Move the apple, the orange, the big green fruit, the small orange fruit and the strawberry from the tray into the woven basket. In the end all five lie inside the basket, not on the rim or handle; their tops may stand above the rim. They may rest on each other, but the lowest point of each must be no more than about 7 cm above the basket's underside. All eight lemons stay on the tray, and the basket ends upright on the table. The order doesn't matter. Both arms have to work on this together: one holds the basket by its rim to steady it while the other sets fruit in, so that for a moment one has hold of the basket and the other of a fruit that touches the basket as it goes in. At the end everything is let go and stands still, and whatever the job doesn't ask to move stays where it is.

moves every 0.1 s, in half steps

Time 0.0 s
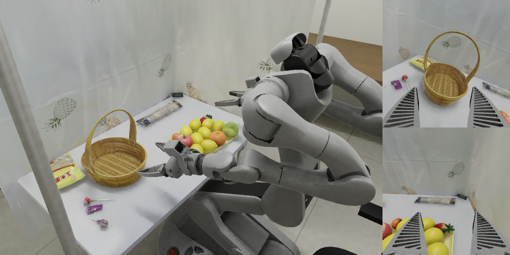C535 R539686574423535554556496583119e658645462 L461684462424540551542472586119e605645386

R512508489499498498495 L486506500499500498495
R523518477498496497495 L473514500498500497495
R543534457494494492488 L431526500494498495488e415604494
R558544444490490490488 L397538497491496491488e365642503
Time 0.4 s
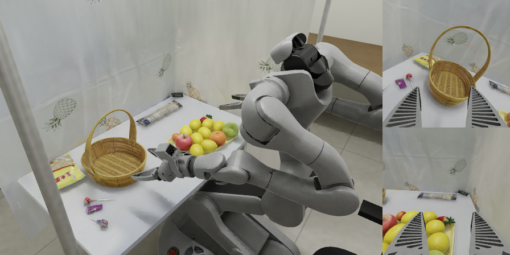C535 R543688570423537552554496584110e661639460 L455689460425545548540473588109e599654386

R570554433488488487488e542394490 L373534507486494490488
R578560427486486483488e537392493 L363528512482488488488
R570566423487486482488 L369526520486480488488
R565570426488488484494 L380532524492472489488e348570614
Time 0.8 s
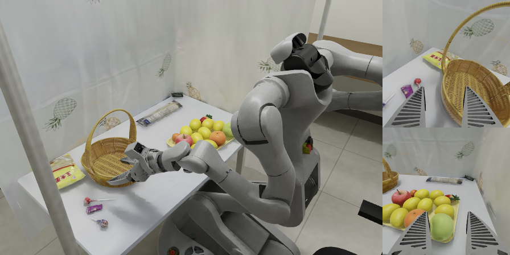C535 R559701555424550540546498589089e667620459 L428699460425559532526481595087e563683402

R535564446492490489500 L423528516497478492488e413532567
R509556464494492492500 L462518512499490496488
R486536488497494495500 L486508505500496497488
R480524502 L493502505500498500488
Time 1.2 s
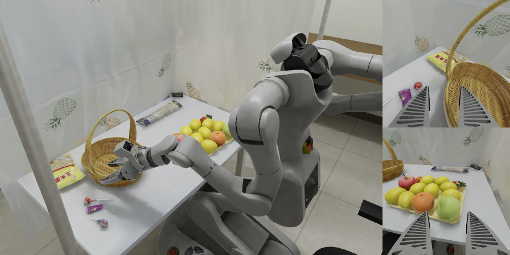C535 R561710549425556535542500591088e669619460 L421703462425561526519482597067e553686410

R485510506e489530495 L498502501500498500488e493498483
R492502503e489514491 L499502498500498500488e493498480
L499502496499500498491
L499502496
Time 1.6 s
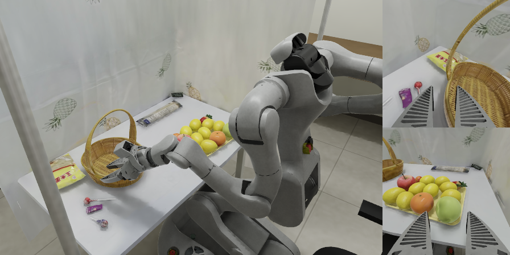C535 R560711550425556535541499591088e667622459 L421703462425561526518482597051e552686409

hold
hold
hold
hold
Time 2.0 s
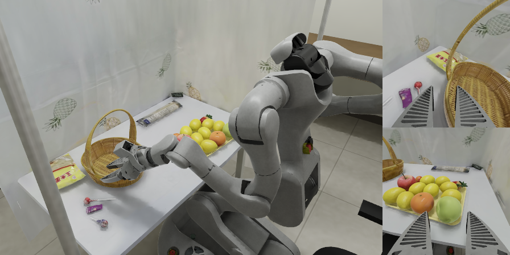C535 R559711550425556535541499591088e667622459 L421703461425562525518482597051e552686409

hold
hold
hold
R487510509 L496514505
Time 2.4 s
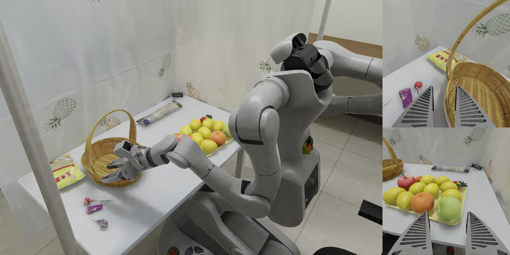C535 R559711550425556534541499591088e667624460 L421703462425562525518482597051e551686408

R476522517 L491528511
R467526523 L489538513e497492461
R464526526 L489540508e493492459
R466522522 L491536504498500501494
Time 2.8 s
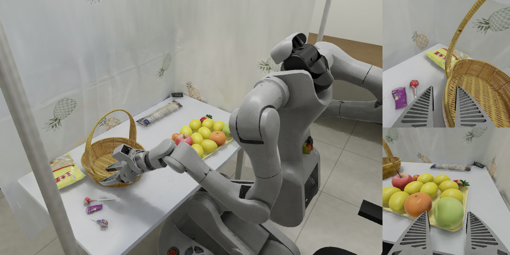C535 R553716553425556534541500591088e666634463 L418709464425561526518481597049e550685403

R471518518 L493528505498500501494
R482512513 L496518501498500501488
R488508511 L496512501500500500488
R493506507501502502494 L497508500500500500488
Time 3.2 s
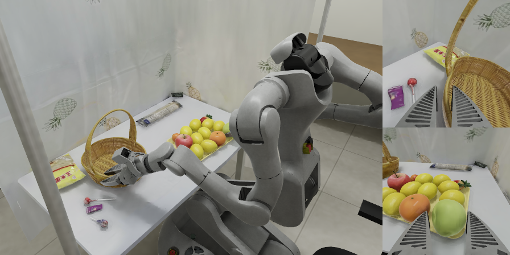C535 R549718555424556534541500591088e665640465 L417712465425561526518481597034e550685401

R496504505501502502494 L500504500500500500488
R499500506500500500488 L499502498498500501488e495498489
R499498506502500499488 L499502498497500500488e495498489
R500486503500500500488 L503502500499502498489
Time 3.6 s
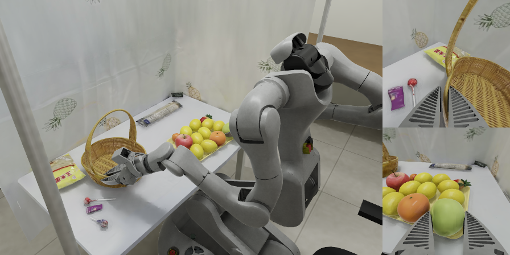C535 R549719556425556534541500591074e664641465 L417713465425561525518482597015e549685400

R498472501501500502488 L503502500500502500491
R496448498500500500488 L500502500500500500494
R493430493500500500494 L500502500500500500495
R491428491500502500494 L500500500500500500495
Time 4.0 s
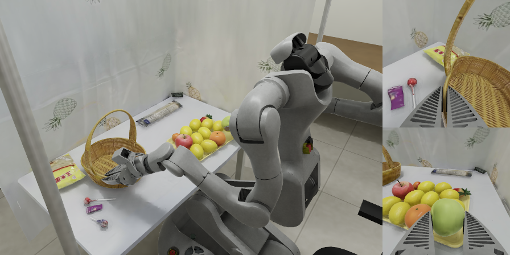C535 R547708555424555534541499591073e665638464 L417713465425561526518481597008e549685400

R491436491500502500494 L500500500500500500495
R497464495500500500504 L500500500500500500504
R500488500
hold
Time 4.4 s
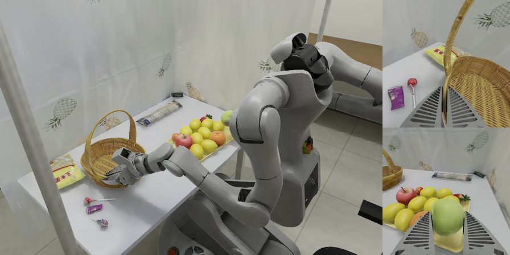C535 R547702554424555535541499591073e666636463 L417713465425561526518482597008e549685400

hold
hold
hold
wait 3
R476494487500492503500
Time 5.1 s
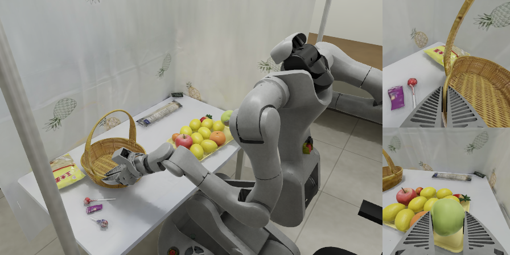C535 R546702554424555534540500592073e666637465 L417713465425561526518482597008e549685400

R453488475496482505500
R417478456497470510500
R392470445497464512500
R380470436495462513500
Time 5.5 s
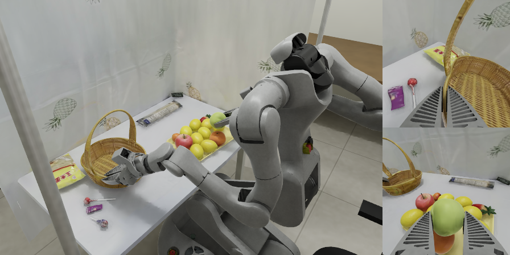C535 R530699544416552515521505598073e664653476 L417713465425561526518482597008e549685400

R378472432497464512500
R378474432498468511500
R379476434499470508500
R379478437498474504500
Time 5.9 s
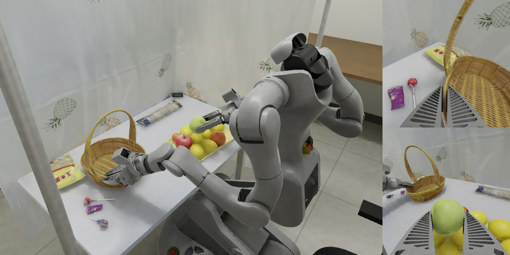C535 R510695530412547495500510600073e653672493 L417713465425561526518482597008e549685400

R377480441500478503500
R376480446503482500500e353568583
R375484449503486498500e341550567
R392484462505492497500
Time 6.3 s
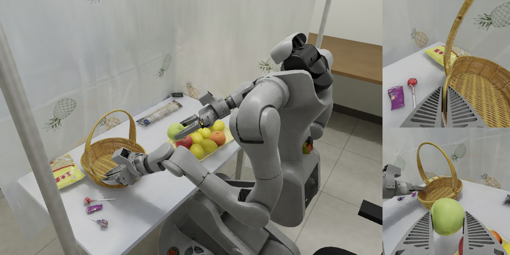C535 R484694514415549481485512598073e623686509 L417713465425561526518482597008e549685400

R407484470505496497500
R415490474505498497500
R419494472507498495500
R400498470511500492500
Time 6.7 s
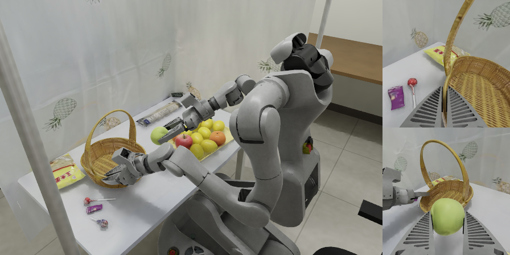C535 R469693505417551479482511598073e602687516 L417713465425561526518482597008e549685400

R379504468519502489500e351472560
R357506472526506491500e340458521
R352502475528506495500
R357510482531508495500
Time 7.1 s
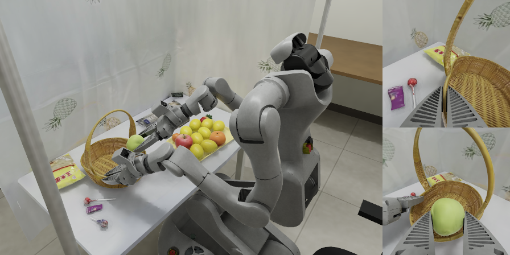C535 R444698498421561491485495599073e576680520 L417713465425561526518482597008e549685400

R359522488533508494500
R375540511534508496500e400434500
R391554533537508496500e419438507
R424558555535510497500
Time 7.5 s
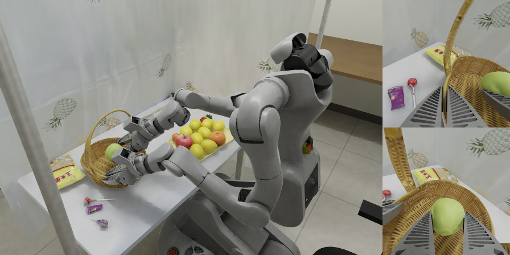C535 R423710500424565510489472595072e558669518 L417713465425561526518482597008e549685400

R448552554530508498500
R472536540520506498500
R484516529514504500500
R490504514508502501500
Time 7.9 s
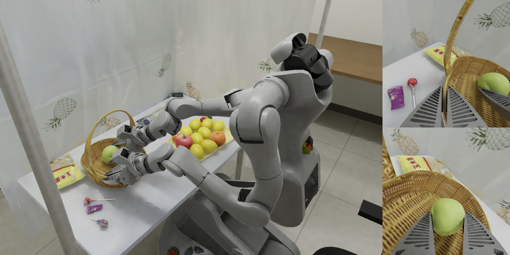C535 R418717507426564520491460591072e554665516 L417713465425561526518482597008e549685400

R494504509e494494512
R497506507e496496515
R499506508
R500506507
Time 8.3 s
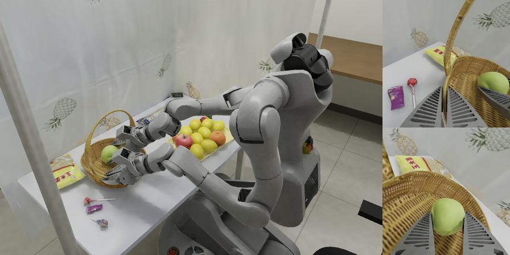C535 R417717507425563521491460591072e553664518 L417713465425561526518482597008e549685400

R502506506
R502506506
R502506506
R502506506
R502506506
R502506506
R502506506
R502506506
R502506506
R503506505
R503506505
R503506505
R503506505502500499515
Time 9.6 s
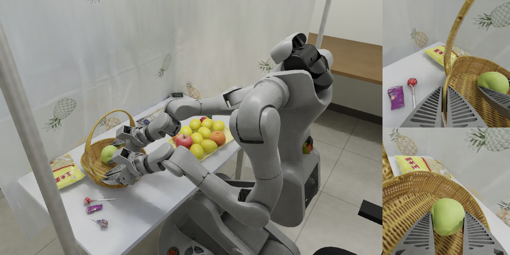C535 R417717507425563521492459591074e553664518 L417713465425561526518482597008e549685400

R503504505502500499515
R506498501500496497510
R507488493499492496500
R511472485498486494500
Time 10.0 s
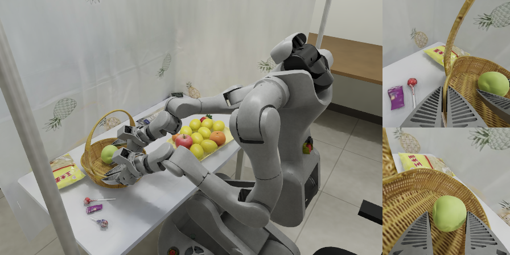C535 R419717506427566518487460591085e552663520 L417713465425561526518482597008e549685400

R515462480499482491500
R532446472500474486500
R545436463500466480500e467450570
R552436470502468482500e468444572
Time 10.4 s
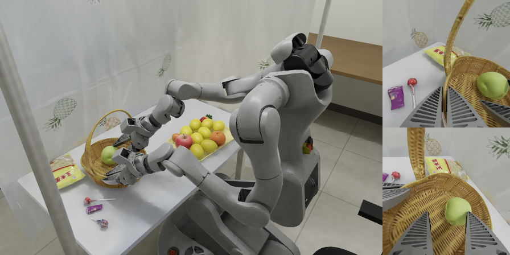C535 R427709498434575502464465587085e548657530 L417713465425561526518482597008e549685400

R550436491504472485500
R571446493502472482500
R586446503505474479500
R594446531507480478500
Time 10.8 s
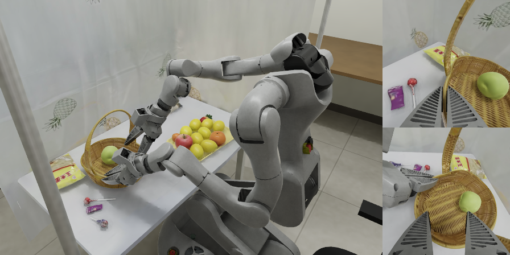C535 R446701494448585489442475577085e544642547 L417713465425561526518482597008e549685400

R603450542505484477500
R607462556504494475500
R607470564504502475500e519408575
R604478570503508473500e527408569
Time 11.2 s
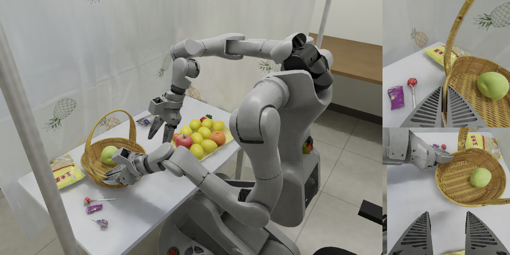C535 R472696502469594488434488574085e546624563 L417713465425561526518482597008e549685400

R598478572503514473500
R596482576504520475500
R597488578506524474500
R594492580507526473500e540400538
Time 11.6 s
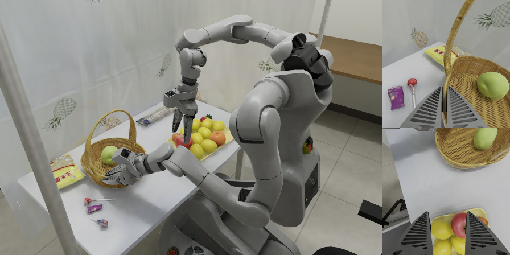C535 R493695513488599491442500581085e552611572 L417713465425561526518482597008e549685400

R591492583510526473500e537398528
R589488579511524475500
R589496579514524475500
R590508578516524474500e520428500
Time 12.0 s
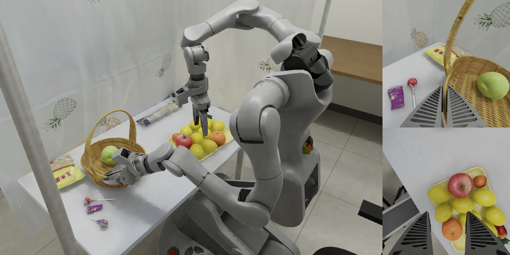C535 R517696531512599500460505591085e559595576 L417713465425561526518482597008e549685400

R587516578517524473500e511430492
R558514550513518481500
R530518528509512489500
R514526512505506497500
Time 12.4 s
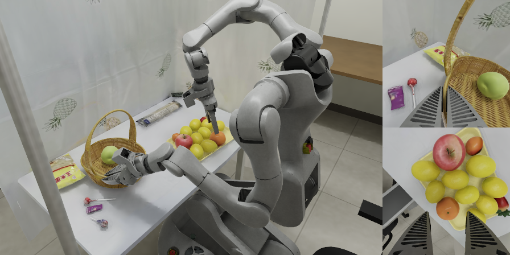C535 R529700539525597505471503596085e560587575 L417713465425561526518482597008e549685400

R505528507e493482490
R504520502e495478489
R494502499
R494500502
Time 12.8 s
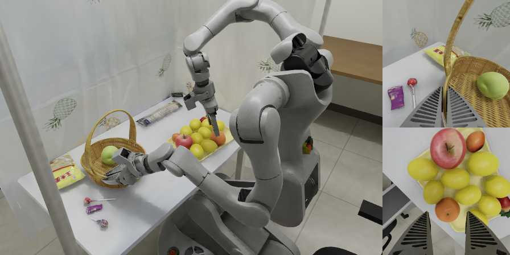C535 R530703539526597505472502596085e559585574 L417713465425561526518482597008e549685400

R497500502
hold
hold
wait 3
R506520501
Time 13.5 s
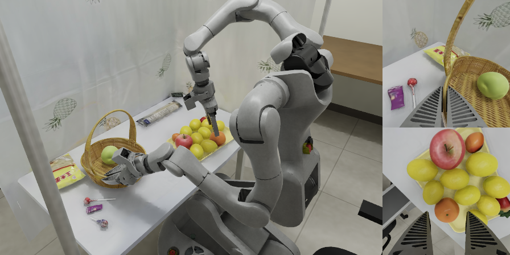C535 R529704540525597506471501596085e559586574 L417713465425561526518482597008e549685400

R512538503
R520548503
R520550500
R517542500e497514502
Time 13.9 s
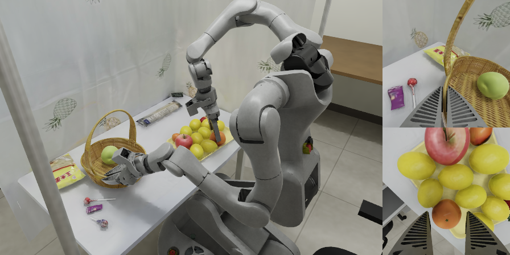C535 R532712541525597506472501596085e560590576 L417713465425561526518482597008e549685400

R513534501e496508498
R504522499500500500495
R504518499500500500495
R506512498499500498488
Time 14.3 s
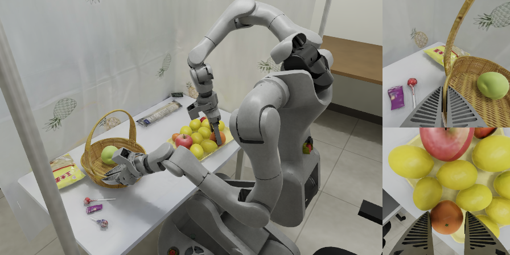C535 R533716541525597506472501596080e559591576 L417713465425561526518482597008e549685400

R503508498499500498488
R502504499500500500488
R503502500500500500488
R503490500500500500488
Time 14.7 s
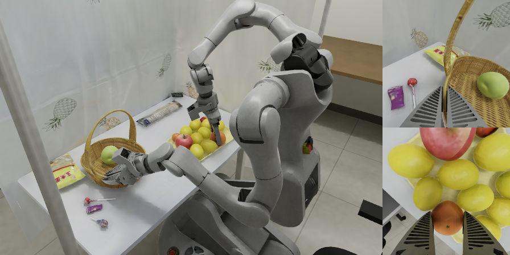C535 R533717541525597506472501596071e559591576 L417713465425561526518482597008e549685400

R501478502500500500494
R502450503500500500494
R507426507499500498494
R504424509500498500504
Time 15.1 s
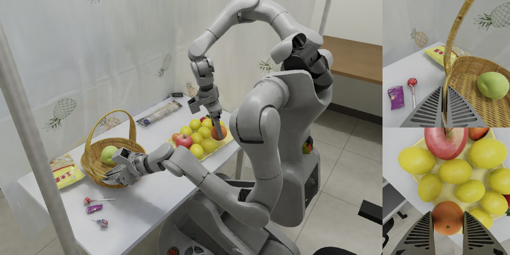C535 R534707542525597506472502596071e562585576 L417713465425561526518482597008e549685400

R504432509e516438488
R503460505e509456489
R501482504
R502496503
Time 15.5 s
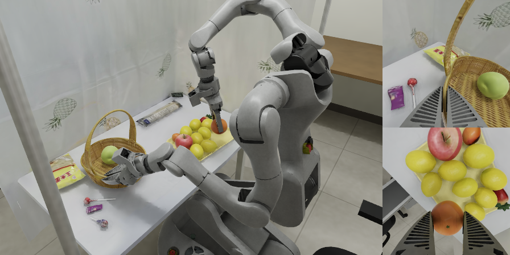C535 R534700542524597506471502596071e564578575 L417713465425561526518482597008e549685400

R503498500
R503498500
R503498500
R503500500
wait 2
R477490489497496507500
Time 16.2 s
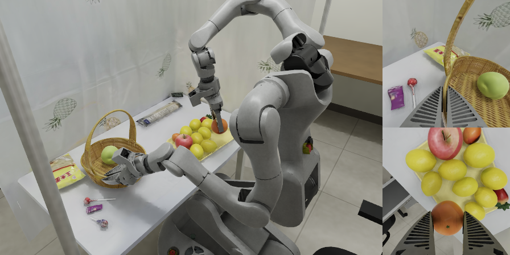C535 R534700542524597506471502596071e564578575 L417713465425561526518482597008e549685400

R454482477495492513500
R420472461492486523500
R398468450490484531500
R388472440490484534500e501500502
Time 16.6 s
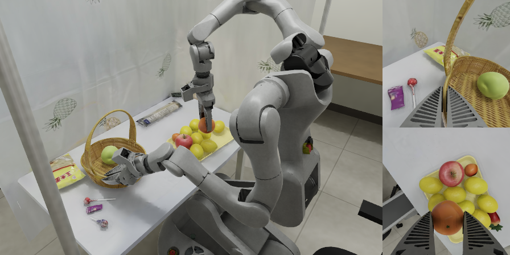C535 R517694535506600503461500592071e564578575 L417713465425561526518482597008e549685400

R386478437490484537500e497506502
R383482436491484539500
R383484436492486537500
R382488434494488536500
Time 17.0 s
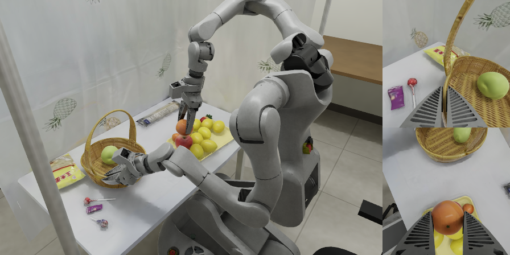C535 R493691523480598497452493587071e562581575 L417713465425561526518482597008e549685400

R381490433495490538500
R381496433497490537500e467554494
R382498432498490536500e460564489
R385508435500490532500
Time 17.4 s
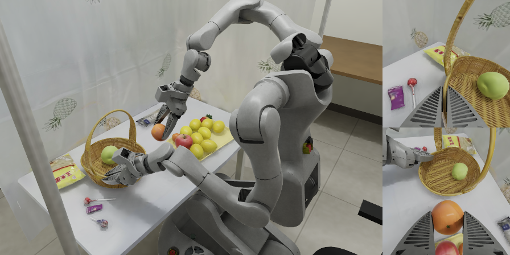C535 R468690512455589494449480583071e556589573 L417713465425561526518482597008e549685400

R382508432503492532500
R380510431504492529500
R381514430503490525500e442568446
R382520432504488519500e442570436
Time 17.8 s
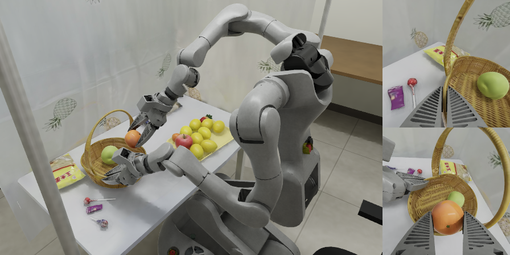C535 R443691500438578494449466579071e545599563 L417713465425561526518482597008e549685400

R388534433505488514500
R387542435507486510500
R387546438506486505500
R398558447504486502500
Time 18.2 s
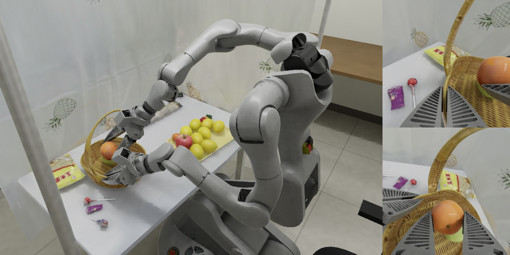C535 R420699491434575492444459572071e535610547 L417713465425561526518482597008e549685400

R407570456506486501500e473584397
R440576474504488499500e490586424
R476586490499490496500
R493560500499492496500
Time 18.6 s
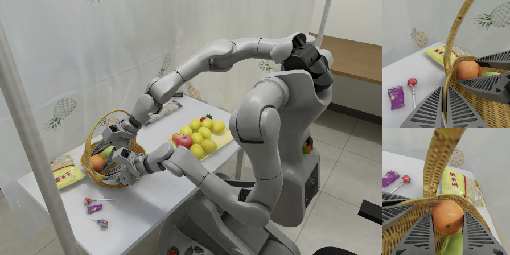C535 R409713489436576489438457566071e532623534 L417713465425561526518482597008e549685400

R496530498
R497512495498498501516
R499510496498498501516
R502508496500500500512e503518498
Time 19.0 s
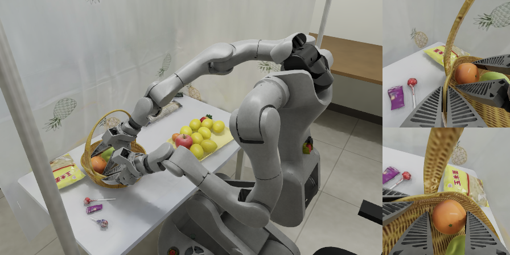C535 R408715489436576488437457565083e533625533 L417713465425561526518482597008e549685400

R499502496e503516498
R504508499
R503504500
hold
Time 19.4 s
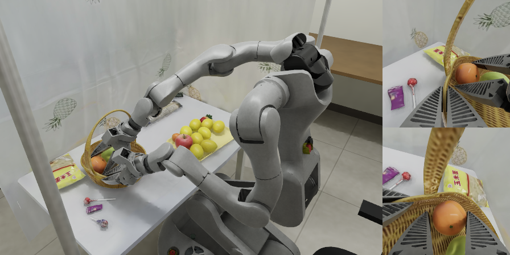C535 R408715489436576488437457565085e533627532 L417713465425561526518482597008e549685400

hold
hold
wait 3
R513484501500502497505
R527468503501504494505
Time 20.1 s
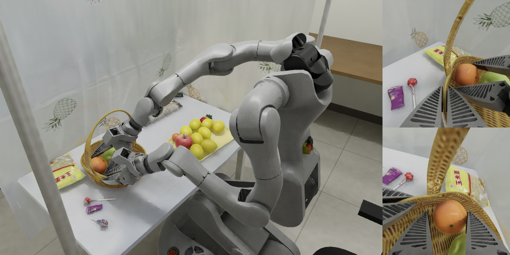C535 R410714488437577488437459566088e533625534 L417713465425561526518482597008e549685400

R555446515501508492500
R579434525503512488500
R601436538503516483500e511466561
R613442545500520480500e516484557
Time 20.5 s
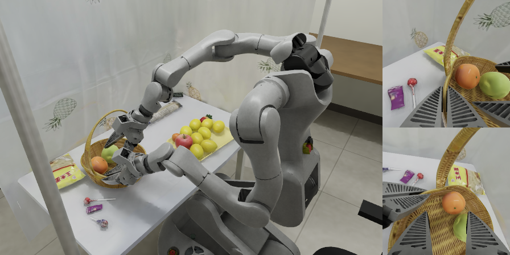C535 R428702490444583494440465572089e534617544 L417713465425561526518482597008e549685400

R626464555497524475500
R624470556493524473500
R621472563492526471500
R618474568492530471500
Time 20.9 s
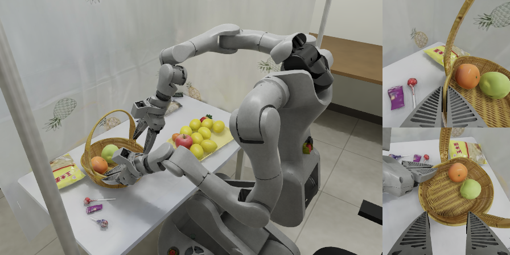C535 R455696499463593496448482584089e539613555 L417713465425561526518482597008e549685400

R613476572496530473500
R609480577497528475500e542422566
R604484583503526480500e550414563
R596478586507524485500
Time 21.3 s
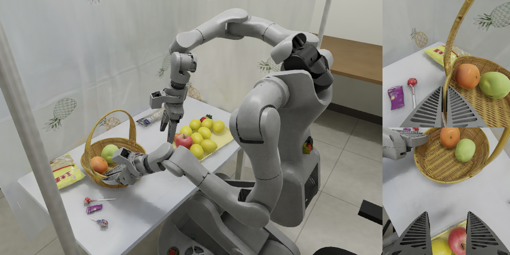C535 R480694512481598501462492592089e547602566 L417713465425561526518482597008e549685400

R592496587513520488500
R588514589517518490500
R561526565514512495500e531454520
R532530541510508497500e512456503
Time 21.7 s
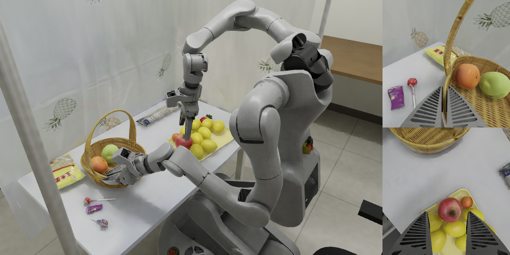C535 R497699527489599512471486594089e554595573 L417713465425561526518482597008e549685400

R501520519506504501500
R491522509
R492516503e497488495
R496508501e498484494
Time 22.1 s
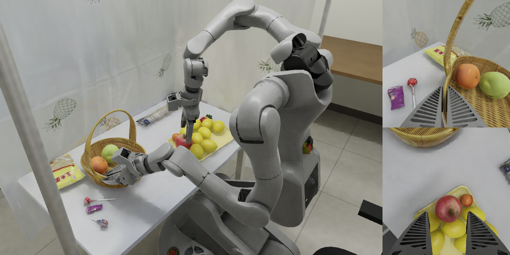C535 R497703528490599513471485594089e554593572 L417713465425561526518482597008e549685400

R490494503
R492496503
R494498502
R494498502
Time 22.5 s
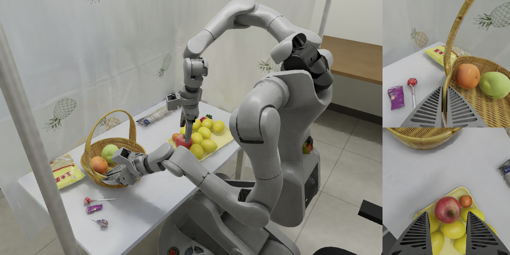C535 R497702528489599513471484594089e554592572 L417713465425561526518482597008e549685400

R496498501
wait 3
R498520504
R496540508
R499552506e490506493
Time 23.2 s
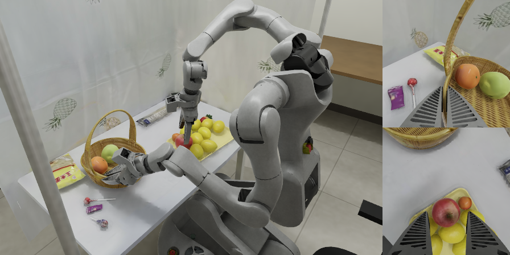C535 R496707530489598514472484595089e554594572 L417713465425561526518482597008e549685400

R498554504e487498489
R491538504
R494530502
R500526500499500498494
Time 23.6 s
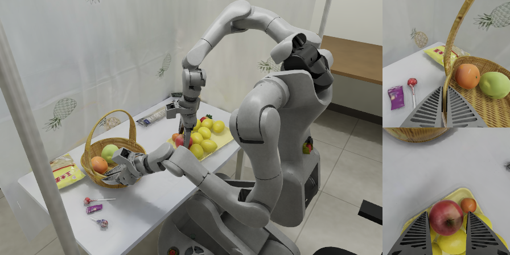C535 R494714531488598514472484594089e552595571 L417713465425561526518482597008e549685400

R502520499499500498494e492488489
R503512500499500498488e491478487
R494500499501498502488
R494500499501500502488
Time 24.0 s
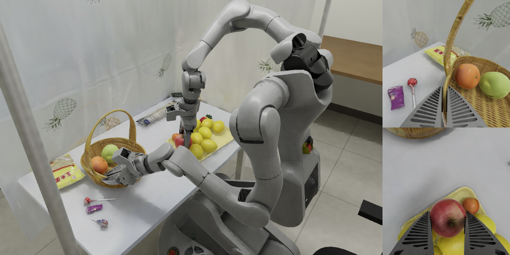C535 R495717531489599513472484595079e551593569 L417713465425561526518482597008e549685400

R499500498500500500488
R500488500500500500494
R500476500500500500494
R495450496499500498494
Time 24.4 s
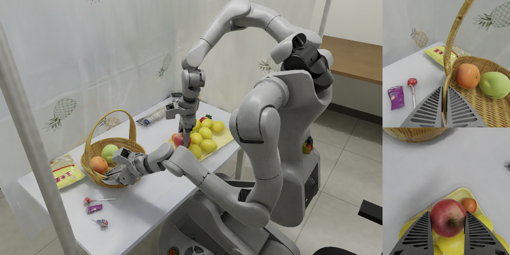C535 R494714531489599513472484595079e551590569 L417713465425561526518482597008e549685400

R491428494500500497504e501444484
R484424494e500442480
R482432496
R490460497
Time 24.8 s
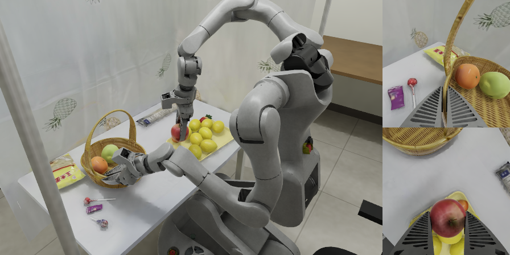C535 R491701530489599513472484595079e551582566 L417713465425561526518482597008e549685400

R499486498
R503498498
R505498497
R505500497
R505500497
R503500498
hold
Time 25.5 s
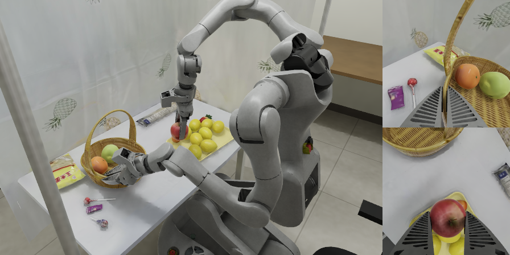C535 R491700530489599513472484595079e551582565 L417713465425561526518482597008e549685400

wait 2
R478494483497500502500
R458486469492500503500
R429478445487498507500
R411472431485496510500
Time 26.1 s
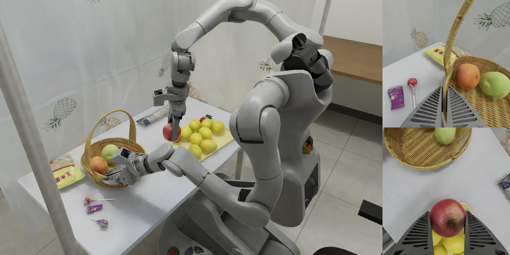C535 R480696521486599507472490595079e548583562 L417713465425561526518482597008e549685400

R398472423484492519500
R397474421485490523500
R394484416487490529500e479550491
R389490417489488533500e477562489
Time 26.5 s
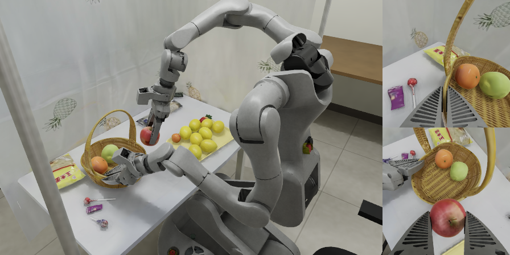C535 R459690505468595495465493593079e542589558 L417713465425561526518482597008e549685400

R401520430495492523500
R408538440499496516500
R424562463506502508500
R440582484510506503500
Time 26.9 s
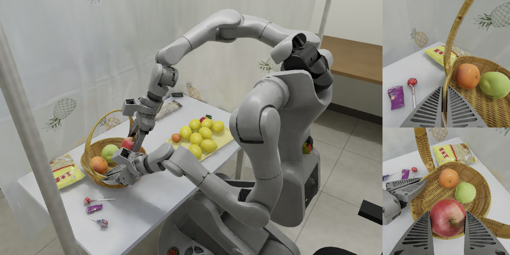C535 R443697497459591495464489593079e536599550 L417713465425561526518482597008e549685400

R460588506513508498500e472580434
R478584518514508495500e479580436
R498566521511508492500
R500544517508506494500
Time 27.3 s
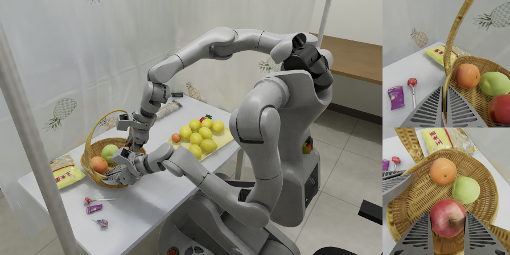C535 R437712500462592505470482594079e532613538 L417713465425561526518482597008e549685400

R498522511506502498516
R501512504503500500516
R500506503500500500511e502516499
R497504507e502516499
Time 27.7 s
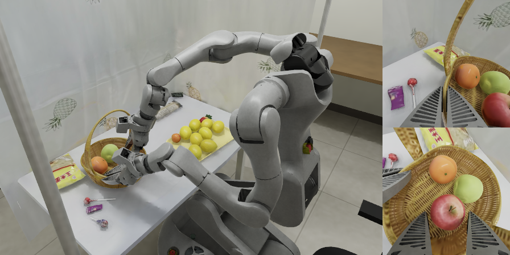C535 R437714500462592506470481593092e532615536 L417713465425561526518482597008e549685400

R501506509
R499502508
R497500507
R496500505
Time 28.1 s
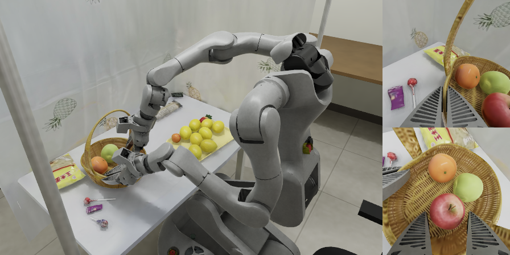C535 R438715500462592506470482594092e532616536 L417713465425561526518482597008e549685400

R498500504
hold
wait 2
R508484494499502498500
R515466487497504495500
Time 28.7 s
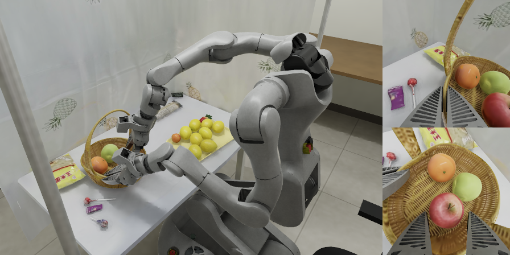C535 R439713500463593507471482594092e532615536 L417713465425561526518482597008e549685400

R529438479493508490500
R542422480491510487500
R553424499492508489495e509462540
R563436519494506492495e519456565
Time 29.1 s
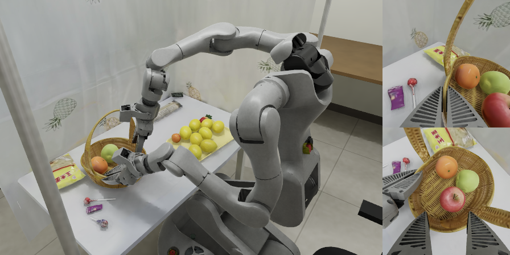C535 R449700496472596502475490596090e533608541 L417713465425561526518482597008e549685400

R574460555494504492488
R574470580494504495488
R575484601497504495488
R571494609499502496488e565458594
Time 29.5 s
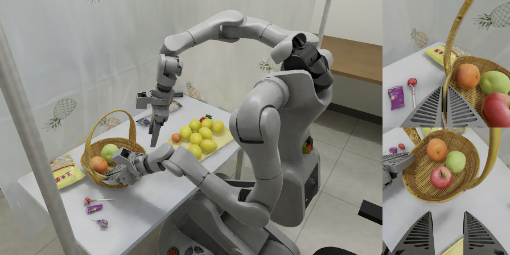C535 R463696509476597500475494597074e540603558 L417713465425561526518482597008e549685400

R570500615503502493488e562458576
R562494611501502492488
R565504611502504486493
R567512612503506480500
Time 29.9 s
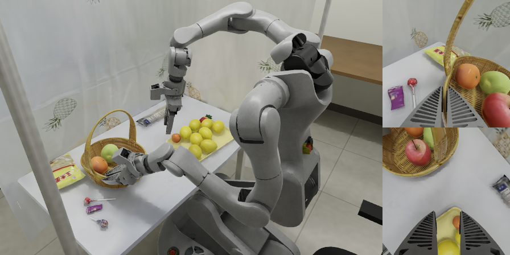C535 R477697531484599502476494597056e552598571 L417713465425561526518482597008e549685400

R556524585502506482500
R544536562500506483500
R524540527499502488500e496506498
R507534507e495500496
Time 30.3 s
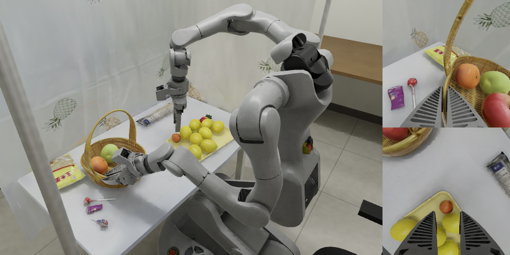C535 R487704545496600504478495597056e554600573 L417713465425561526518482597008e549685400

R494512495
R492502499
R494500499
R496498498
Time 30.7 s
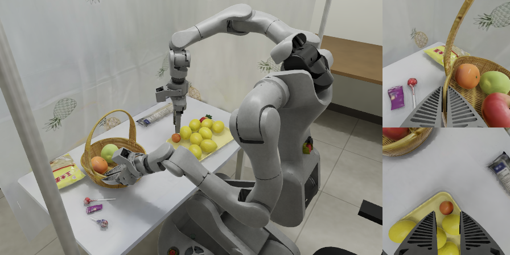C535 R486706545496600504477495597056e553600572 L417713465425561526518482597008e549685400

R495500496
R495500496
R496500498
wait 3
R500520500
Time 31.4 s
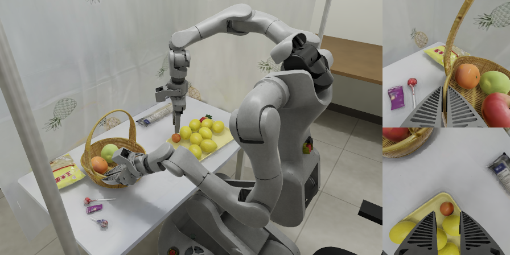C535 R486706545495600504478495597056e553600572 L417713465425561526518482597008e549685400

R498540501
R499552498
R499554498
R500546497
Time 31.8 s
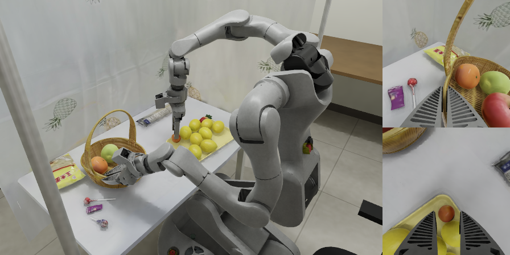C535 R485715545495600504478495597056e552605572 L417713465425561526518482597008e549685400

R502538499e498508497
R500526500e498498497
R494512499
R496506501501500502494
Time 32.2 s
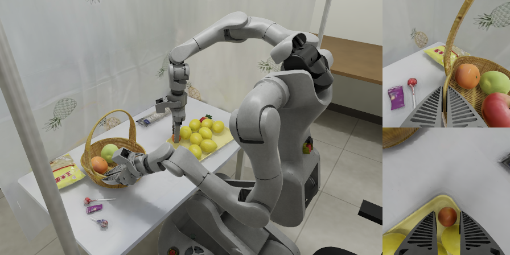C535 R485720545496600503478496597055e551607571 L417713465425561526518482597008e549685400

R498506501500500500494
R501504502500500500488
R503502500500500500488
R502488499500500500488
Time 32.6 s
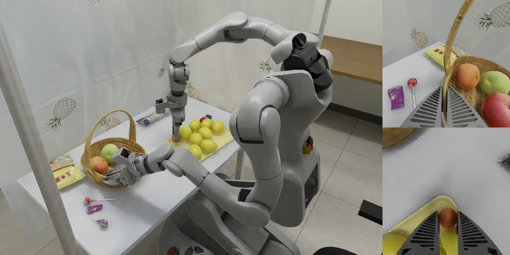C535 R485720545495600503478496597042e551607571 L417713465425561526518482597008e549685400

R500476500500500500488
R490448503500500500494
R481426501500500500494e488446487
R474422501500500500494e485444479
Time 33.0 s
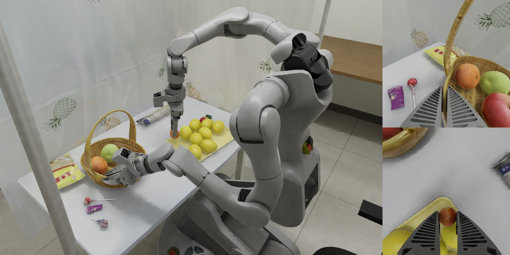C535 R482711545495600502479497598037e551601570 L417713465425561526518482597008e549685400

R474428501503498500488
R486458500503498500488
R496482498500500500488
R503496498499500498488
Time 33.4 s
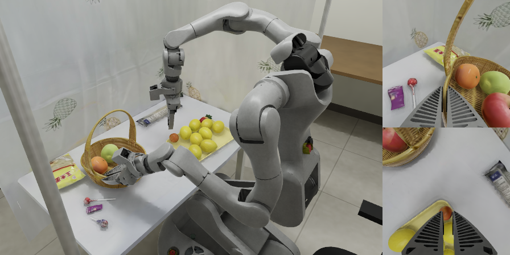C535 R479704545495600504478495598021e549596568 L417713465425561526518482597008e549685400

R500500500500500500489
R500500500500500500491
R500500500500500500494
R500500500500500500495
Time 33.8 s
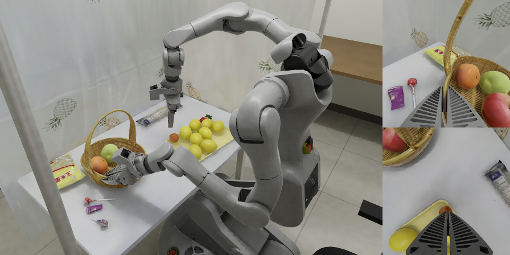C535 R479704545495600503479496598001e549596568 L417713465425561526518482597008e549685400

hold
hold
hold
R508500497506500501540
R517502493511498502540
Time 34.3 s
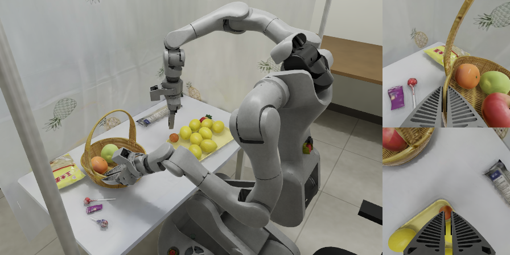C535 R481704545495600506479493597024e549596568 L417713465425561526518482597008e549685400

R522504489516498501540
R522506489517498500521
R514512492513498501512
R505516497
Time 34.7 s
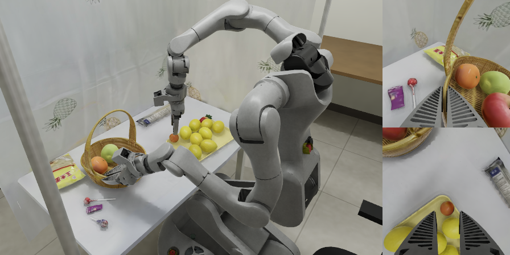C535 R484706543494599515478484596054e548593567 L417713465425561526518482597008e549685400

R502510499
R503506500
hold
hold
R501522504
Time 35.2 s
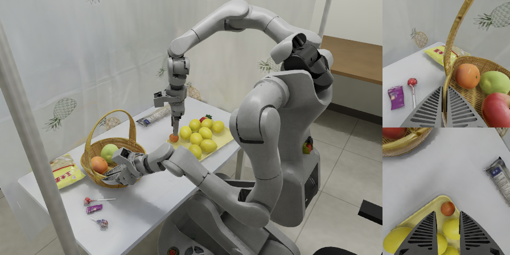C535 R484708543494599515478484596054e548594567 L417713465425561526518482597008e549685400

R499542508
R499552506
R499554506
R500546503
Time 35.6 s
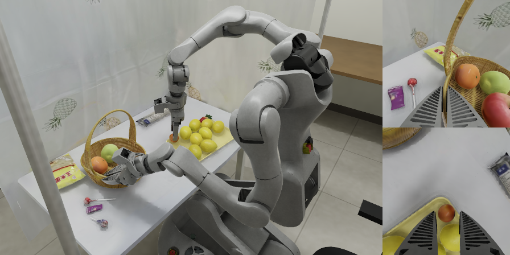C535 R483717545494599516477483596054e547599567 L417713465425561526518482597008e549685400

R501538502
R500526500
R500518500
R500512500500500500494
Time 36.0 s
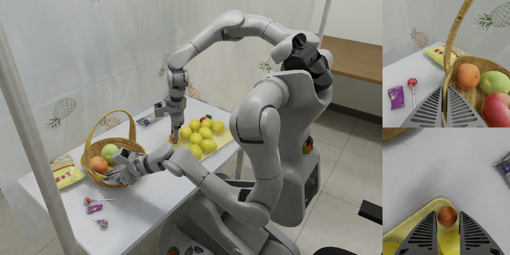C535 R483721546494599515478484596054e547603567 L417713465425561526518482597008e549685400

R500508500500500500494
R500504500499500498488
R500502500499500498488
R502500499500500500488
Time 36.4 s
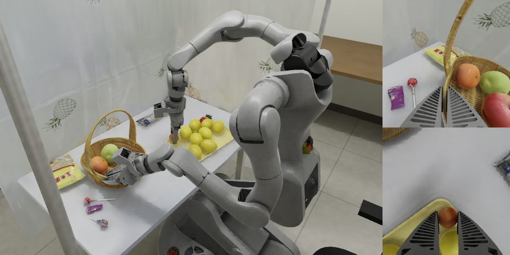C535 R483722546494599515478484596044e547603566 L417713465425561526518482597008e549685400

R502500499500500500488
R502488499500500500494
R502476499500500500494
R497448495500498500494e503480500
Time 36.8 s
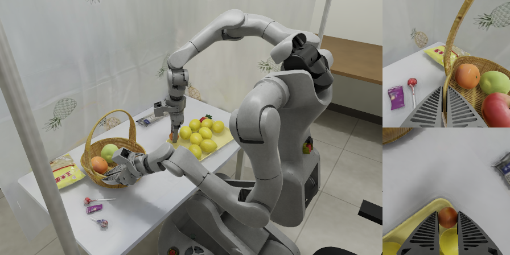C535 R483719545494599515478484596044e547601566 L417713465425561526518482597008e549685400

R491426491500498500504e500468497
R491426494
R486432498
R492458499
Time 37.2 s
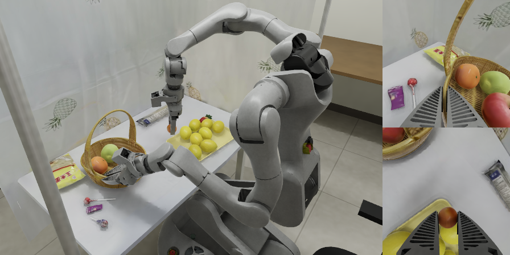C535 R481707544494599515477484596044e547596565 L417713465425561526518482597008e549685400

R496482501
R500496500
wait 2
R503498498
hold
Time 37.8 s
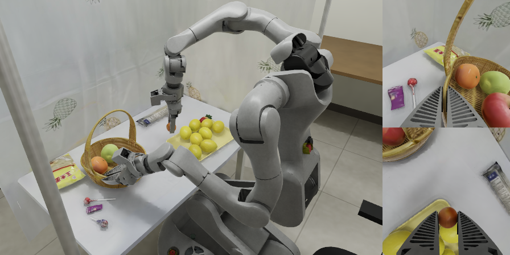C535 R480706544494599515477484596044e547595565 L417713465425561526518482597008e549685400

hold
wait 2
R498486480496494505500
R495470459493490510500
R474456433488482521500
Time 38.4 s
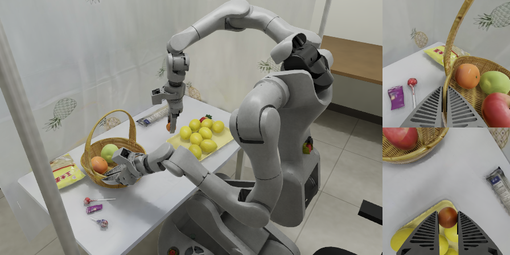C535 R481703540491599513474485595044e548593567 L417713465425561526518482597008e549685400

R457448413485476528500
R441454404488474531500
R428462406490474531500
R421474407495472531500
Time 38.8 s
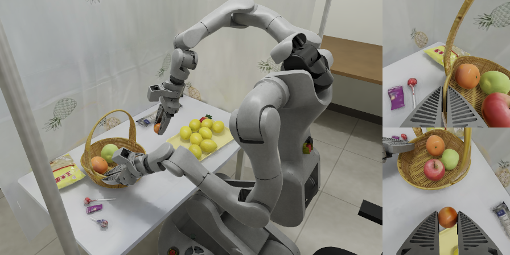C535 R466692521466594501458484589044e551593569 L417713465425561526518482597008e549685400

R418482409499470530500e478544486
R414490407503468528500e467554474
R414504411505468524500
R410516412507466520500
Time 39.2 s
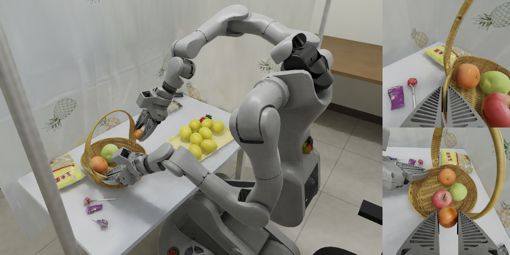C535 R447690505448585495443470577044e545600563 L417713465425561526518482597008e549685400

R400520409506466518500
R407544414504466509500e454552432
R416562420501468502500e458560424
R441592431497470492500
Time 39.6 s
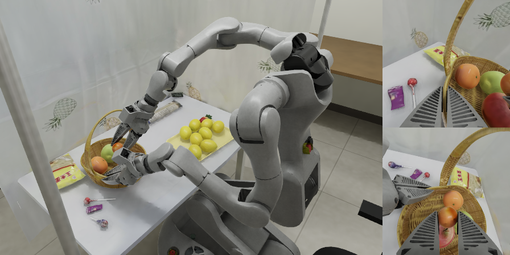C535 R428699491445582485429464561044e537609551 L417713465425561526518482597008e549685400

R460608440495470489500
R479598454493474490500
R493584463490478490500
R501560477491484491500e502556472
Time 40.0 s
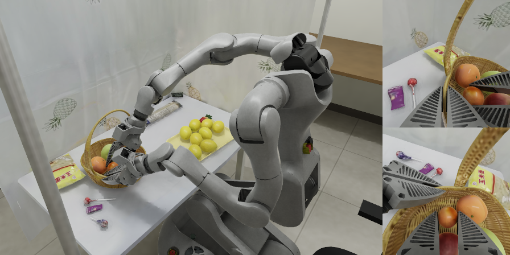C535 R424716485455585473418472549044e534620541 L417713465425561526518482597008e549685400

R503538483494490495500e502546479
R506524488498496497514
R505516494499498498513
R502506496500498500509
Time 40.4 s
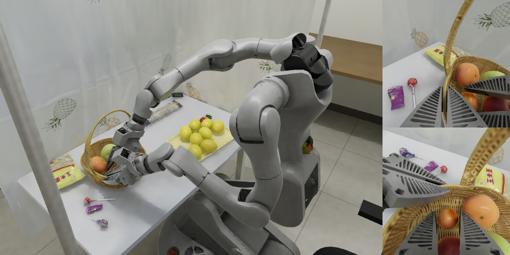C535 R424720483457585470416474547055e534624539 L417713465425561526518482597008e549685400

R500504500
hold
R502504499
R502504496
R503504498
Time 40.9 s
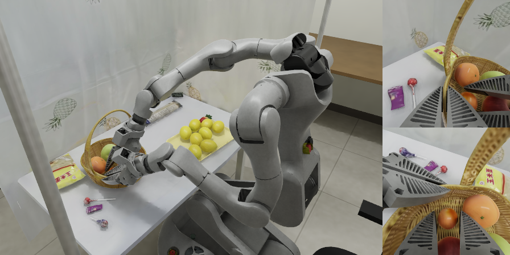C535 R424720483457585470416474547055e534624539 L417713465425561526518482597008e549685400

hold
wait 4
R504482499
R510466500504500502500
R521434512510500507500
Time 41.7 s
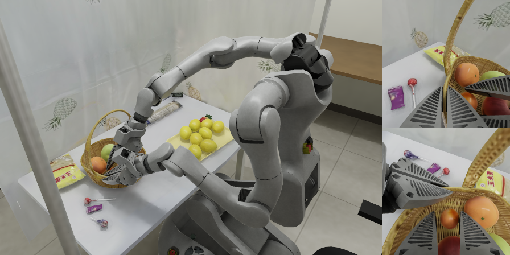C535 R427716482457585471415473545055e535621542 L417713465425561526518482597008e549685400

R533414523514498510500
R552410549517498510500
R567416570520500510500e537440582
R580434588523500508500e545456581
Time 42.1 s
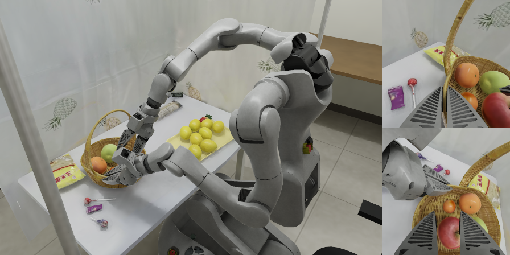C535 R439701490452585480416462540055e539608556 L417713465425561526518482597008e549685400

R586456600526502506500
R586470603528502505500
R586476600530502503500
R586486603533504501500
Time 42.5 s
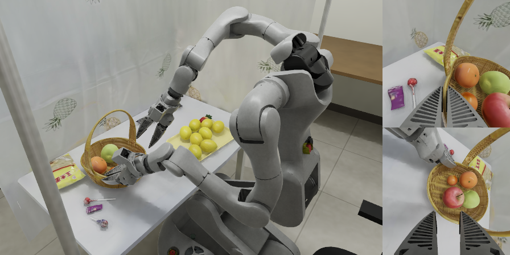C535 R457696508450586497418453532055e547601567 L417713465425561526518482597008e549685400

R587490605533506498500e523476523
R588494602534506496500
R586496600534506493500
R584498600533506491500
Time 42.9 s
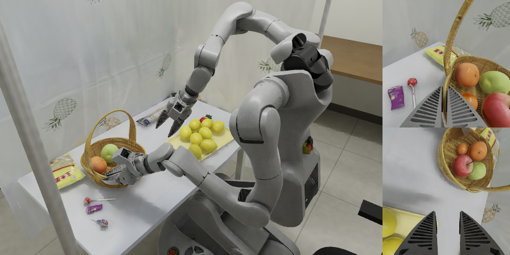C535 R475696528454587518417451525055e551597570 L417713465425561526518482597008e549685400

R584500600530508491500
R584504600527508486500e516454506
R581504600524506485500e519444506
R575496594518506484500
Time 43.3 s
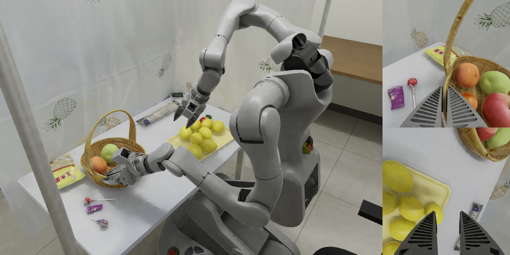C535 R493698547465587535413456521055e554591572 L417713465425561526518482597008e549685400

R577500595514508482500
R584508600510508480500
R584508597508506480500e558462530
R587510598503506476500e567450528
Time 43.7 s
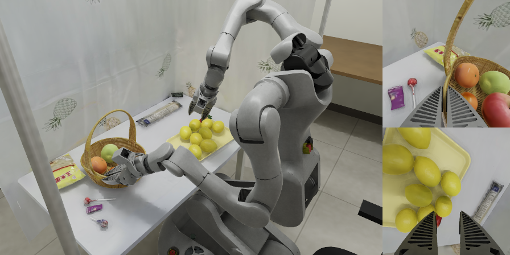C535 R511701567481588542408469523055e563586577 L417713465425561526518482597008e549685400

R578510592498506477500
R559514576497506482500
R536518560498504487500
R511520536498502494500e506470491
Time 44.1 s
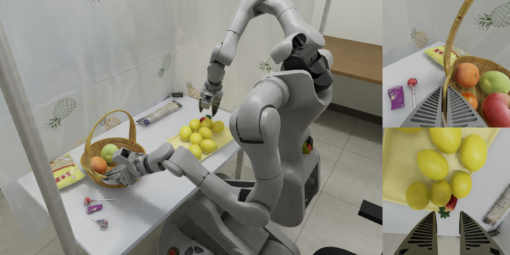C535 R523706581494591541405482526055e573579580 L417713465425561526518482597008e549685400

R495518521e492480489
R487506509
R492500503
R494498502
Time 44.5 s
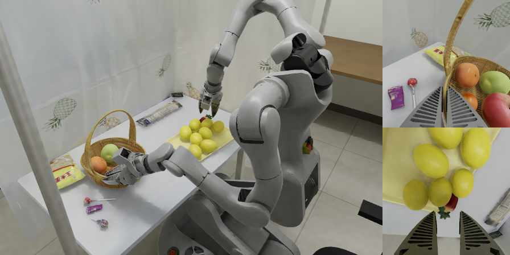C535 R522708582494591541405482526055e572577579 L417713465425561526518482597008e549685400

R494498502
R496498501
R496498501
hold
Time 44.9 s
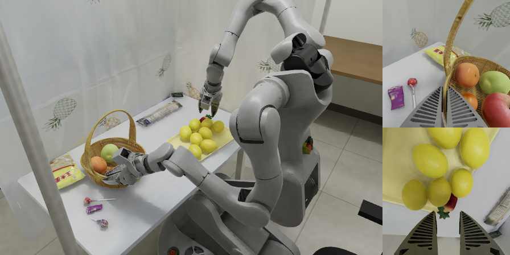C535 R522707583494591541405482526055e572577579 L417713465425561526518482597008e549685400

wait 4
R494514509498494497500
R489528515497488492500
R493540517497488492500
R494546516498490497500
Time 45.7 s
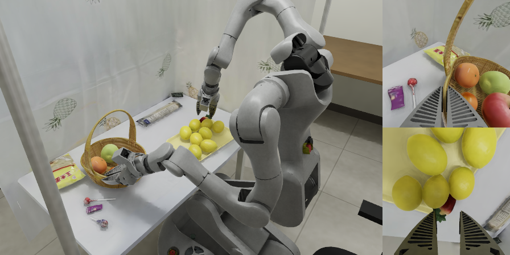C535 R519712585494592540403485521055e571577578 L417713465425561526518482597008e549685400

R500544510498496497500
R499536506
R500526503
R500522500
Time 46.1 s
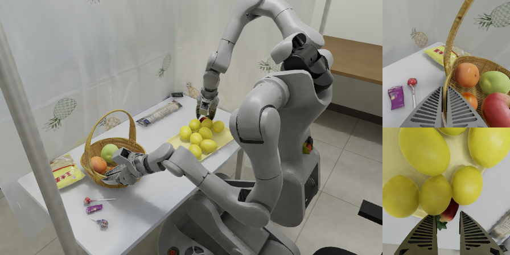C535 R519719587495592539403486519055e569581579 L417713465425561526518482597008e549685400

R500514500500498500494
R500508500500498500494
R500504500500500500488
R500504500500500500488
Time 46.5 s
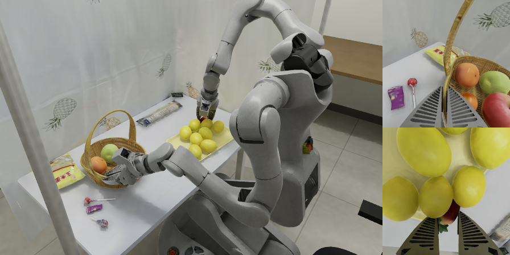C535 R519721587494592539403486519044e569582579 L417713465425561526518482597008e549685400

R500502500500500500488
R500500500500500500488
R505488507500500500494
R508476511500500500494
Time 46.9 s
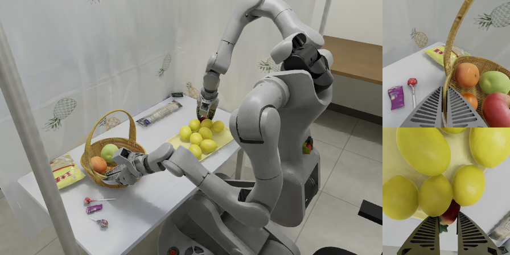C535 R519719588494592539403486519042e570581579 L417713465425561526518482597008e549685400

R508450511500498500494
R505428507500498500504
R496424501
R489430495e524460493
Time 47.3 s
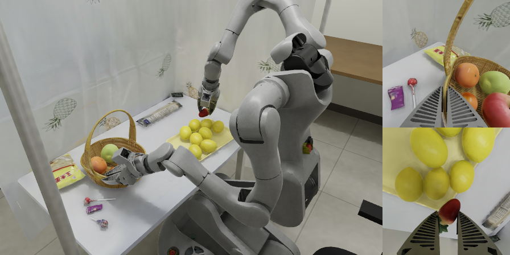C535 R520707588494592538403486518042e575572578 L417713465425561526518482597008e549685400

R492460496e515482497
R498484501
R504496502
R504498502
R504498502
R504498502
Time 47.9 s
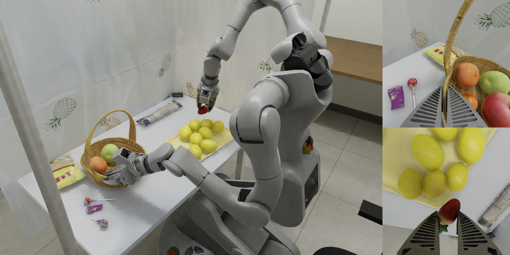C535 R519704588494592538403486518042e576570578 L417713465425561526518482597008e549685400

hold
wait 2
R482496486496496501500
R462492471491492501500
R431482441486488500500
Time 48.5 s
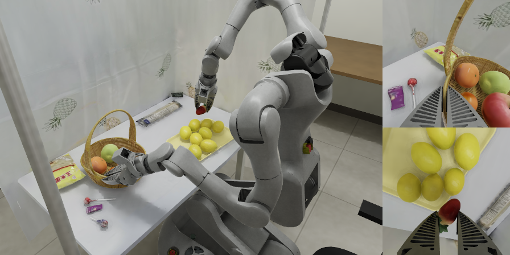C535 R514703584493594535402487516042e576569577 L417713465425561526518482597008e549685400

R417474422480484500500
R412470408478482501500
R417470402478482501500
R424474397478484501500e476524500
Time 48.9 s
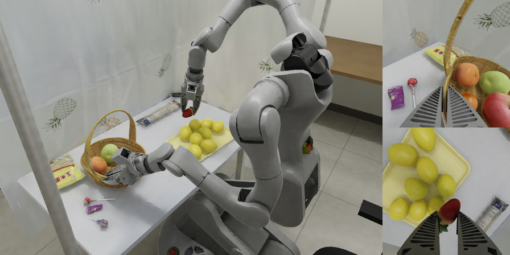C535 R497696565489597520401488506042e571568574 L417713465425561526518482597008e549685399

R428480396476486500500e473534504 Le495498489
R438486397476488500500 Le493496487
R436486393477488502500
R438486389480490502500
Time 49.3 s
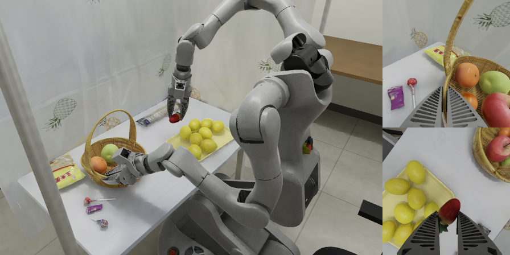C535 R483692545486599504401486499042e564574573 L417713465425561526518482597008e549684398

R437488390480492502500
R435492389481494501500e448550483
R434494387482496503500e443558479
R436506393484498502500
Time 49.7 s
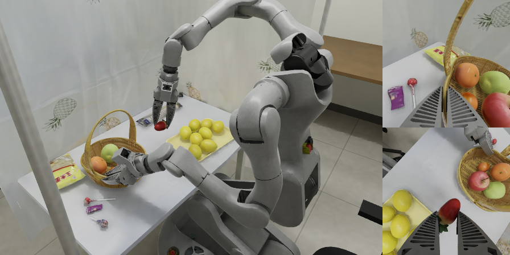C535 R470688526484598492401483497042e555581569 L417713465425561526518482597008e549684398

R434508394487498502500
R429516391488498501500
R427524390490498500500
R428546396492500499500e434584424 Le495496489
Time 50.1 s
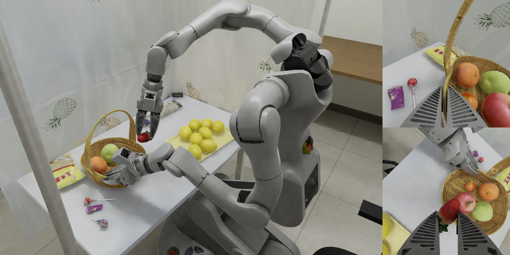C535 R453691504482597484402481498042e541591556 L417713465425561526518482597008e548684398

R430560398493500500500e440598415 Le493496487
R444578422
R455580437496500498500
R467578450
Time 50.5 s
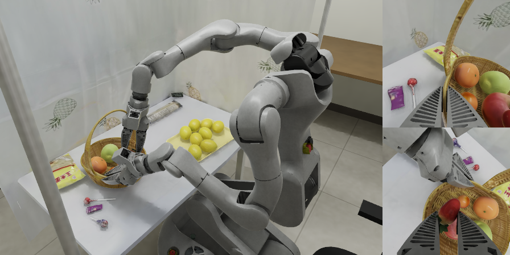C535 R441704491481597482402481499042e533608541 L417713465425561526518482597008e548684397

R475576459496500498500
R485566472
R490556480e500566456
R495540486e504552468
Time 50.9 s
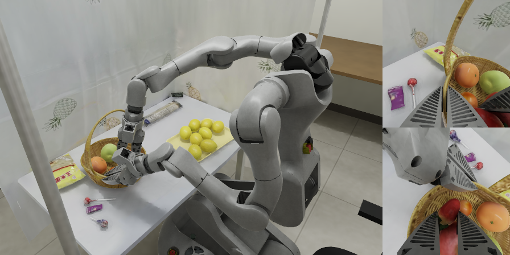C535 R437715488481597482402481499042e532620532 L417713465425561526518482597008e548684396

R502534486
R502520489499500498514 L500500500500500500516
R501512492499500498512 L500500500500500500516
R502508496500500500508 L500502500500500500512
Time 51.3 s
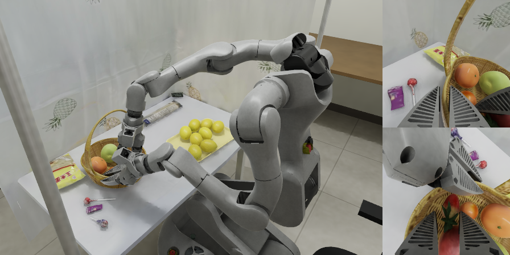C535 R437718486482597481402482500052e532624529 L417713465425561526518482597021e548684396

R500504497
hold
hold
hold
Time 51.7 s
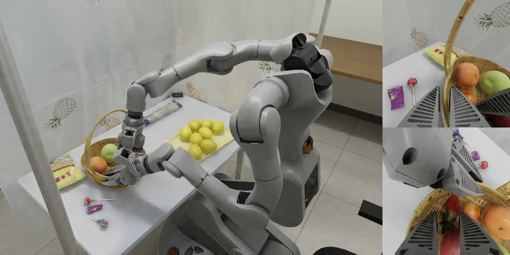C535 R437718486482597481402482500052e532624529 L417713465425561526518481597023e548684396

hold
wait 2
R504484502 L503492498500500500509
R507466507 L507482495500500500509
R515434511 L515466490500500500506
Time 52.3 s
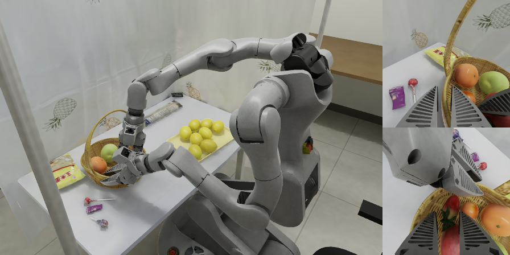C535 R439714486482597481402482500052e532620533 L418711464425561526518482597030e548684397

R523412511 L520454486
R528402512 L520448486
R530404511e512446551 L518448487
R523424511e511466536 L511462492e492500499
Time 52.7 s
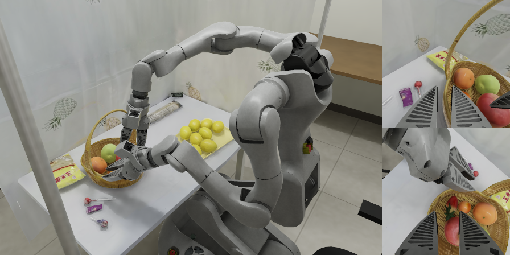C535 R443698487482596481402481500052e533609541 L421703461425561526518482597031e550684399

R520450510 L507474495e487498489
R512474506 L500486493
R506488501 L499492496
R504498499 L500496497
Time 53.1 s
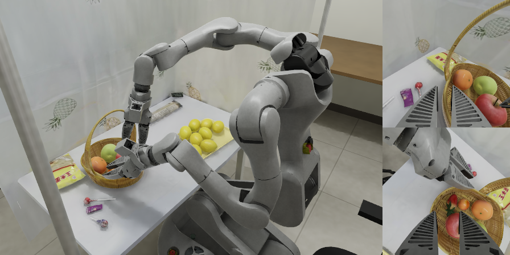C535 R446692489481597482402481500052e534606545 L422700461425561526518481597031e549684398

R503498498
R503498498
R505498497
R503498498
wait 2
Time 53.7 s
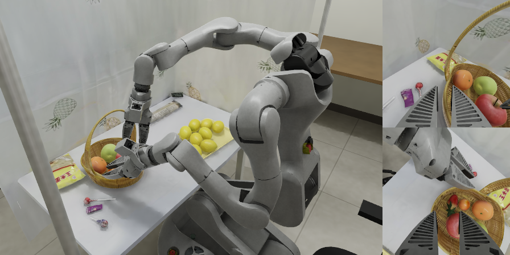C535 R446692489482597481402481500052e534606545 L422700461425561526518481597031e549684398

hold
hold
hold
hold
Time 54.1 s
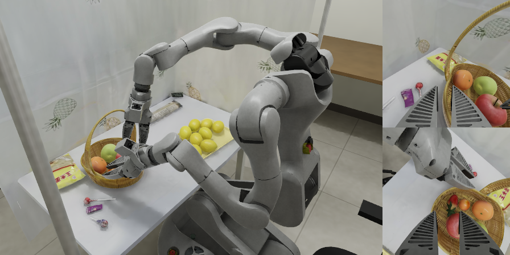C535 R446692488482597481402481500052e534606545 L422700461425561526518481597031e549684397

hold
hold
hold
hold
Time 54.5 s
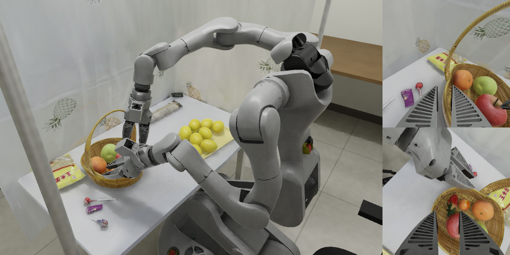C535 R446692488482597481402482500052e534606545 L422700461425561526518481597031e549684397

hold
hold
hold
hold
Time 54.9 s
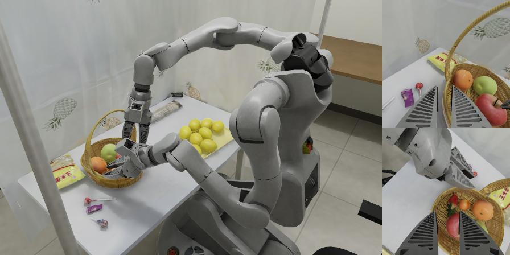C535 R446692488482597481402482500052e534606545 L422700461425561526518481597031e549684397

done
